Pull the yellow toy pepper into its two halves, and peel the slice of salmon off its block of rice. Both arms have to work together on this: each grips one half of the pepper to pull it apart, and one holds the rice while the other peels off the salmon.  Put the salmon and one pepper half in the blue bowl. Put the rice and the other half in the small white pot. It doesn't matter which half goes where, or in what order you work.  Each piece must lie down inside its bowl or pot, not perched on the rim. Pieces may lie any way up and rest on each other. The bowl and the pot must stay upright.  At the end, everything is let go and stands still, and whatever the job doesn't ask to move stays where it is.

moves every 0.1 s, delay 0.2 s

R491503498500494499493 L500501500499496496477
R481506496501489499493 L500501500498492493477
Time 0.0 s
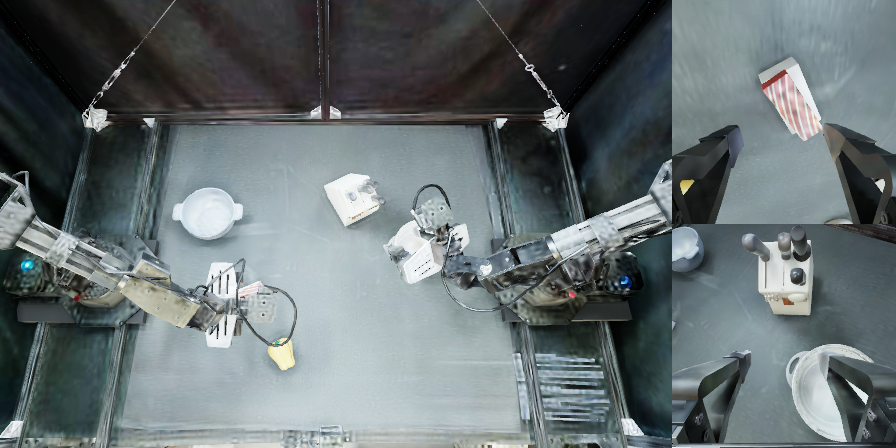C568 R533696323450567554419485444061 L453715294521595525501474597061

R461512493502477498500 L501500500495484485487
R444515490503468497500 L502500499493479478500
R430517487503460498500 L502501499489476476500
R424517485502456499500 L501501499487477476500
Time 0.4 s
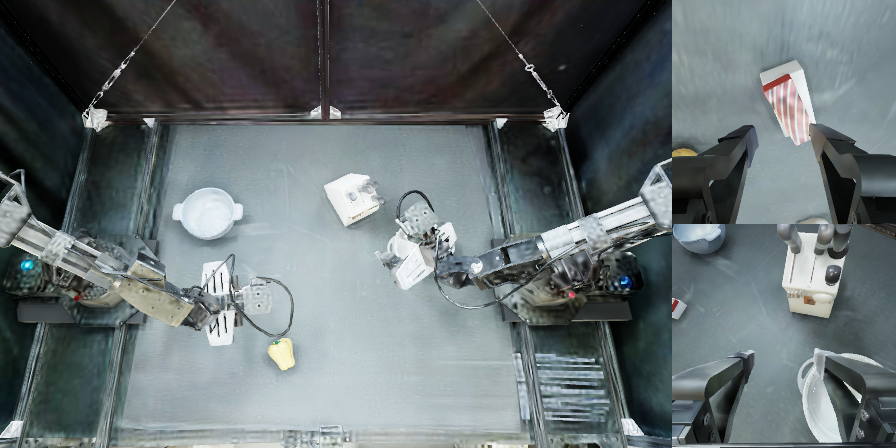C568 R525700320442568545431489428055 L453716295527593526482478596038

R422517484502453501500 L501500499488482481500
R422516484501452503500 L501500499491488486500
R424516484503452507500 L501500499495495492500
R425514485502454512500 L501500498498499496500
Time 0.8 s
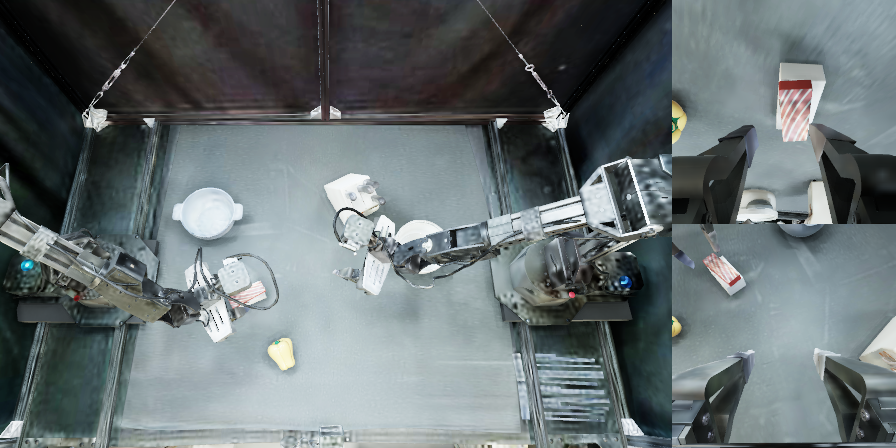C568 R500708314429569511479494402055 L453717296544587524451500587038

R433510486499466513500 L501499498
R444507490498475511500 L500499498
R462503492499486508500
R474498495499493505500 L500499498
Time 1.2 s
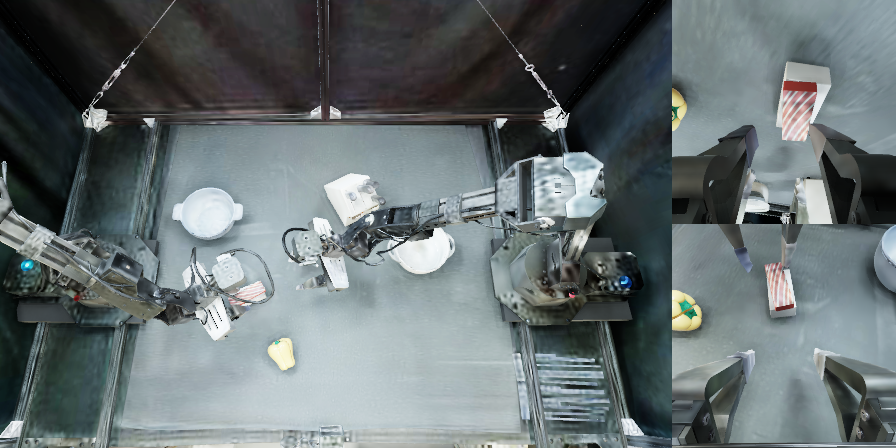C568 R477717308427563475531499405055 L453717296547585523448505585038

R484492499499498504500 L501499498
R490488500499500504500 L501499498
R493487501499501503500 L501499498
R493487501499501503500 L501499499
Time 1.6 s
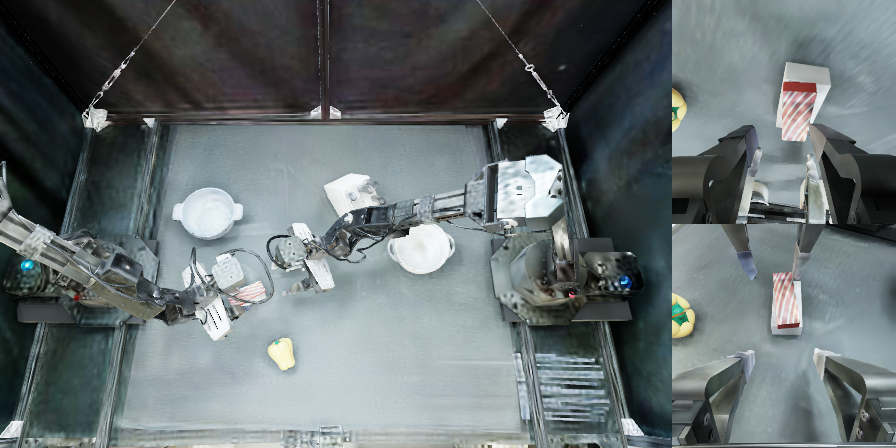C568 R470721306428561467541500409055 L453717296547585523448505585038

R494487501499501503500 L501499499
R493487501499501503500 L501499499
R493487501499501503500 L500499499
R493487501499501503500
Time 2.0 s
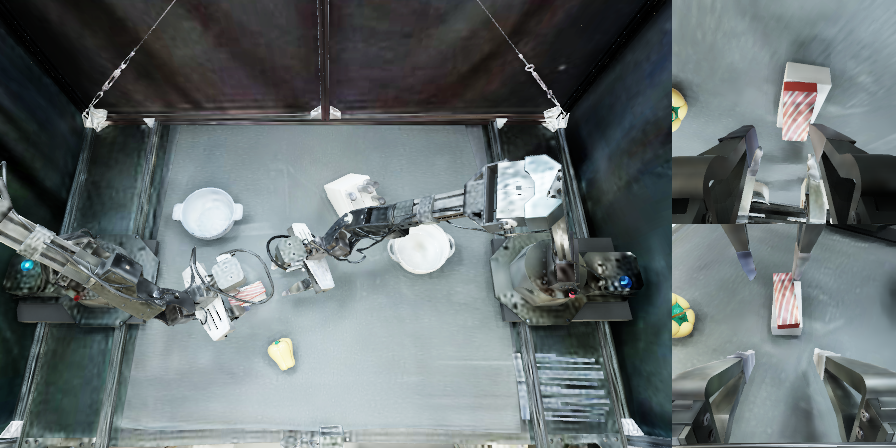C568 R470721306428561467541500409055 L453717296548585523449506586038

R493486501499501503500
R494487501499501503500
R494486501499501503500
R494486501499501503500
R494486501499501503500
R494486501499501503500
R494486501499501503500
R494487501499501503500
R493486501498502503500
R494486501499501503500
R494486501499501503500
R494487501499501503500
R494487501499501503500
R494486501499501503500
R494486501498501503500
R494486501499501503500
R494486501499502503500
R494487502499502503500 L500501500501500501500
R493487501499501503500 L498504501
R494487500499501503500 L498506501501500502500
R494487500499501503500 L499505501
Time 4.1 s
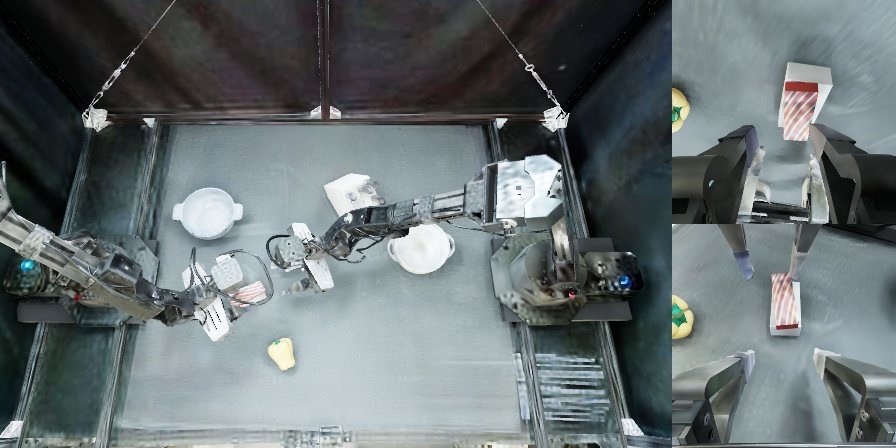C568 R470721306428561468541500409055 L453717295548585523449505586038

R494487500499501503500 L498506501501500502500
R494486500499501503500 L498506502502500503500
R494487500499501503500 L498507502502500503500
R494488500 L498506502
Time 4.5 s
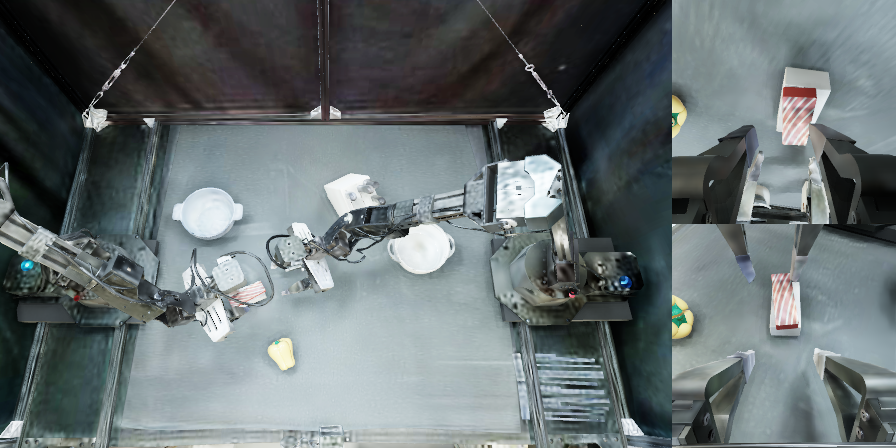C568 R470721306428561468541500409055 L453718295546585524449504586038

R494487500499501503500 L498506502501500502500
R494487500499501503500 L498506502501500502500
R495487500 L498507502502500503500
R495488500 L498506502
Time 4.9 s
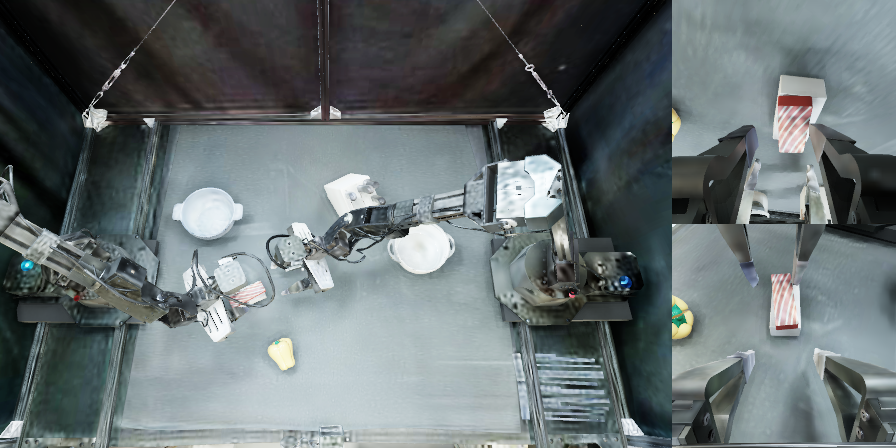C568 R470720306427561468541500409055 L452720296544586525449502586038

R495488500 L498505502
R495488500 L498506501501500502500
R495488500 L498506502
R495488500 L498506502501500502500
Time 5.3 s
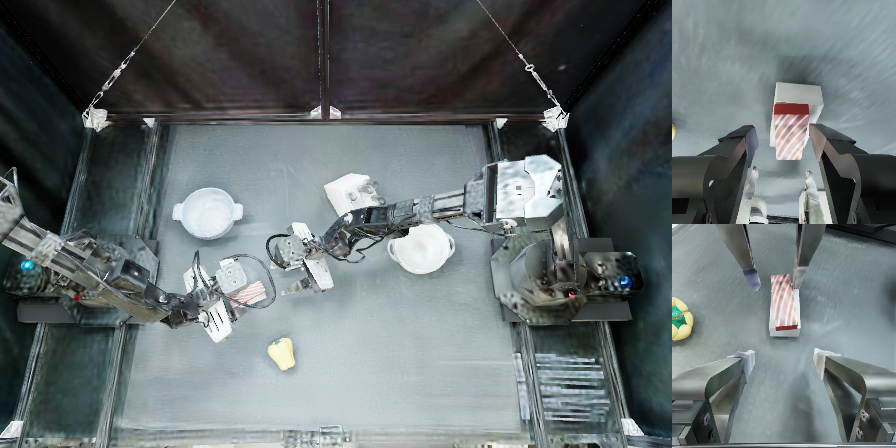C568 R469720306427561468540500408055 L451722296543587526449499586038

R495488500 L497506502501500503500
R496489500 L497507502502499503500
R497491500 L497507503502499503500
R498493499 L498505502
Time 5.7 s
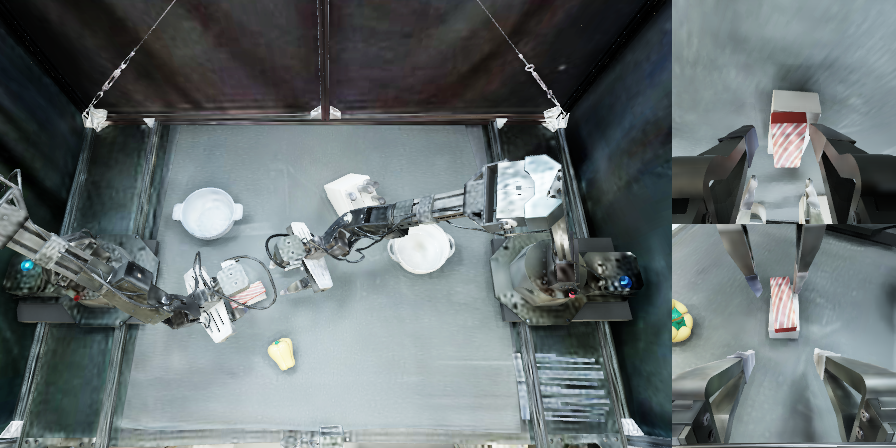C568 R469720306427560468540500408055 L451723296541587526449497586038

R498494499 L500500500500500500500
R498494499
R498494499 L500499500
R499495499
R493499497
R488505494
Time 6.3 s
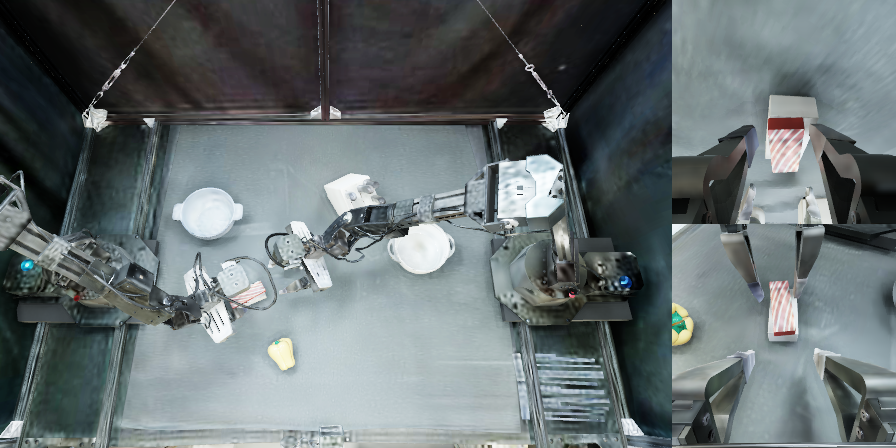C568 R469719307426559468540500408055 L450724297540588527449496586038

R480516489
R475525485
R477526485
R481522489
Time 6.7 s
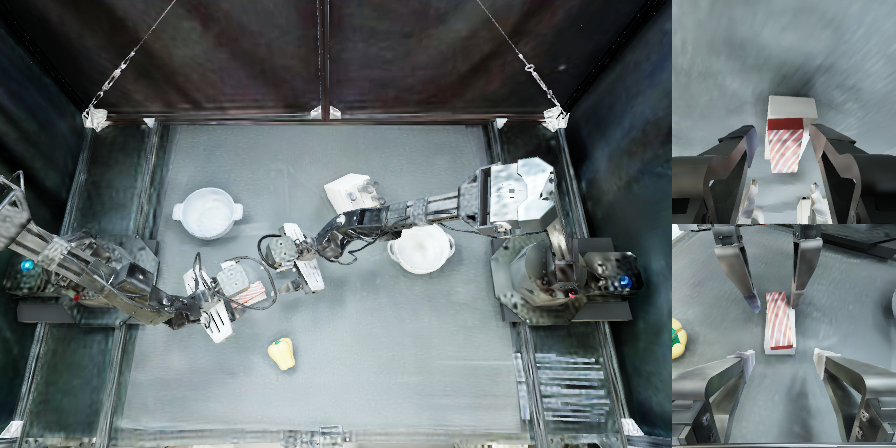C568 R463719305425558468540501408055 L450724297539588527449496586038

R488517493
R492512496
R496509497
R499506498
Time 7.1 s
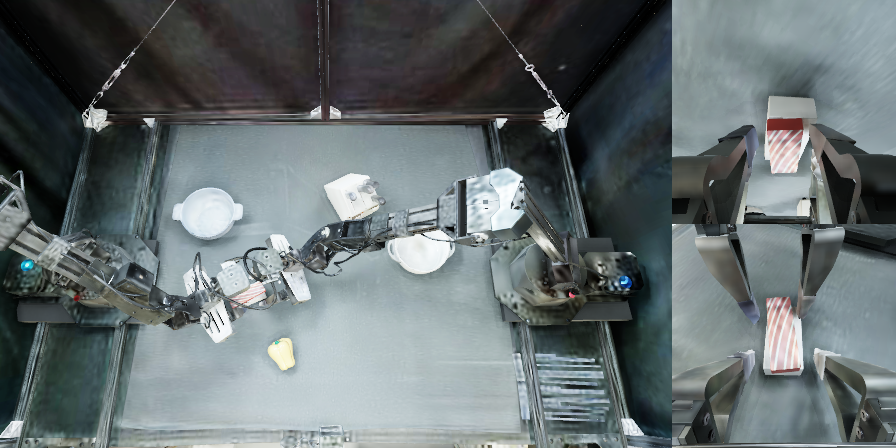C568 R457725301425558468540501409055 L450724297539588527449496586038

R501507498499499498460
R501506498499499499460
R501505499500500499460
R501505499500500499465
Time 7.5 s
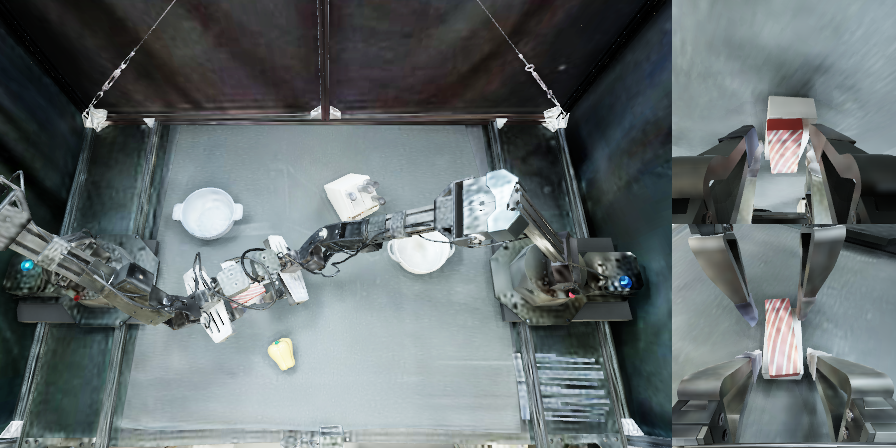C568 R456725301425558467540501409038 L450724297539588527449496586038

R501506499500500499465
R501506499500500499465
R501506499
R501506499
R501506499 L500501500500500500462
R501506499 L500501500500500500462
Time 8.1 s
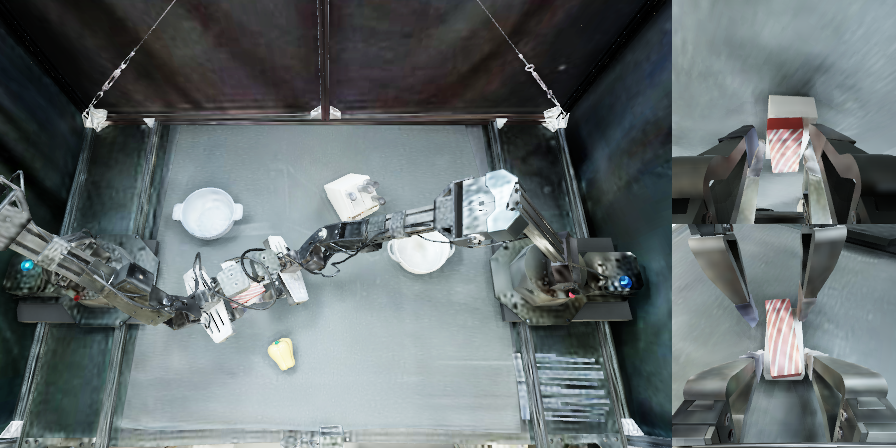C568 R456725301425558467540501409036 L450724297539588527449496586038

R501505499 L500500501500500500477
R502505500 L500500500500500500477
R501505500 L500500500500500500477
R501505500
R501505500
R501505500
R502505500
R502505500
R501505499
R501505500
R502505500
R501505500
R501505499
R501505500
R501505500
R502505500
R502505500 L499499500
R501505500 L499498500
R501505500 L498494499
R502505500 L496490498
R502505500 L492484494
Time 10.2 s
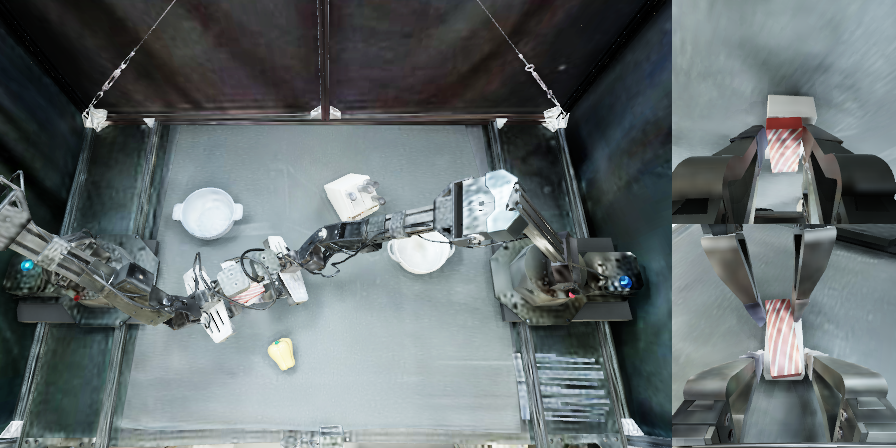C568 R456725301425558467540501409035 L450724297539588528449496586024

R503506499 L487480491
R505501501 L483478494500500501490
R507497502 L480476499500500503490
R515486505501502499490 L478479520500499507490
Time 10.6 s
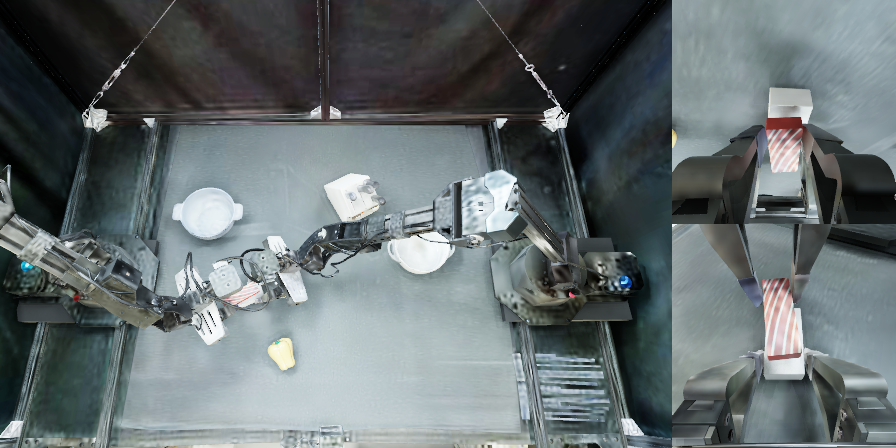C568 R456725301425558467540501409035 L447718295539588528449495586024

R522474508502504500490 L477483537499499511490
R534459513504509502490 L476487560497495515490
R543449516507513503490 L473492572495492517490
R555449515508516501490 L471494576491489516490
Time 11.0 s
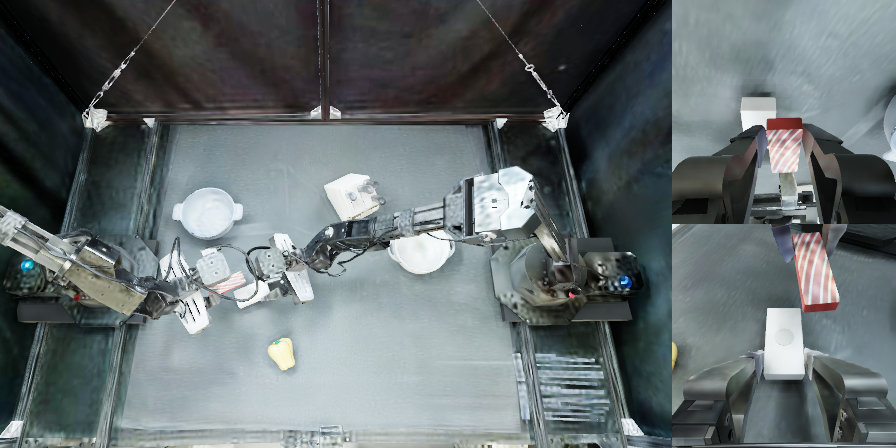C568 R461721302425559471538502407035 L440710302532591527453491588024

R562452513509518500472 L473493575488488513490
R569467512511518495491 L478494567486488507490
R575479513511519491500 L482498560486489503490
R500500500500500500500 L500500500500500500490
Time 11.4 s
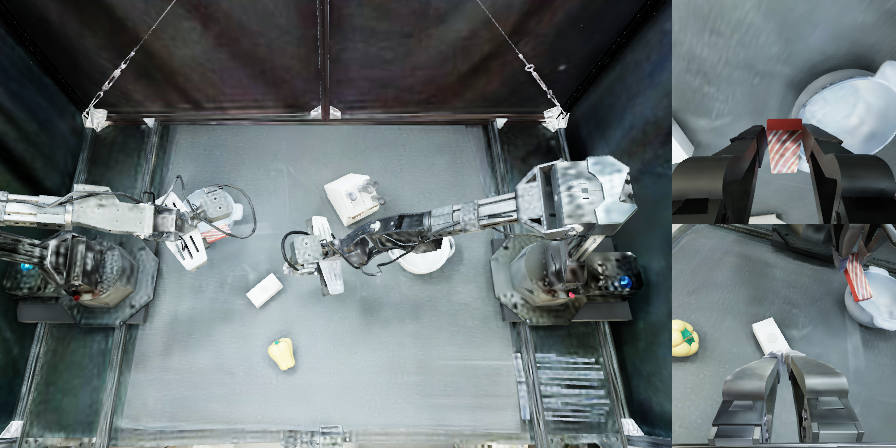C568 R478702308420559492519514403000 L430708328512597519449489585024

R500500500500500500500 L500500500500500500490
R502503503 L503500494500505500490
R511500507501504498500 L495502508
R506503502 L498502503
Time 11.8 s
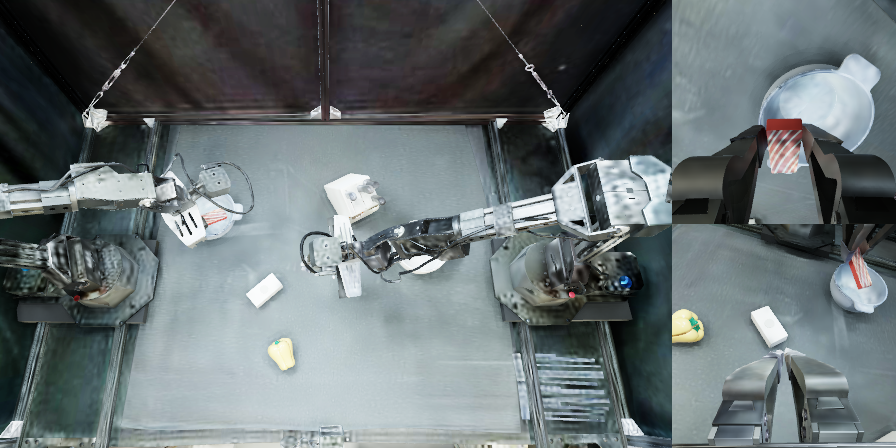C568 R485698309420561500513518403000 L428707335510598515447493585024

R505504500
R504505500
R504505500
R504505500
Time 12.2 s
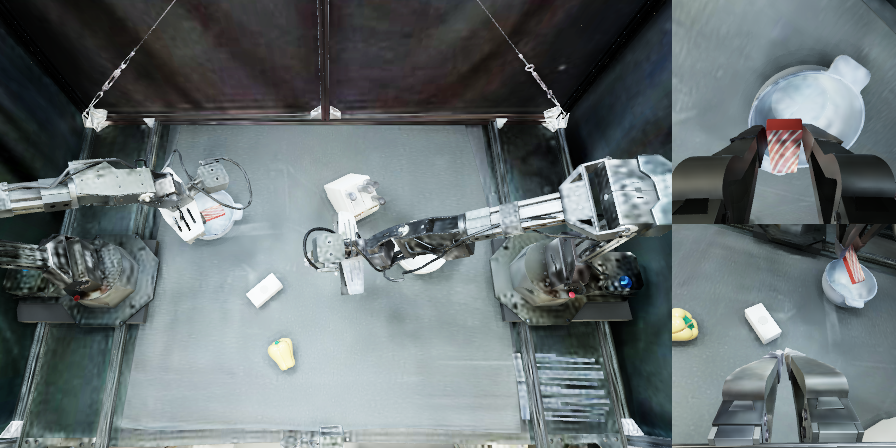C568 R486697310421561502511518402000 L428707336509598515446493584024

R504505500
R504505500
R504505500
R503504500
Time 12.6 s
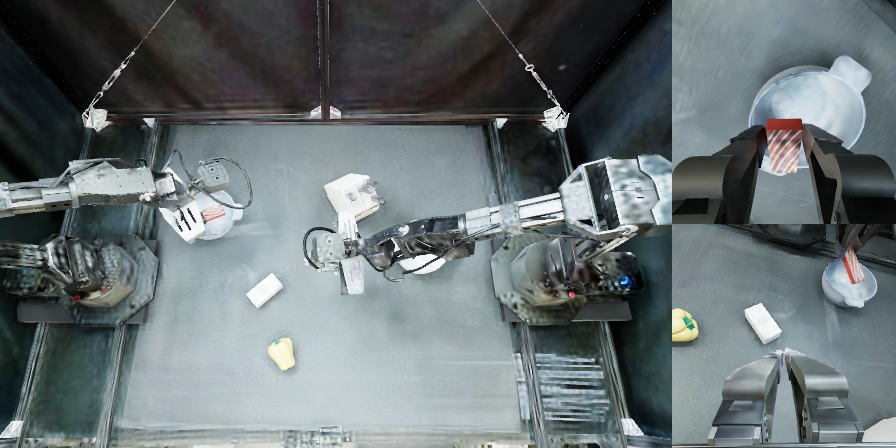C568 R487698310421561502511518402000 L428707336509599514446493584024

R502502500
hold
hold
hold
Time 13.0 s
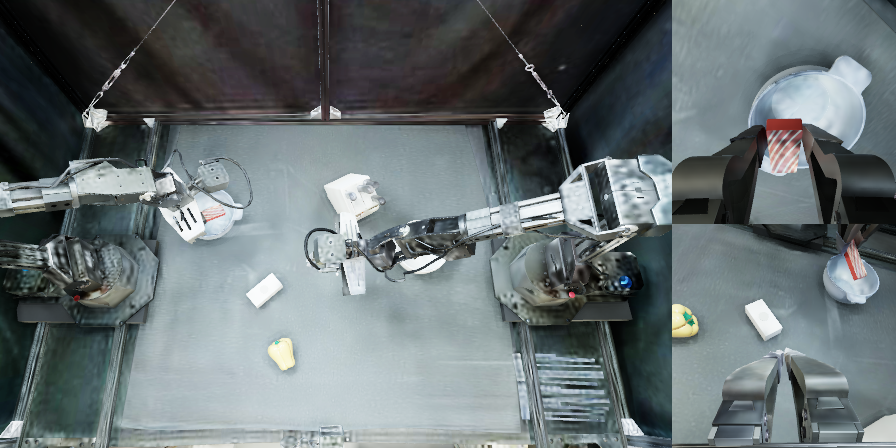C568 R487699310421562502511518402000 L428707336509599514446493584024

R494503498505500497540 L498500506498499500490
R489506497510500494540 L496500512496497500490
R478512493516499488540 L495506517494494500490
R471516491518499483526 L497510519494494499490
R469518489513497479513 L501519513496495498490
R468517488508495476505 L503526508498497498490
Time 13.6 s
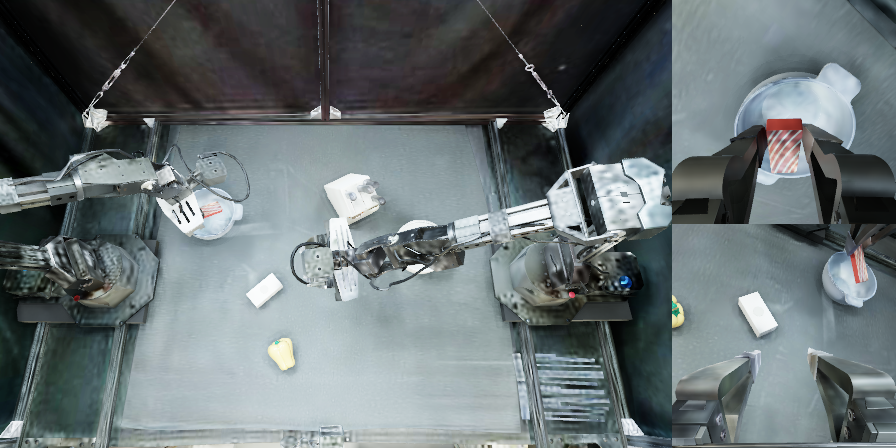C568 R483701310428568512515533407047 L425709340507599509443497582024

R469516490499491476500 L503529502
R469516488492487476500 L501528500
R470516490485483479500 L501521499
R471516494480481482500 L500515499
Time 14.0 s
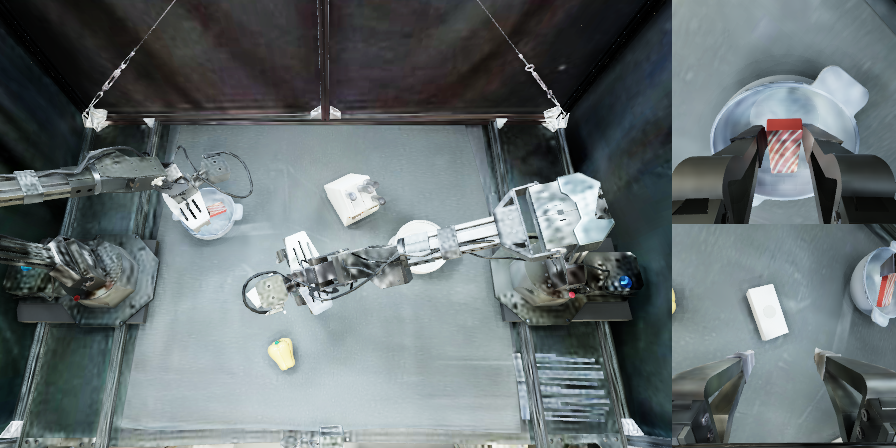C568 R473708305449585513538536415055 L426718342509599506441500580024

R477516497481484488500 L500508499
R483516498484488492500 L500503499
R489513499491494496500 L499502499
R494510499495498498500 L499502499
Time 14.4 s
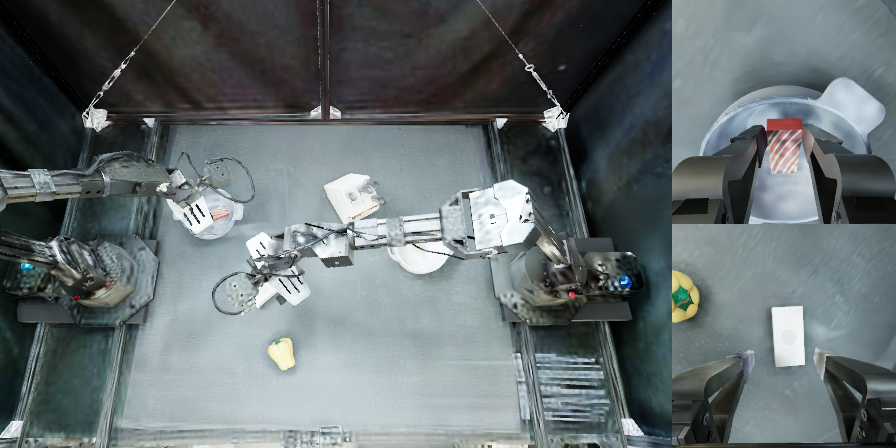C568 R466716302469594487563510423055 L426723342509599506440500580024

R495502501 L499502499
R495498502 L499502499
R495495502 L499501499
R496494503 L499501498
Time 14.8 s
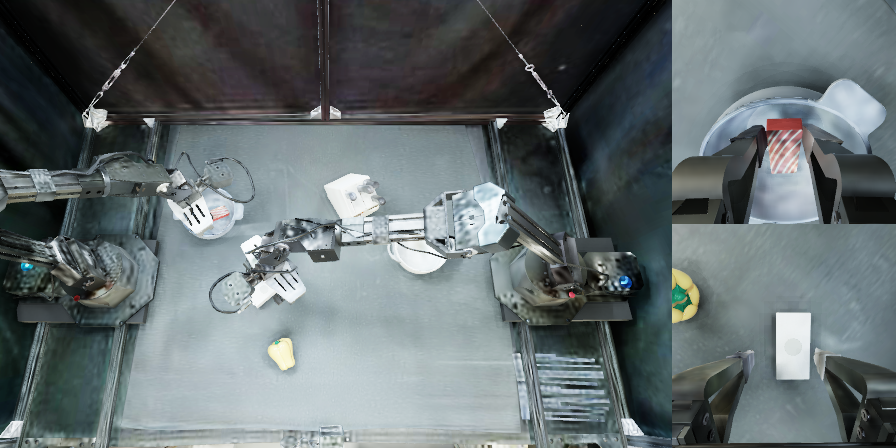C568 R465720301473594480566503425055 L426723342509599506440500580024

R496495503 L499501498
R496495503 L499501498
R496495503 L499501498
R496495503 L499501498
R496495503 L499501498
R496495503 L498501499
R496495503
R497496502
R498498503
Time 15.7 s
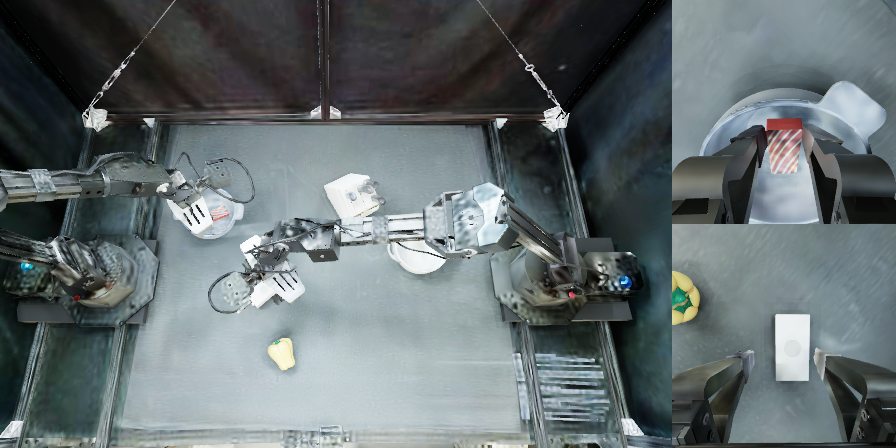C568 R464720301473594480566503425055 L426723342509599506440501580024

R499498502
hold
hold
hold
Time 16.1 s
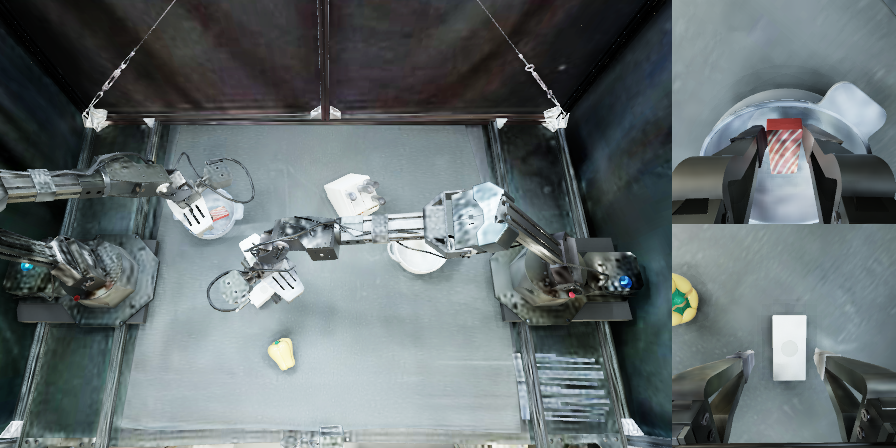C568 R464719301472594480566503425055 L426723342509599506440501580024

R498501501500500500500
R497504502500500499500
R497506501
R498507501
R497507501500499498500
R497506501
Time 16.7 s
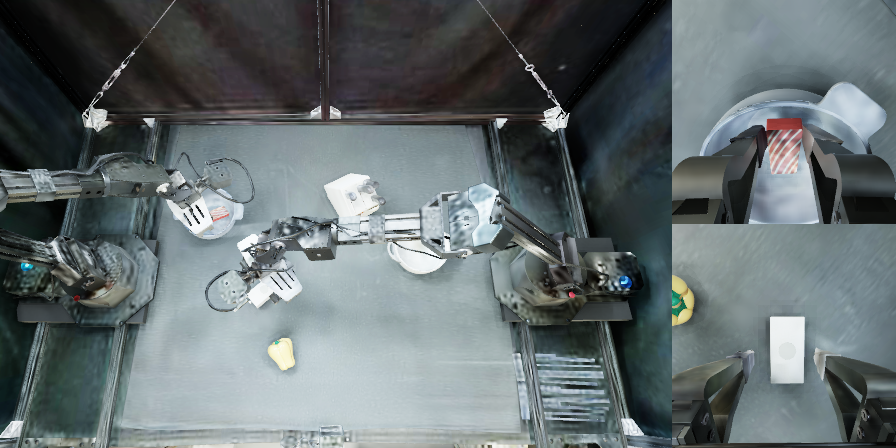C568 R463721301473594479566502425055 L426723342509599506440501580024

R499508501
R500507500
R500507500500500499500
R501509500
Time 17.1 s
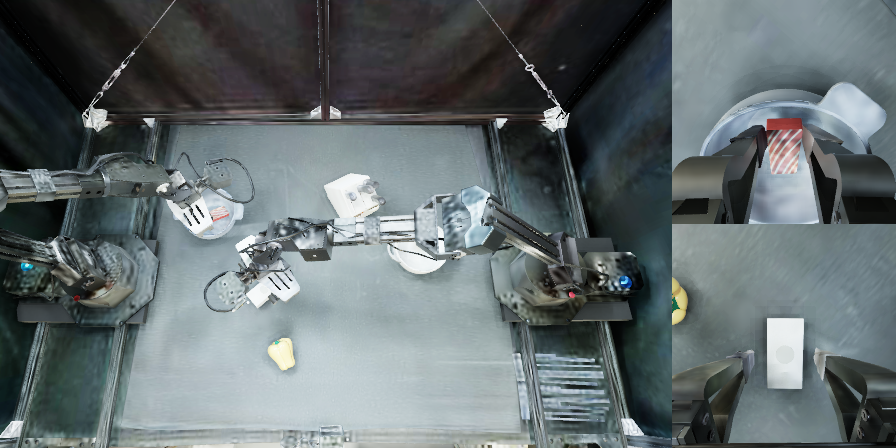C568 R462723302475594479567501425055 L426723342509599506440501580024

R501509500
R500507500500500499500
R500507500
R500508500500500498500
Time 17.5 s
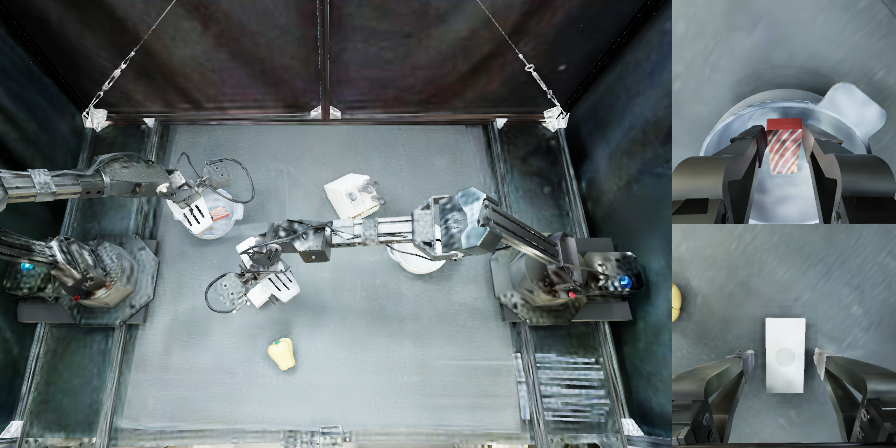C568 R462725302476595479567501425055 L426723342509599506440501580024

R500508500
R501507500
R502508500500500499500
R502507500
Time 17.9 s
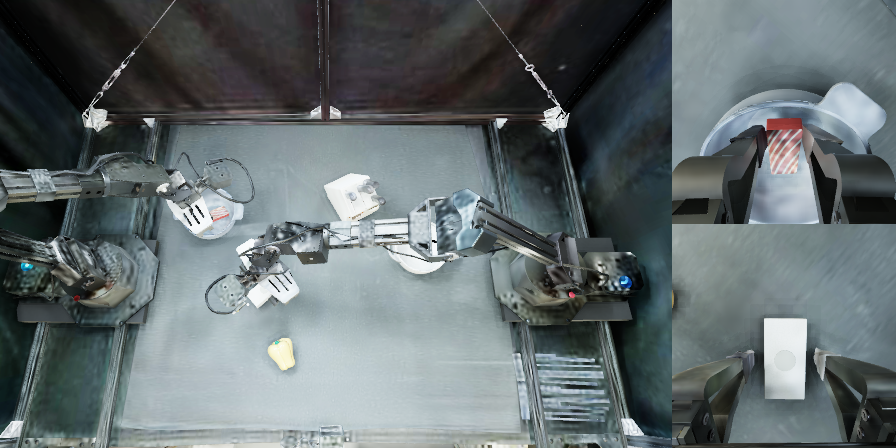C568 R462728302477595479567499426055 L426723342509599506440501580024

R504510500500501498500
R504510500
R500500500500500500500
hold
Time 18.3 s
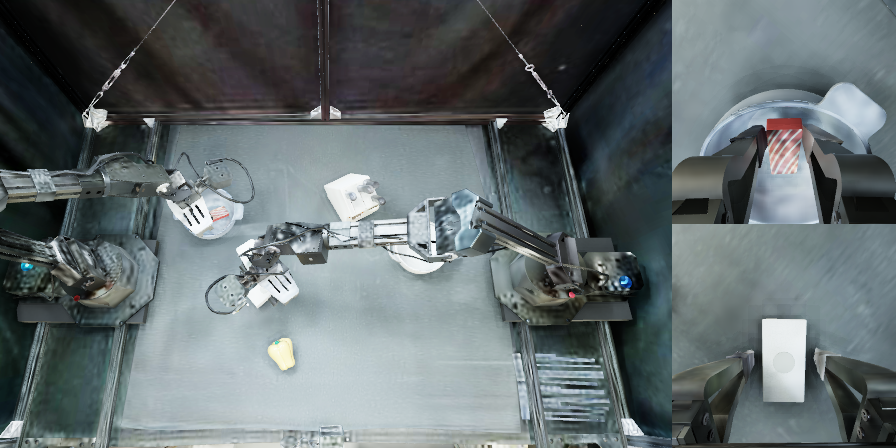C568 R462729302477595479567500425055 L426723342509599506440501580024

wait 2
R501501500500500500460
R501501500500500500460
R500501500500500500460
R500500500500500500465
R501501500500500500465
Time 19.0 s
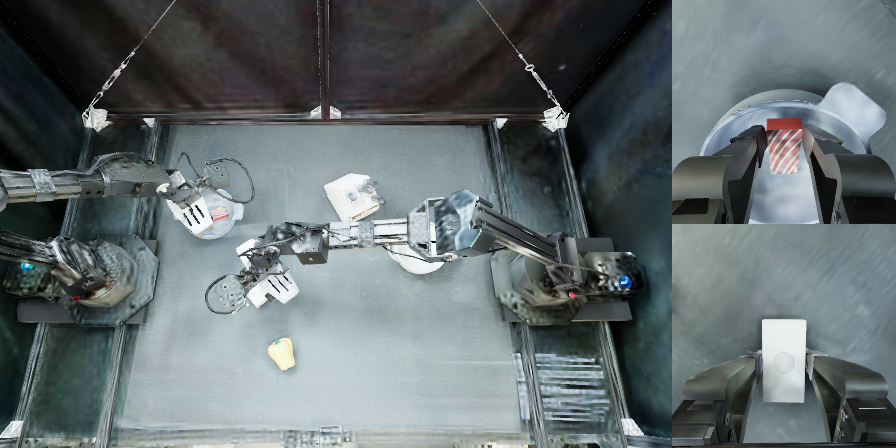C568 R462729302477595479567500425036 L426723342509599506440501580024

R501501500500500500465
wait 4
R502501500
R502501500
hold
hold
R501496500 L501500500500500500514
R502492500 L501500500500500500510
R507479501501501501490 L500496500500500500508
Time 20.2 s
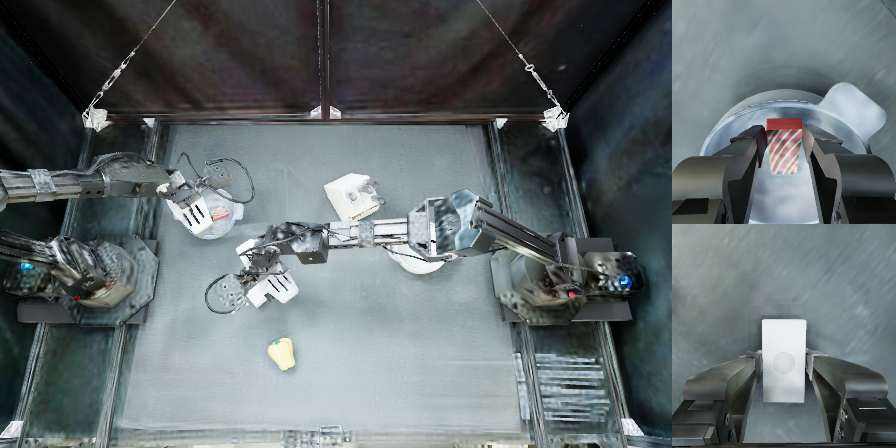C568 R461729302476595479566500425036 L426723342509599506440501580024

R511466503501502503490 L500492500
R523449506501505503490 L501479500
R533440510502508503490 L502468501
R545440513502510503490 L504464502
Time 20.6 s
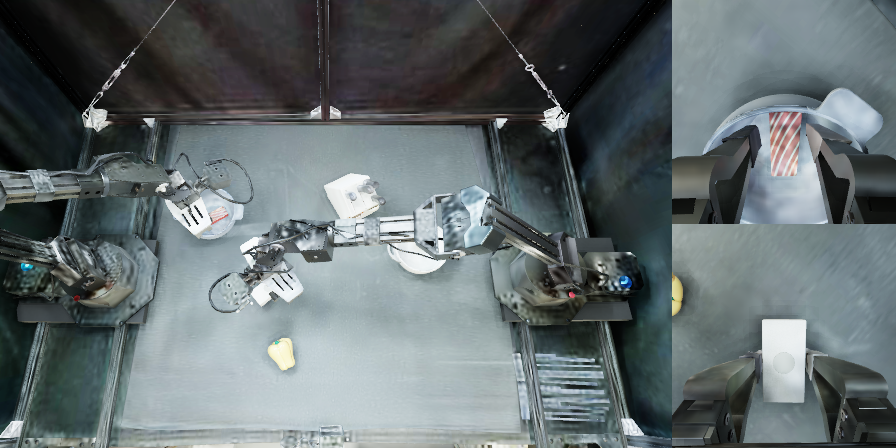C568 R465724302477595480566500425036 L424722341508600505440501580034

R553444514502511502490 L504466502
R561458516502512500490 L505476502
R567471517502513498490 L505485503
R572486518502513496490 L506492503
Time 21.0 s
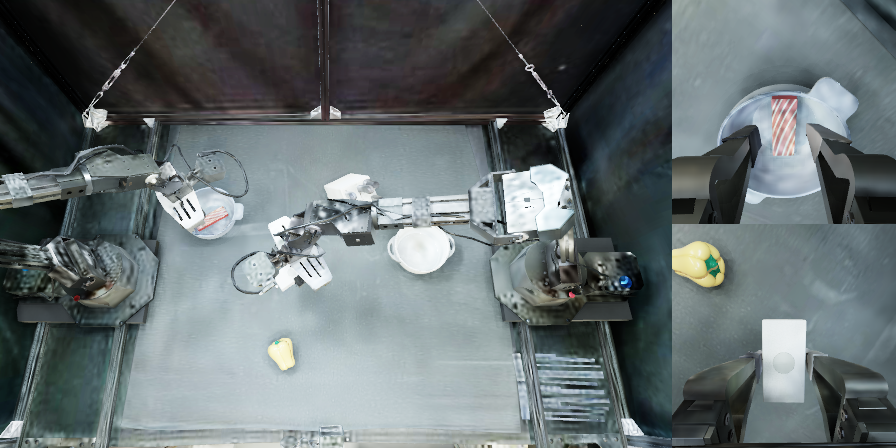C568 R481706307473595484556502417036 L423713341507600505440500580034

R575494518501514495490 L506493503
R576499518501514495490 L506494503
R577502519502515495490 L506494503
R576509519502516495490 L507494503502500498500
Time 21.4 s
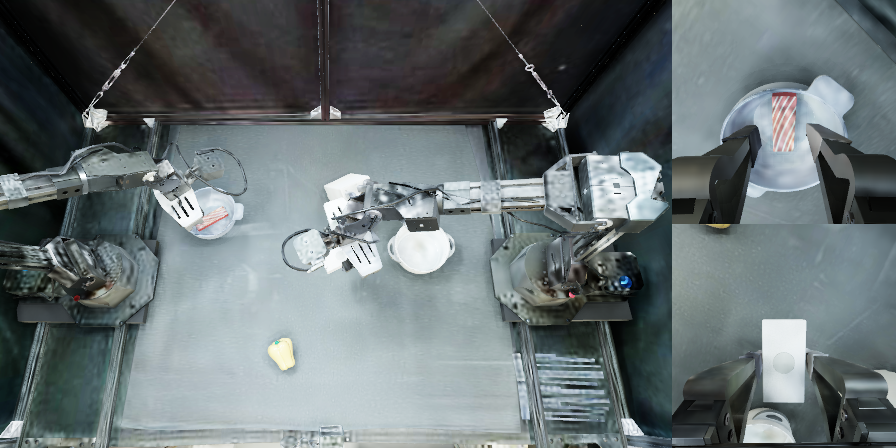C568 R506700313475596490542501409036 L423712341507600505440500580034

R575515518501517494490 L507494503
R569524517501517493490 L507494503
R564530515500516492490 L507494503
R547536510500511493490 L507494503501501498500
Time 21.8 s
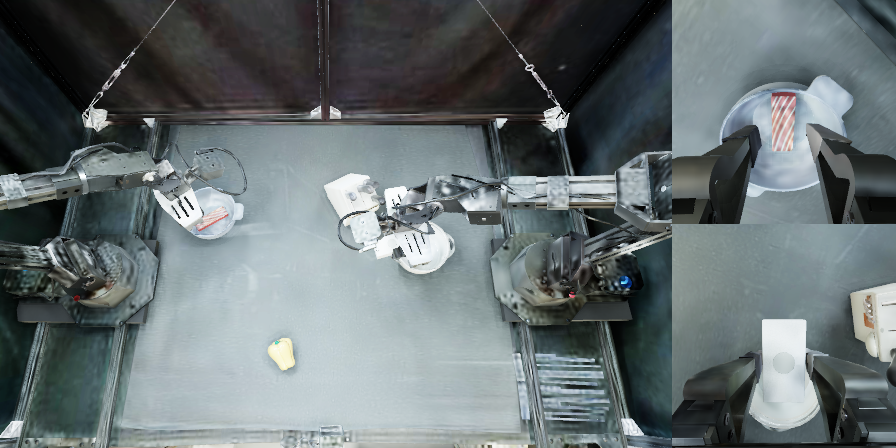C568 R532702320479598496523501403036 L423712341507600505440500580034

R532538507500508494490 L507494503501501498500
R516539503500504496490 L506495502
R508541501500502497490 L507495503
R505537500 L507495503
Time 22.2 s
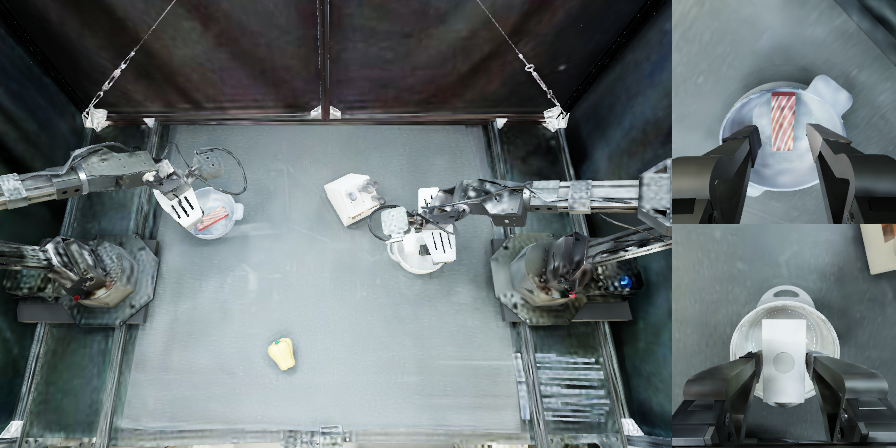C568 R546713324484599499510501401036 L423711341507600505440500580034

R504533499 L506495502
R504524499 L507494503502501497500
R504517499 L507495503
R505512498499499497490 L506495502
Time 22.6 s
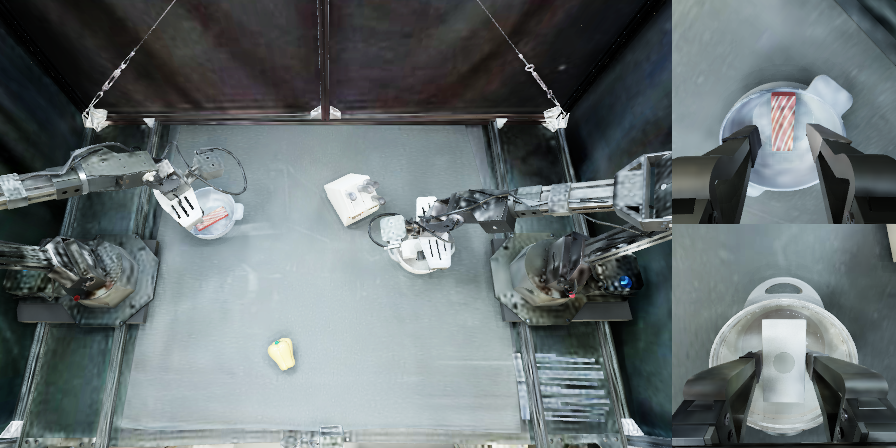C568 R547723325484599500508501400036 L423711341507600505440500580034

R505509498499499497490 L506496502
R505507499 L505496502
R505507499 L505496502
R505507499 L505496501
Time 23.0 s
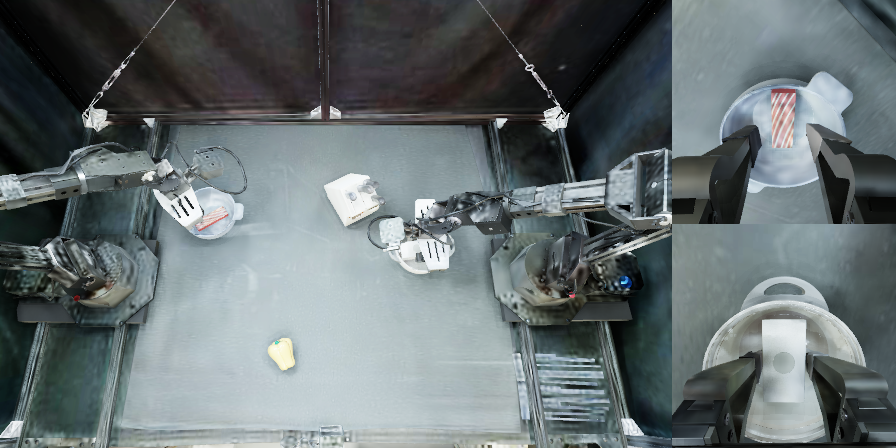C568 R547725325484599499509501400036 L424711341508600506440500580034

R505506499 L505496501
R505506499 L505496502
R505506499 L505496501
R505506499 L505496501
R505506499 L505496501
R504505499 L505496502
R503503499 L505496501
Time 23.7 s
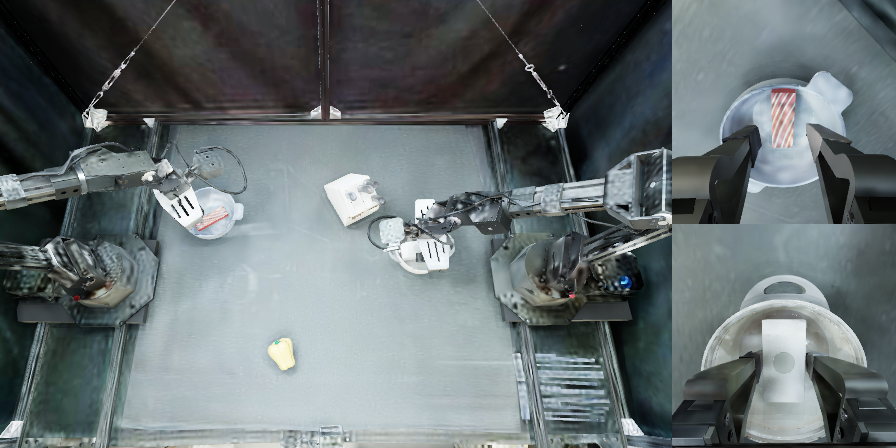C568 R547725325485599499509501400036 L424711341508600506440500580034

R501502500 L505497501
L505497502
L505497502
L505497501
L505497501
L504497501
L504497501
L504497501
L505497501
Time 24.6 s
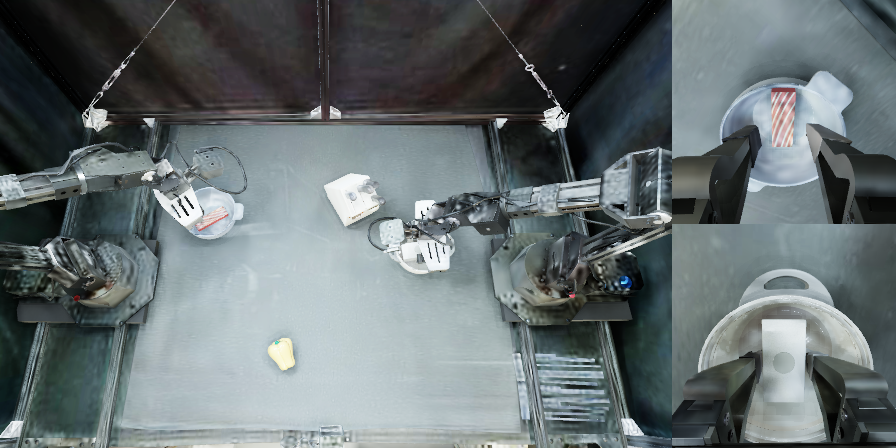C568 R548726325486599499509500400036 L424711341508599506440500580034

L504497501
L504497501
L504497501
L504497501
R500500500500500500514 L509497492503509500527
R500500499500500500510 L515496483506518501527
R500495499500500500509 L526495462513537502516
R501490499 L534495447518550503500
R501474500 L540495433522558502500
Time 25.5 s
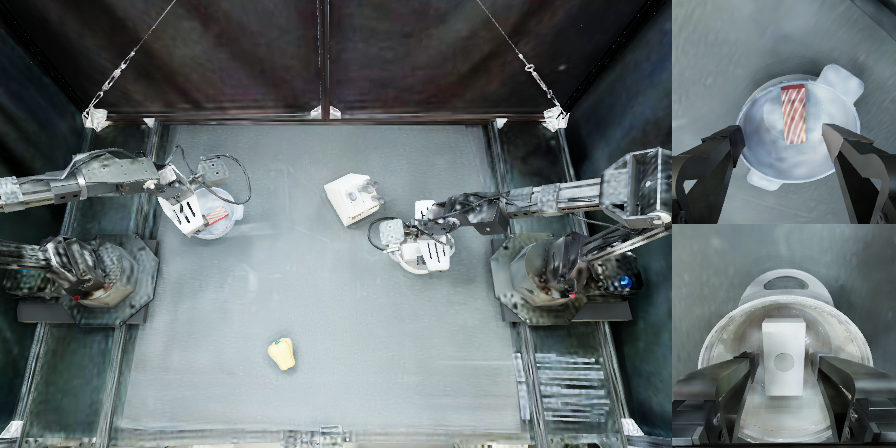C568 R548726325486599499509500400045 L427710338508599510452495588059

R500461500 L541496430523559500500
R497456501 L542496429523555498500
R497458501 L545494429523551495500
R497470501 L547492427521545491500
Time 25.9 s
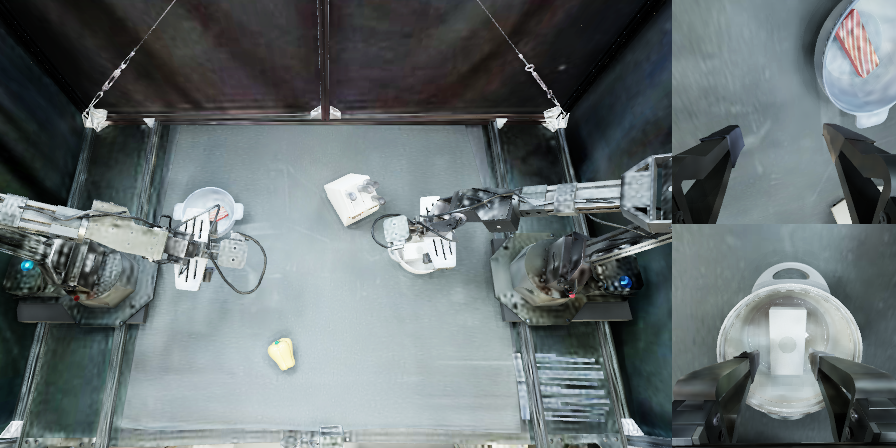C568 R550719324488599498510499401045 L440709316518595526518471594060

R496480502 L547492426520542489500
R495488502 L547492426517537487500
R495493502 L546492426515533486500
R494494502 L540497439512525488500
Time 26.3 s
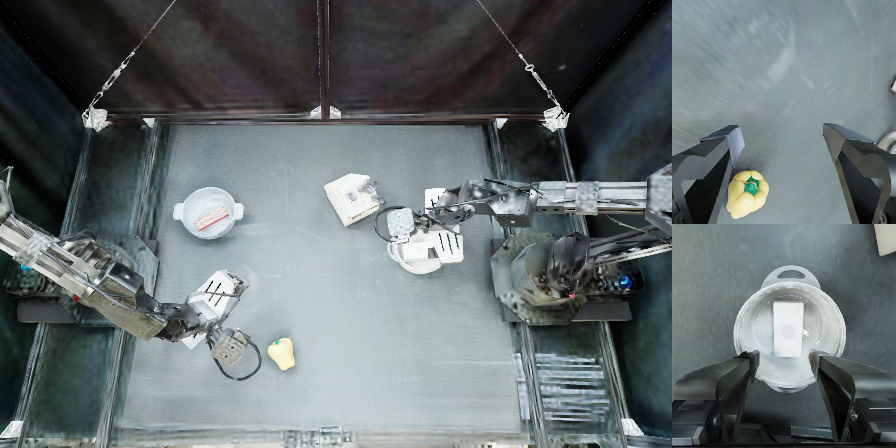C568 R550710324488599498510499401045 L455708292542584533559447561060

R494494502 L534503450511519491500
R495495502 L523507471507510495500
R495495502 L514507485504504498500
R495495502 L508502493
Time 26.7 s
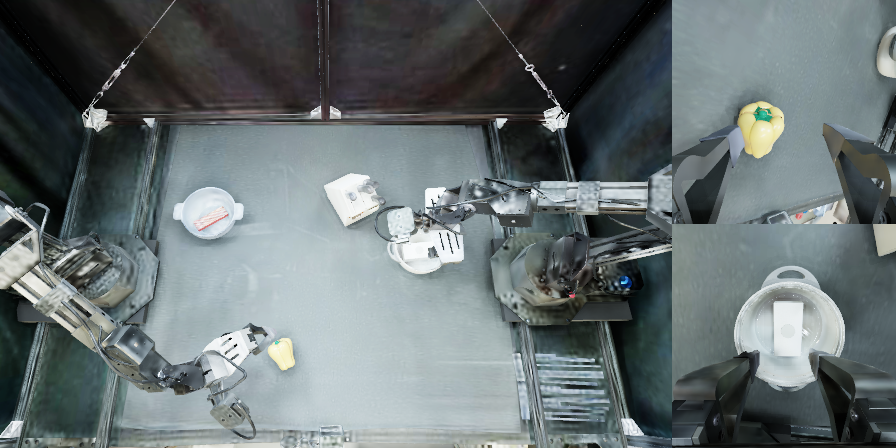C568 R550710324488599498510499401045 L468709273560574531567433532060

R495495502 L505498496
R495495502 L503495497
R496496501 L503495497
R497497501 L503495497
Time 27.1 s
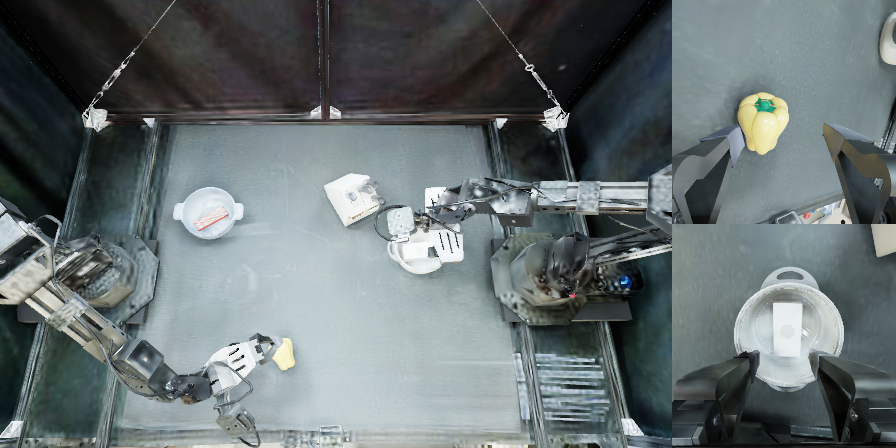C568 R550710324487599498510500401045 L470712271560573531568432528060

R498499500 L503495497
L503494497
L503494497
L502495498
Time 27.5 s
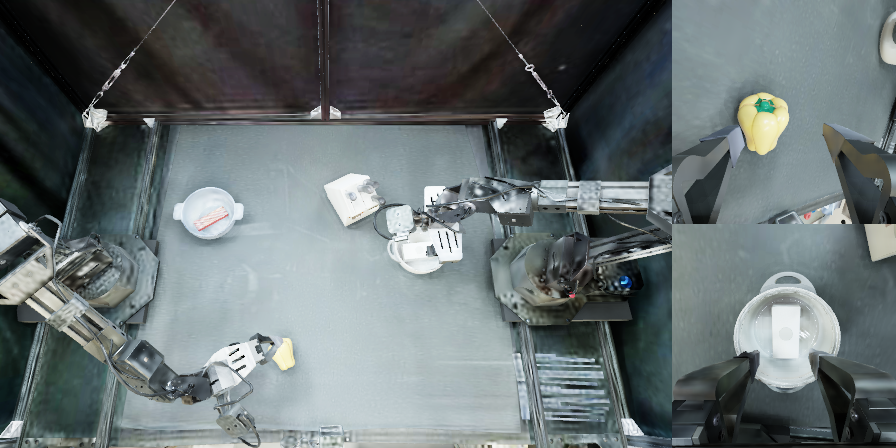C568 R549709324486599499510500400045 L470712271560573531568432528060

L502496498
L502496498
L501496498
L501496498
L501496498
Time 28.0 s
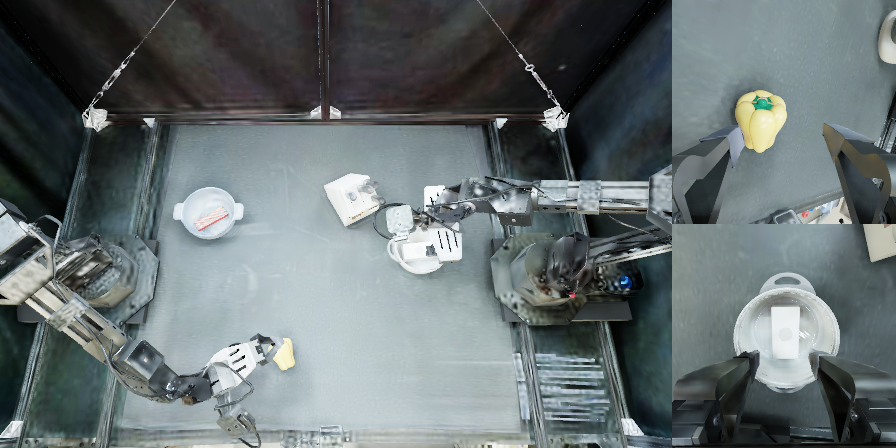C568 R549709324486599499510500400045 L471712271561573531567432529060

L501497498
L501497498
L501497498
L500497499
L500497499
L500498499
L500498499
L500498499
L500498499
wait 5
L500503500
L500505500501500501500
L500506501
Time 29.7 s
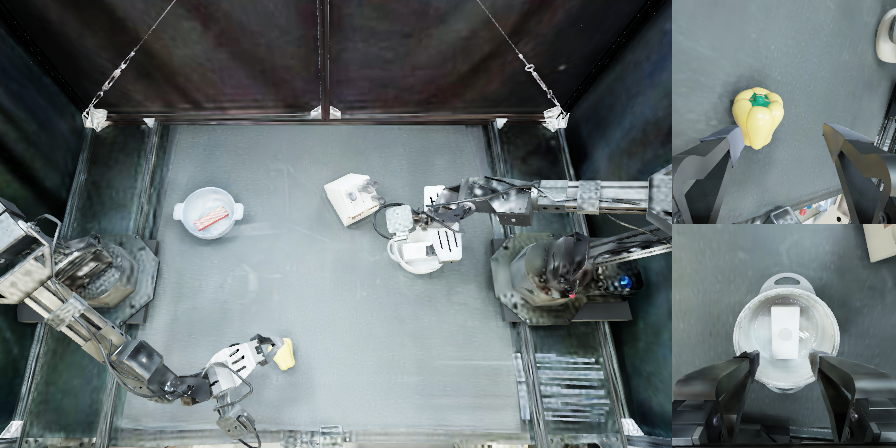C568 R549709324486599499510500400045 L471711270561573531567431529060

L501508501502499502500
L501509500502499502500
L501509500502499502500
L501509502502499502500
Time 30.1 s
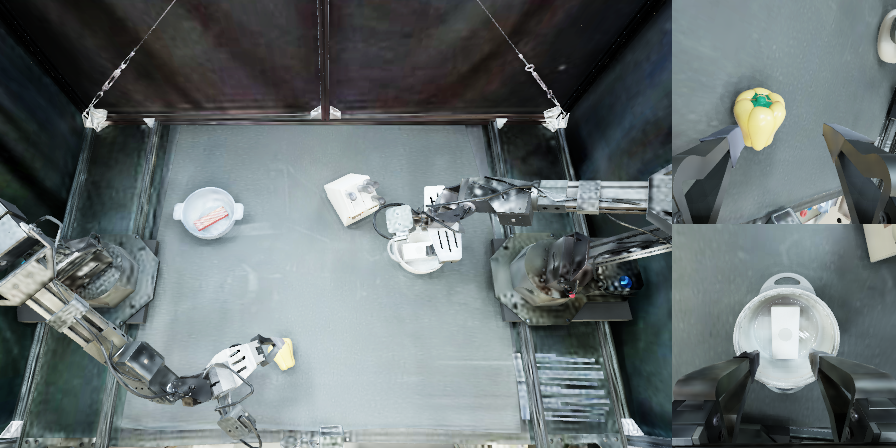C568 R549709324486599499510500400045 L471712270561573531567432529060

L500509502502500502500
L500509501502500502500
L501509502502499502500
L501509502502499502500
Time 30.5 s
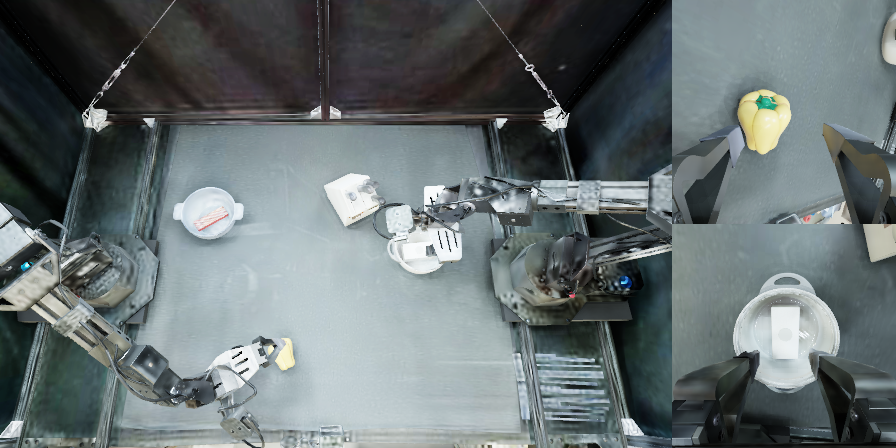C568 R549709324486599499510500400045 L471714270560573533568432528060

L501509502502499502500
L501509502502499502500
L501509503502499502500
L501509503502499503500
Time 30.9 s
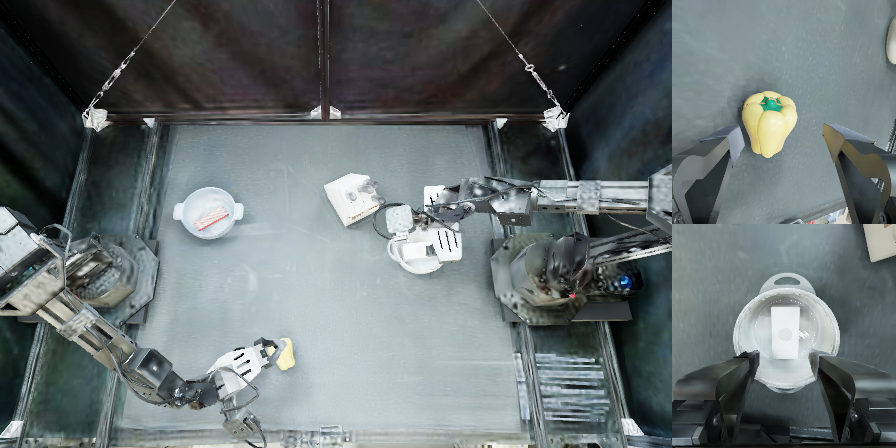C568 R549709324486599499510500400045 L471716270559574534569433528060

L501509503502499503500
L502509504502499502500
L502508505502499502500
L503508505502498502500
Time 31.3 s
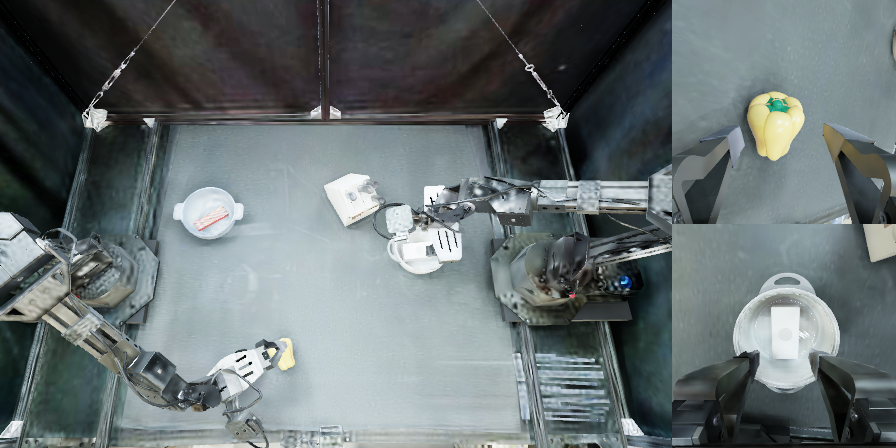C568 R549709324486599499510500400045 L471718270557574535570434527060

L504508506502498502500
L504508507502498502500
L503509508502498502500
L504508508502498501500
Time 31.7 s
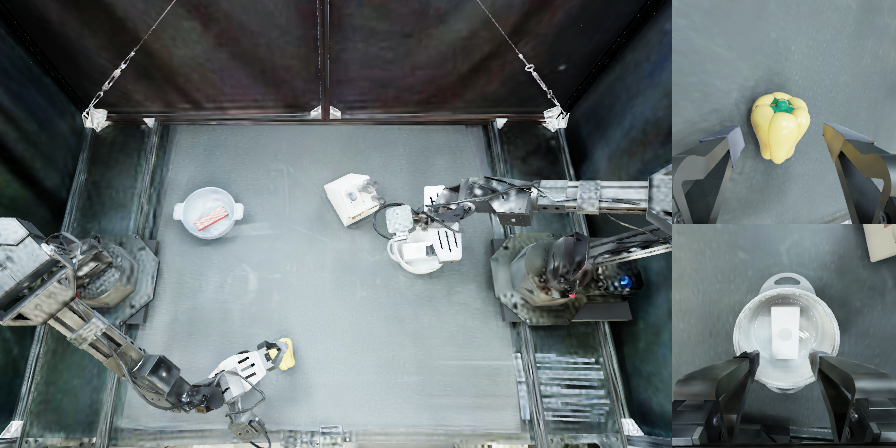C568 R549709324486599499510500400045 L472720270556575536570434527060

L504508507502498501500
L503508507502498501500
L502508507502498502500
L501508507502498502500
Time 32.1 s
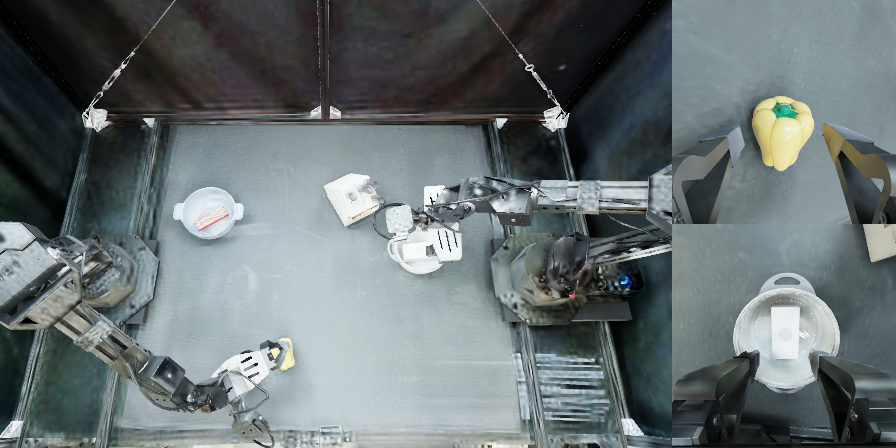C568 R549709324486599499510500400045 L472722270555575537571434526060

L501508507502498502500
L500508507502499502500
L500509507502499502500
L500500500500500500500
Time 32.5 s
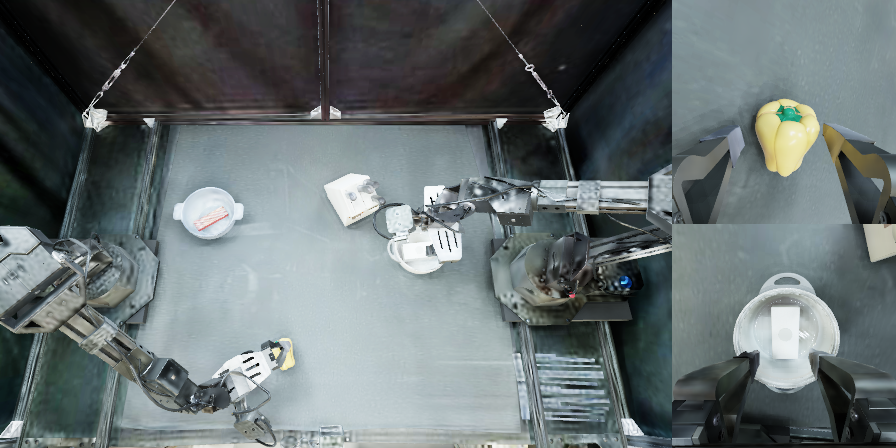C568 R549709324486599499510500400045 L472723271554575539571435526060

hold
hold
hold
R500499500500500500515 L500501502500500500460
R501499500500500500515 L500501502500500500460
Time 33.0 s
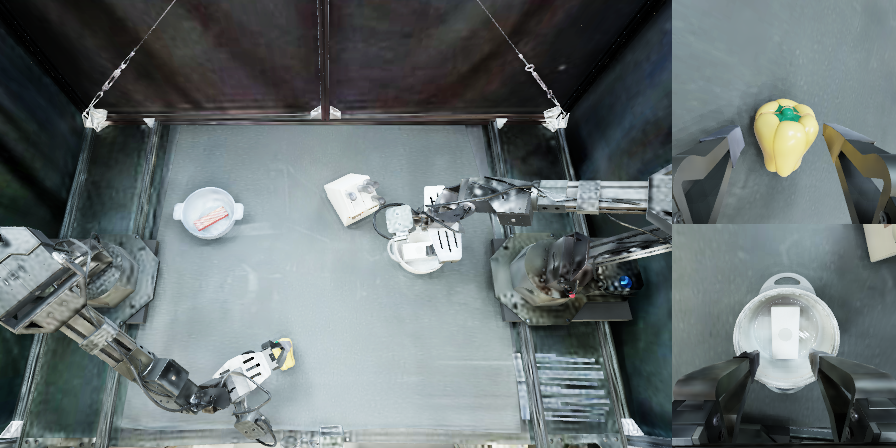C568 R549709324486599499510500400045 L473723271555574539571435525060

R501500500500500500509 L499501501500500501460
L499502502500499501460
L499502502500500501460
L499502502
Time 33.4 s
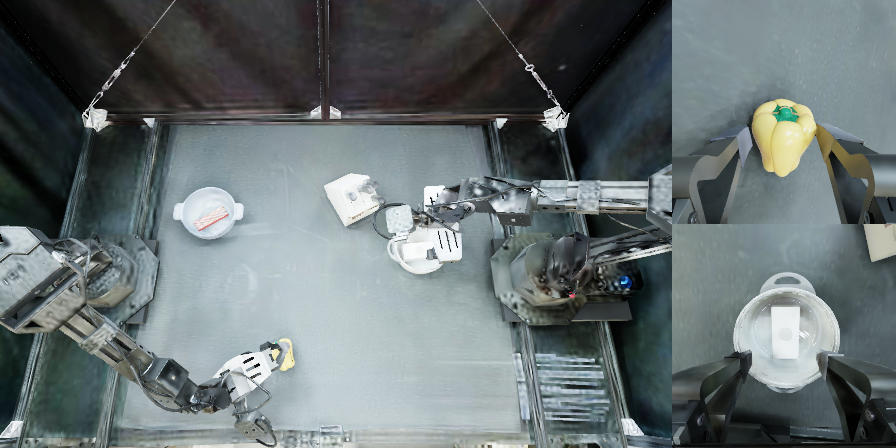C568 R549709324486599499510500400059 L473723271555574539571434526048

L499501502
L499501502
L499501502
L499497501500500500490
R500500500 L498494501499500499490
R495497498502500507500 L498484502494500498490
R489495497504500513500 L498476504490499497490
R482491493506500522500 L502472513477496496490
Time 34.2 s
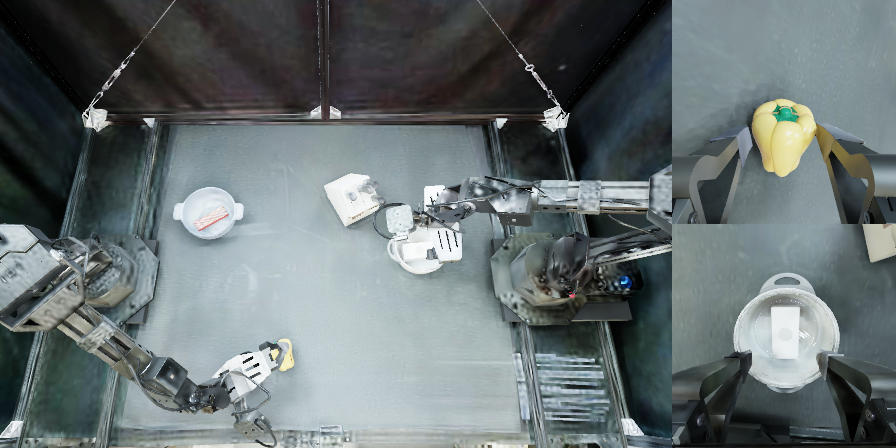C568 R549708324485599499509501400059 L473721270555575537571435527048

R476489489508499529500 L506472524466492496490
R469485486507499534500 L512471535455488492490
R466483485506499536500 L515470541449485488490
R464481485504499539500 L517469544449484480490
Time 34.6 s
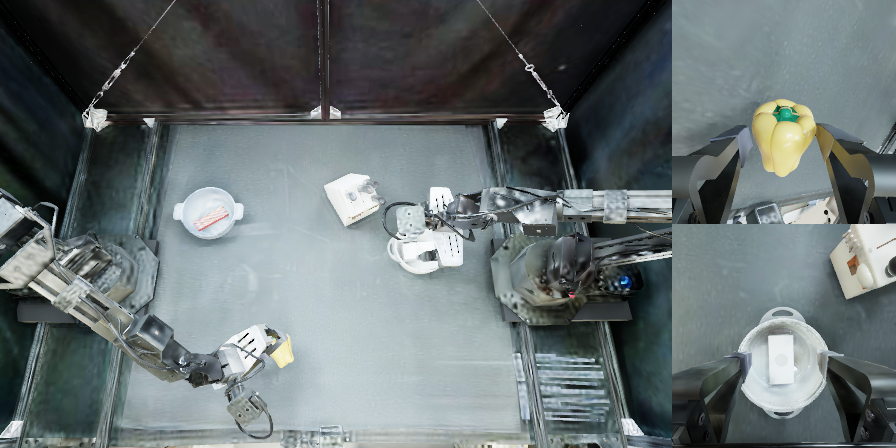C568 R541704323457590507507511401059 L474711273558580515565443551048

R462480484503498541500 L517469542452484477490
R476488489501499527500 L509481528470490483490
R476488488498499521500 L510479529474488478490
R471487486496499520500 L513475536470483471490
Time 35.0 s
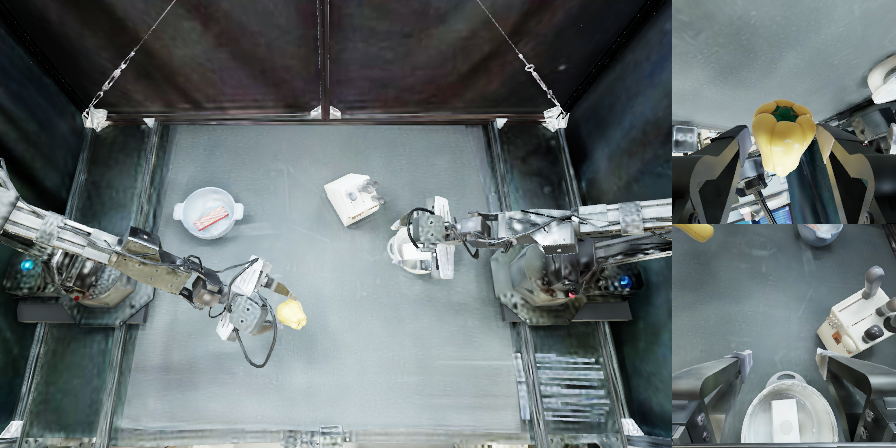C568 R529696319421560510501517402059 L480700288575564484541472587048

R463483482494497526500 L520468549471477465490
R461482480494496529500 L521469554477475464490
R463482481493495529500 L523478540486480472490
R465481481492495528500 L524486531493485480490
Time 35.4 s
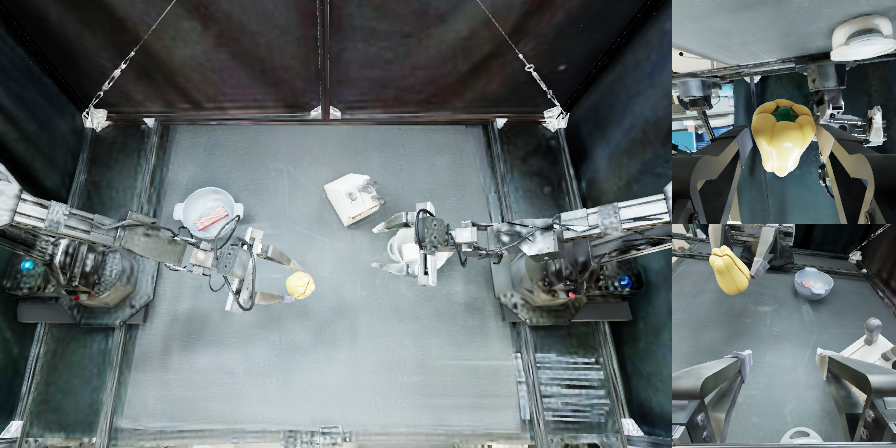C568 R518689315407535507496511401059 L485689299595526486517493598048

R472483485494496522500 L522495519498491490490
R479486487496496517500 L520499510500495495490
R489493491497497509500 L512502506
R495497494498498504500 L506503503
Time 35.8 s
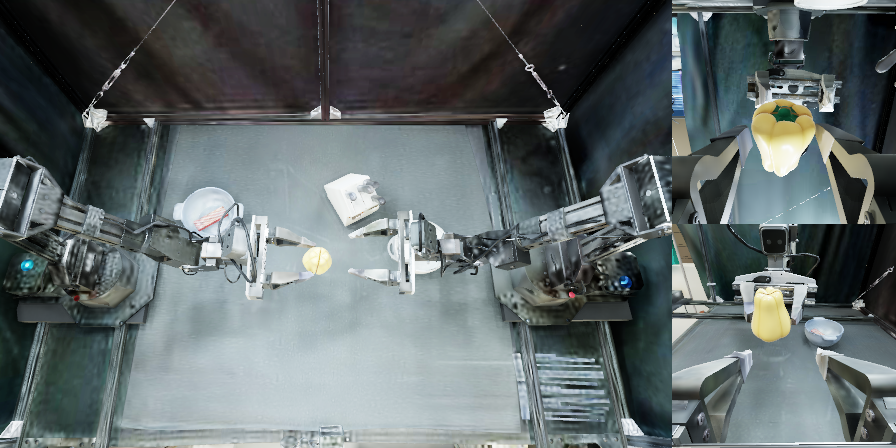C568 R507684310400506502498502400059 L493683308600503499501500600048

R498498495 L503503503
R498499495 L502503503
R499500495 L502502502
R499500495 L502502502
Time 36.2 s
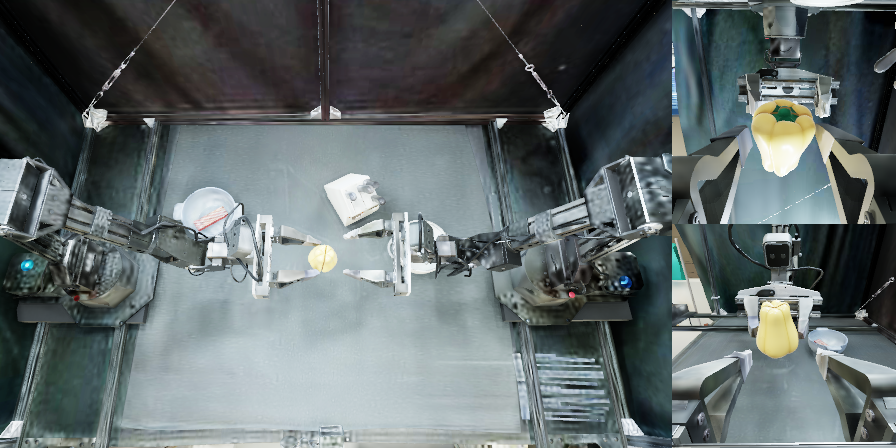C568 R505682310400501501499500400059 L495683308600502500500501600048

R499500495 L502503502
R499500495 L502503502
R499500495 L502503502
R499500495 L502503502
R499500495 L502503502
R499500495 L502503502
R499500495 L502503502
R499500495 L501502502
R499500496
R499499497
R500500497
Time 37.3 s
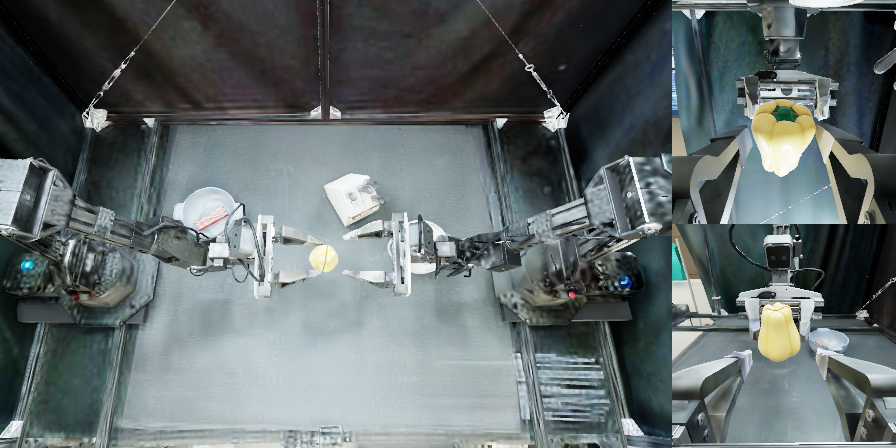C568 R505682309400501501499500400059 L495684308600502501499500600048

R500500497
R500500497
R500500497
R500500497
R500500498
R500500498
R500500498
R500500498
R496500497
R492501497
R487501496
R484501496
R484501497
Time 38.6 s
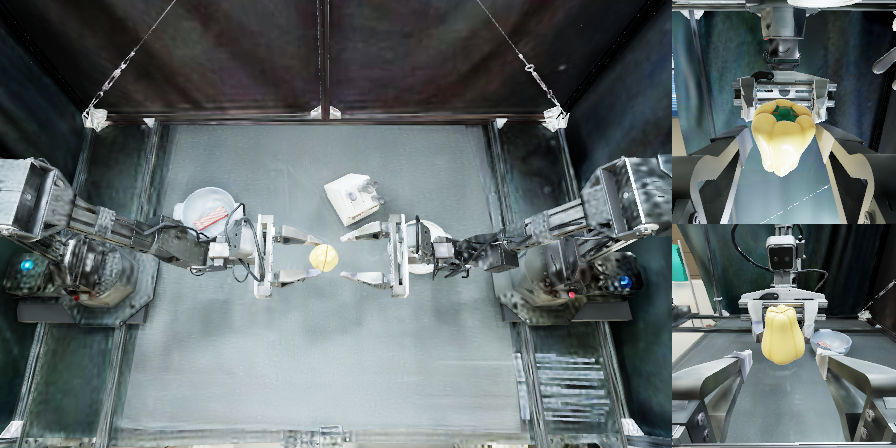C568 R503682309400500500500500400059 L495684309600502501499500600048

R484501498
R488500499
R491500498
R495499498
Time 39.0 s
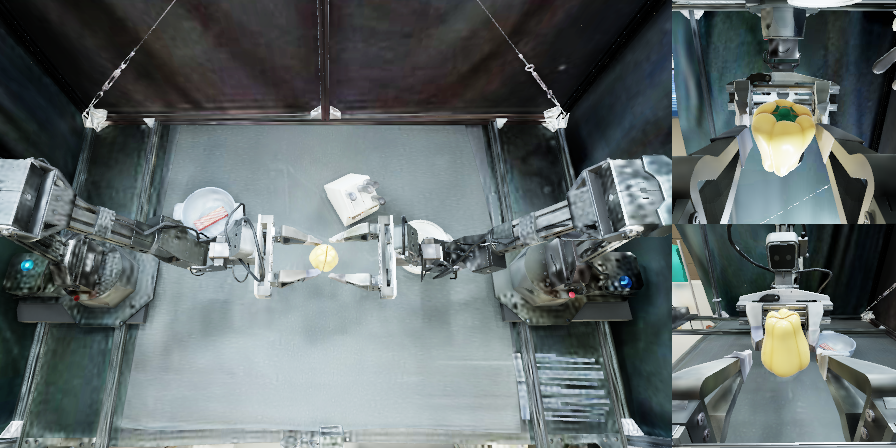C568 R498683308400500500500499400059 L495684309600502501499500600048

R498499498
R499499498
hold
hold
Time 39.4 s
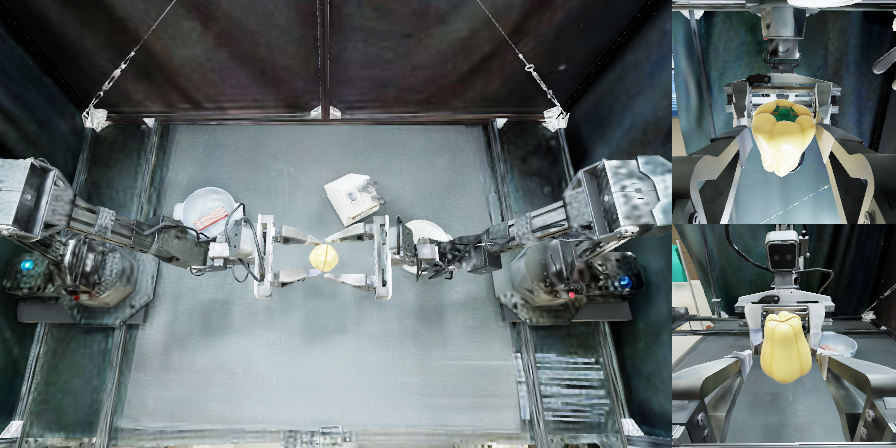C568 R496683308400501500500499400059 L495684309600502501499500600048

hold
hold
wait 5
R500500500500500500460
R500500500500500501460
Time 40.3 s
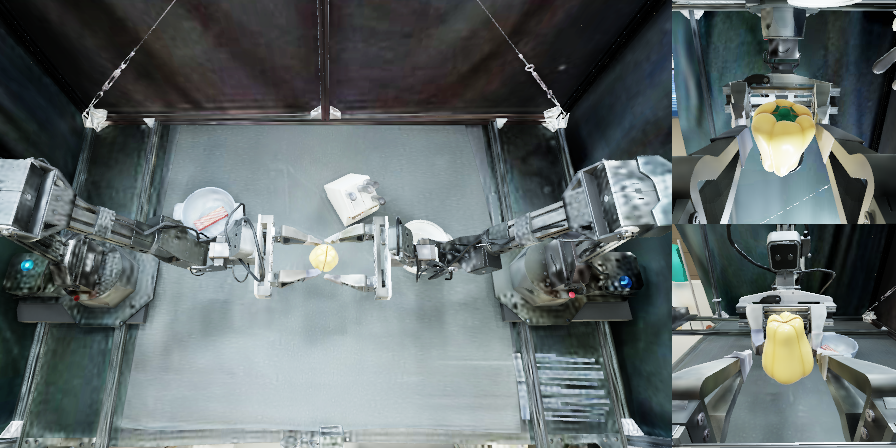C568 R496683307400501500500499400059 L495684309600502501499500600048

R500500499500500500460
R500499499500500500460
R500500499500499500460
R500499499500499500460 L500499502
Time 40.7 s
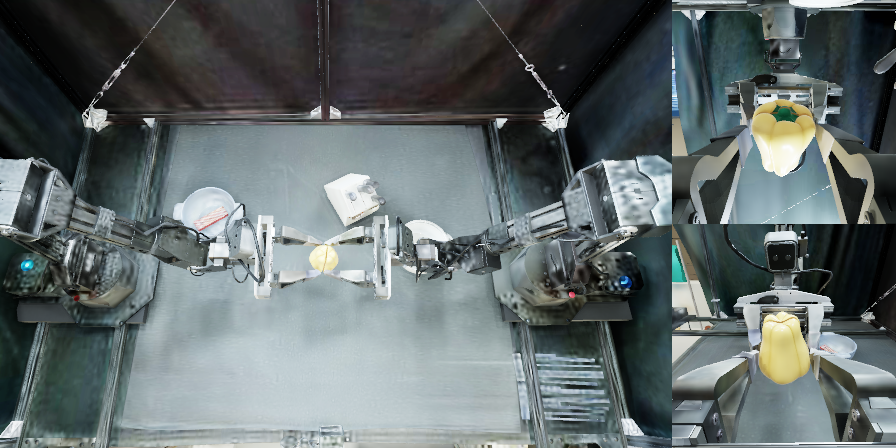C568 R496683308400500501499499400046 L495684308600502500500499600048

L500499502
hold
R501500500
R501499500 L499499502
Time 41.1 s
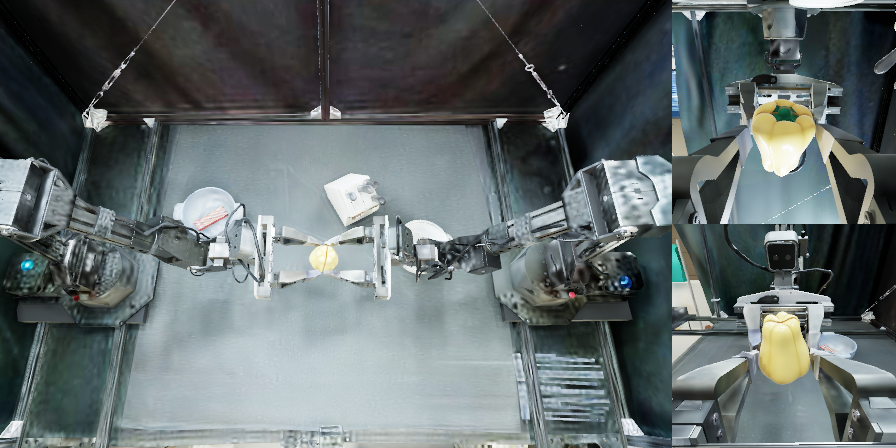C568 R496683308400500501499500400046 L495684308600502500500499600048

R504499499 L496499502
R506499499 L494500502
R514500499501500499490 L487500503499500501490
R521502500 L480502504499499503490
R533508505503501490490 L467509512499497510490
R542515510505502482490 L457514518499495517490
R551524517508504471490 L445523530497491527490
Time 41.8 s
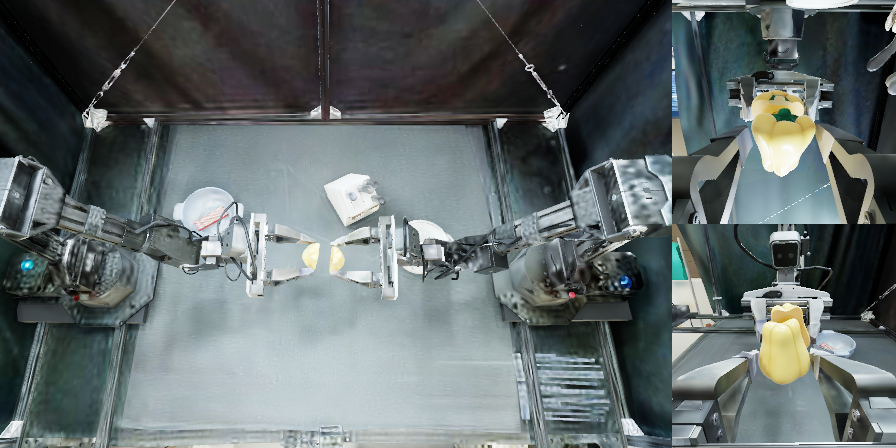C568 R500683308400502500500501400046 L490684309600504501499499600048

R557532523509505463490 L437530537495488534490
R560536524508504457490 L432535541494485535490
R543527518504503469490 L454527527496490523490
R544527518503503467490 L455527525495490522490
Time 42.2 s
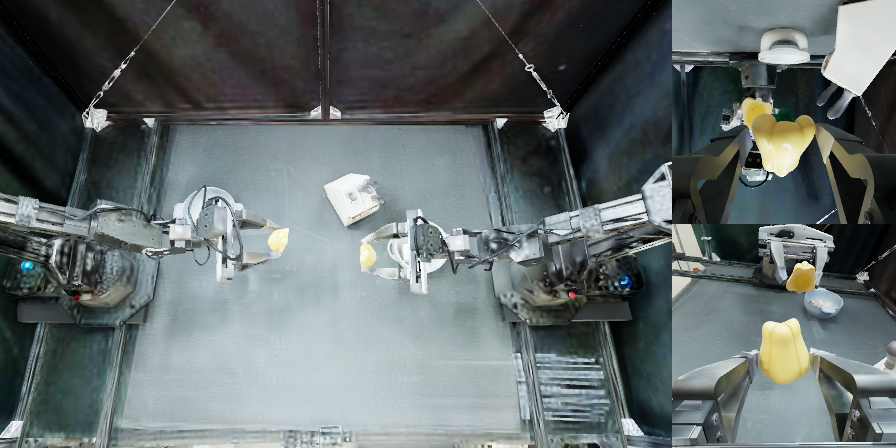C568 R516690312407535504500512401046 L472690320593534512487501599048

R547527520501502462490 L450529528491487531490
R534518517500502471490 L459524524492488528490
R536518516497503471490 L457522525489486534490
R538520514494502465490 L454521528485484538490
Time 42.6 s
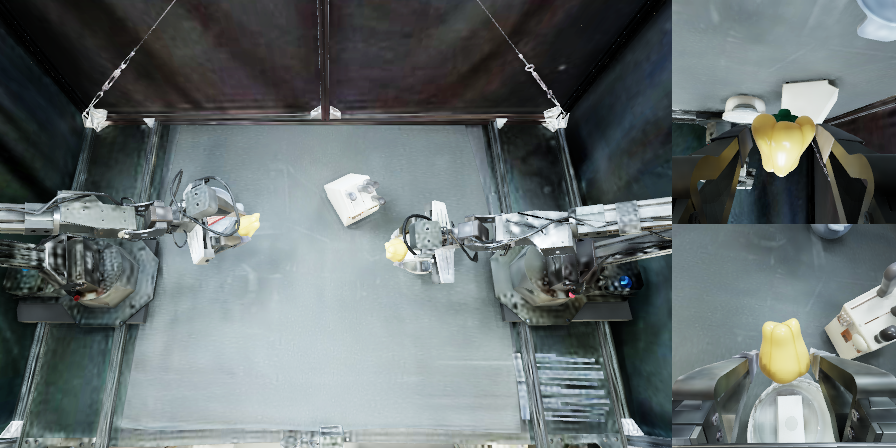C568 R532699318430570508506517402046 L455698330575562521472502596048

R545524518492502456490 L446523534482480544490
R536527515491503462490 L453525529482482539490
R527529511491503470490 L462526522483485534490
R515530507495502483490 L477529514488490522490
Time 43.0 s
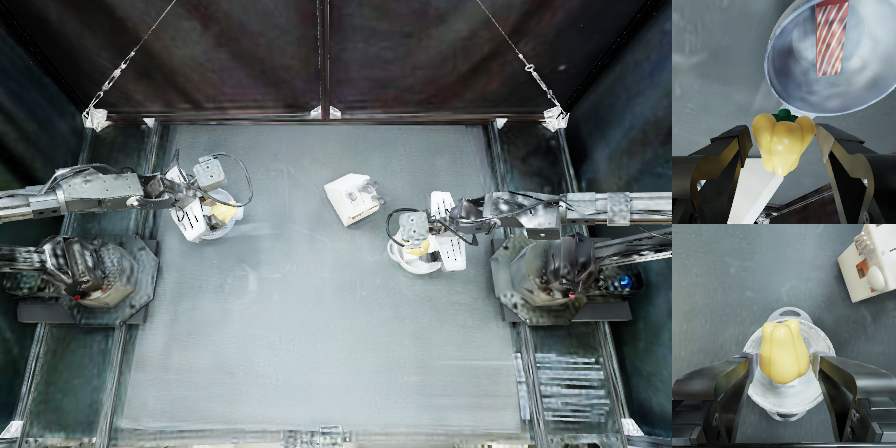C568 R545707322466594504511508401046 L438706340536592518452501588048

R508529504497502492490 L487532508493494512490
R503522503499502498490 L495530503497497505490
R505519502 L497529501499498503490
R506513501 L496522498
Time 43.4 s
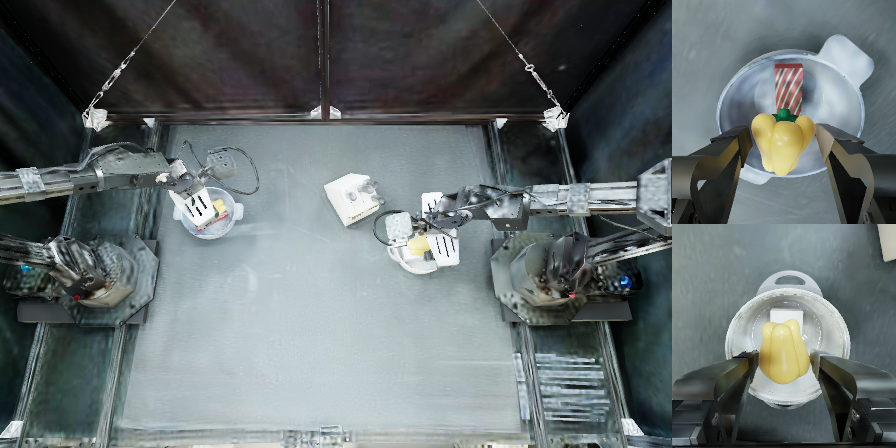C568 R549716324485599499511501401046 L430715344511599508443500582048

R506508501 L496516498
R506505501 L497509498
R506504501 L497506497
R506504501 L496505497
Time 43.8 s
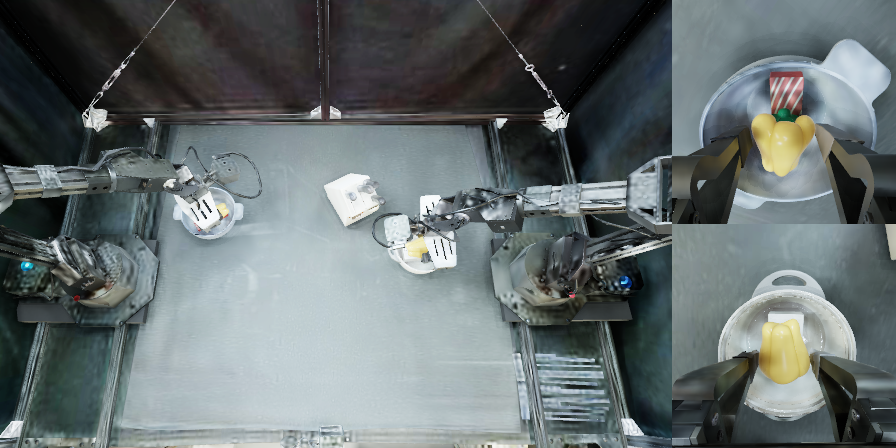C568 R549719324484599500511501401046 L430721345510599508442499581048

R506504501 L496504497
R506504501 L496504497
R506504501 L496504497
R505503500 L496504497
R504503500 L496504497
R504503500 L496504497
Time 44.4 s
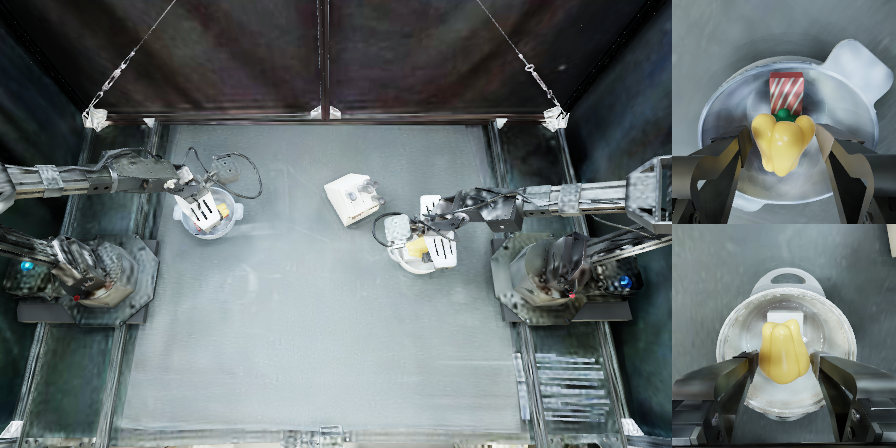C568 R549719325485599499510501401046 L430722345510599508442499581048

R504503500 L496504497
R504502500 L498503498
R504502500 L499502498
R503502500
R503502501
R503502501
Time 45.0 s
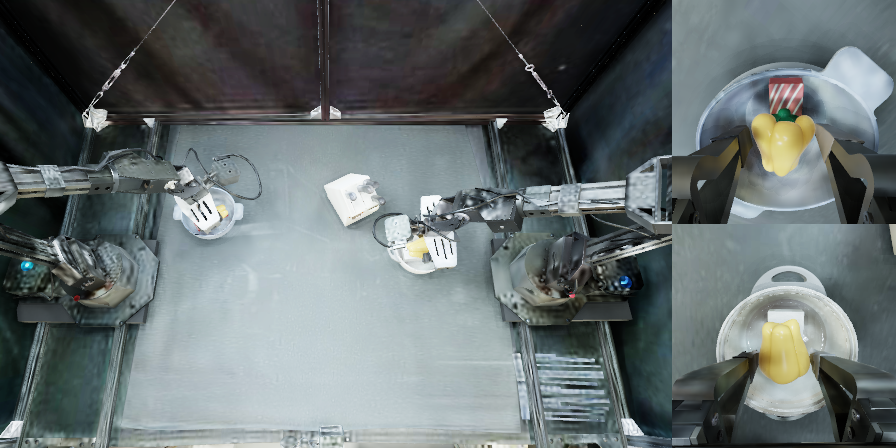C568 R549720324485599499510501401046 L429723345509599508441499581048

R503502501
R503502500
R503502500
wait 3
R501500500500500499514 L500500500500501500514
R501500500500500499510 L500500500500500500510
R501500500500500500509 L500500500500500500508
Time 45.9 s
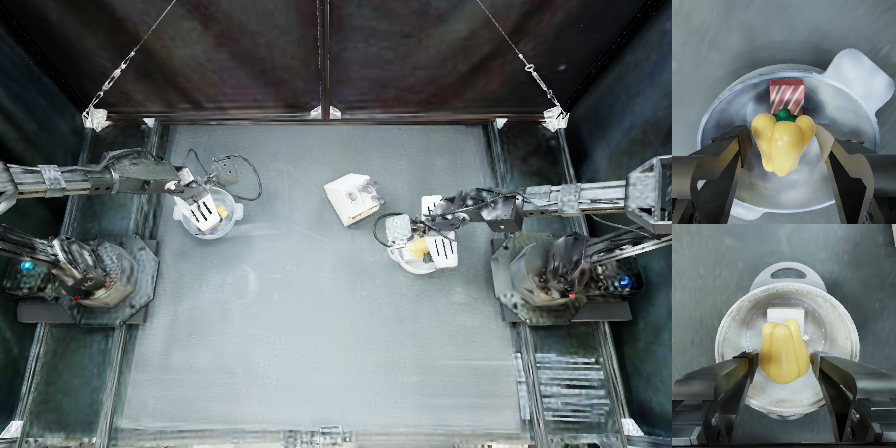C568 R550720324486599499510500400046 L429723344509599508441499581048

hold
hold
hold
R500497500 L500497500
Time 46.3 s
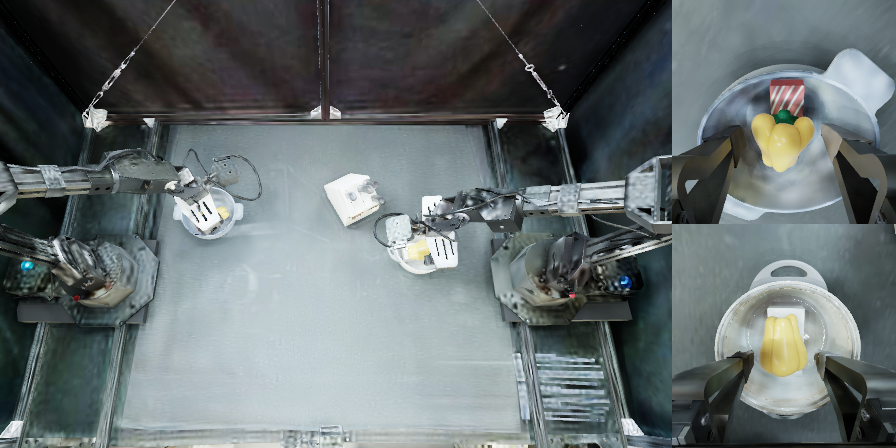C568 R550720324486599499510500400055 L429723344509599508441499581057

R500494501 L499494500
R501484500 L499483500
R502474500 L500473500
R506459499 L498459499
R511449497 L494450496
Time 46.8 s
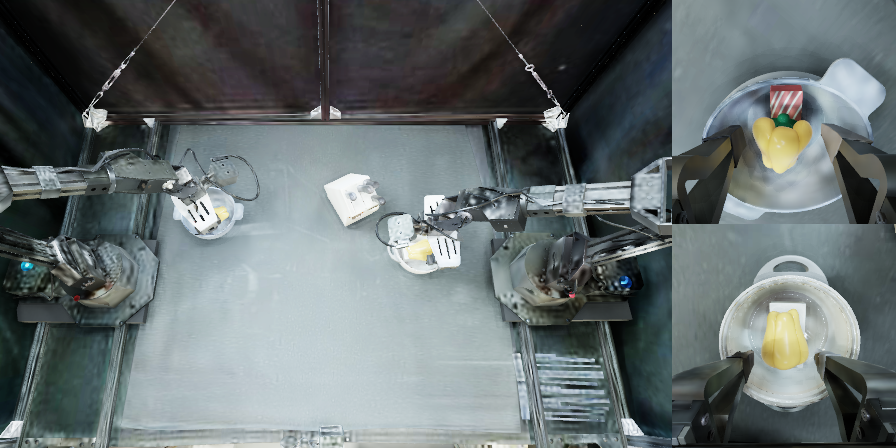C568 R552718324487599498510500400055 L428720343507600507441499581057

R518447496 L488446491
R522450494 L484446488
R518462496 L486457489
R512473497 L489468492
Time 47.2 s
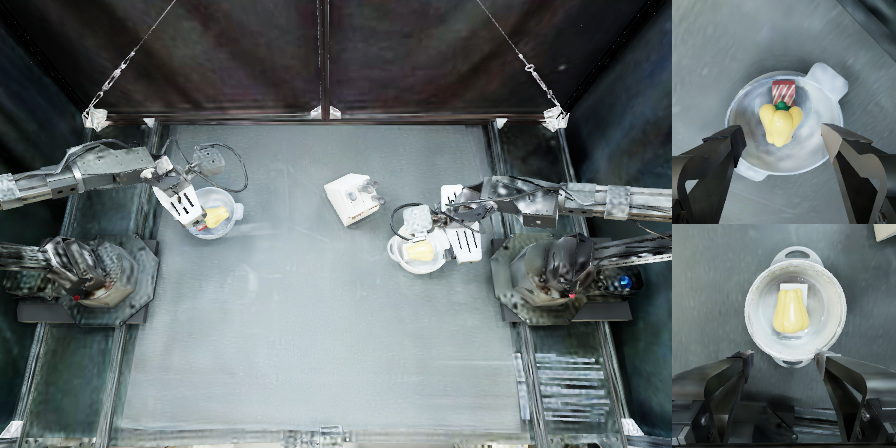C568 R558702322486599498511500401055 L423705341507600507441498581057

R504484500 L496481497
R499491501 L501489500
R497495502 L504494502
R496496502 L505495502
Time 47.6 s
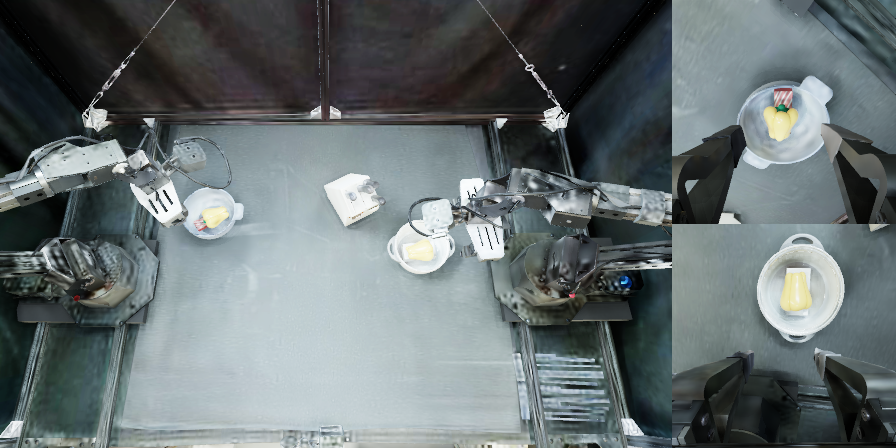C568 R563695321486599498511500401055 L419696338507599507441498581057

R497496502 L505495502
R497496502 L505495502
R496496501 L505495503
R496496502 L504495503
R496496502 L505495503
R496496502 L504495503
R496496502 L504495503
R496496502 L504495503
R497497501 L505495503
R498498500 L505495503
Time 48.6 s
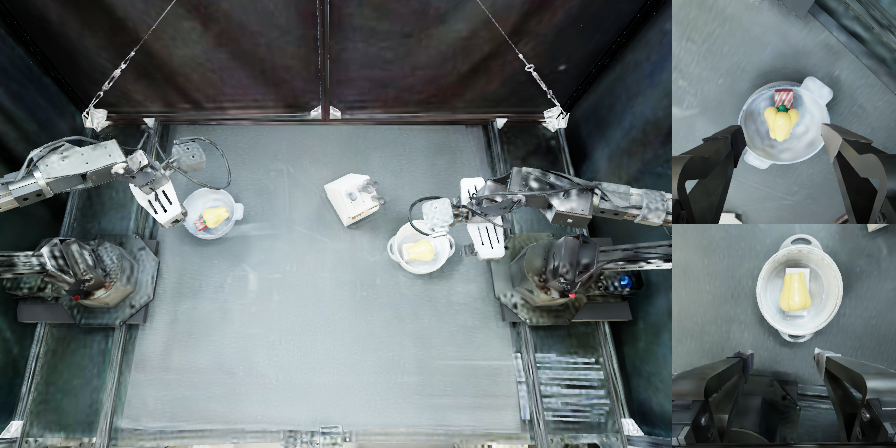C568 R562694321486599499510500401055 L419696337507599507441498581057

L503497502
L503498502
L503498502
L502498502
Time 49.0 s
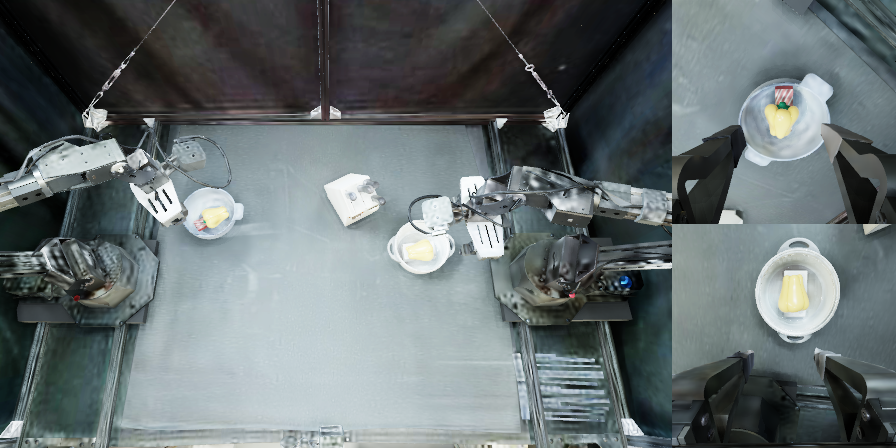C568 R562693321485599499510501400055 L420695338508599507441499581057

L503498502
L503498502
L503498502
L503498502
L503498502
L502498502
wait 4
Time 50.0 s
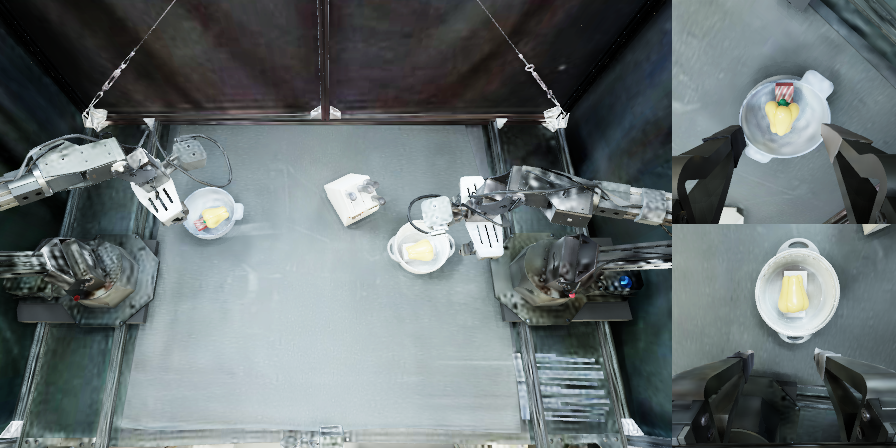C568 R562693321485599499510500400055 L420695338509599508442499581057

hold
hold
hold
hold
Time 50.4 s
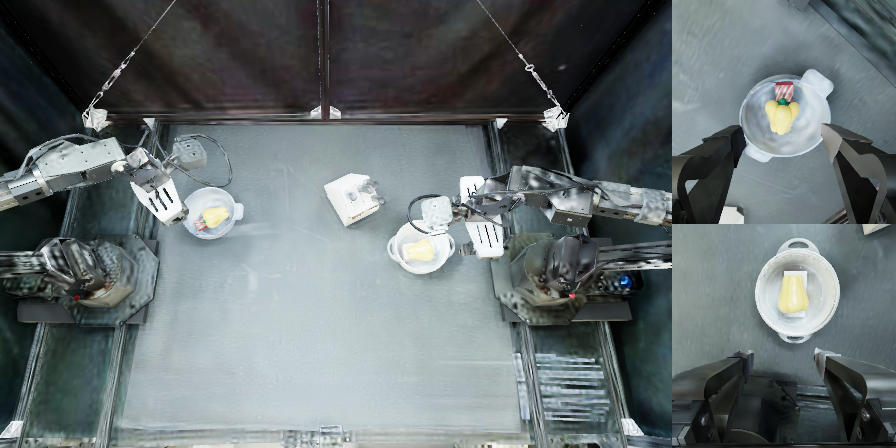C568 R562693321485599499510500400055 L420694338509599508442499581057

hold
hold
hold
hold
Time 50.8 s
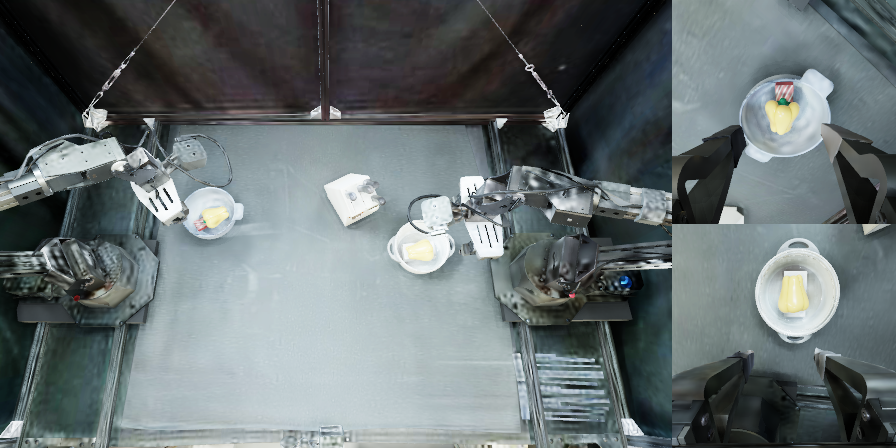C568 R562693321485599499510500400055 L420695338509599508442499581057

hold
hold
hold
hold
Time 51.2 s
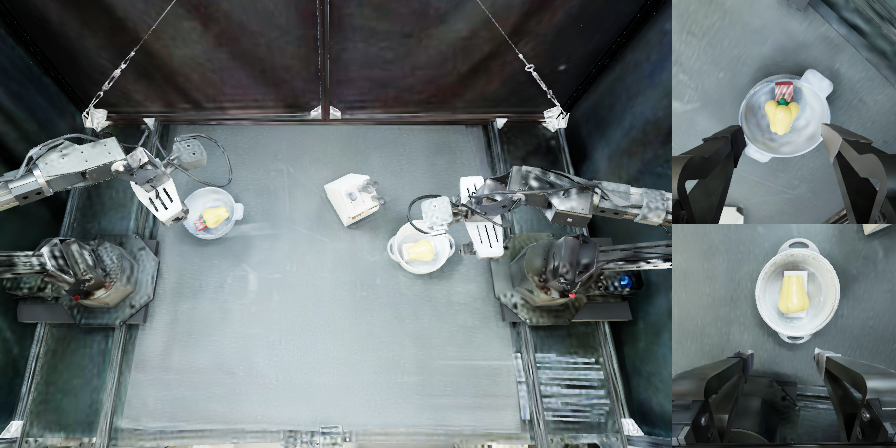C568 R562693321485599499510500400055 L420695338509599508442499581057

done
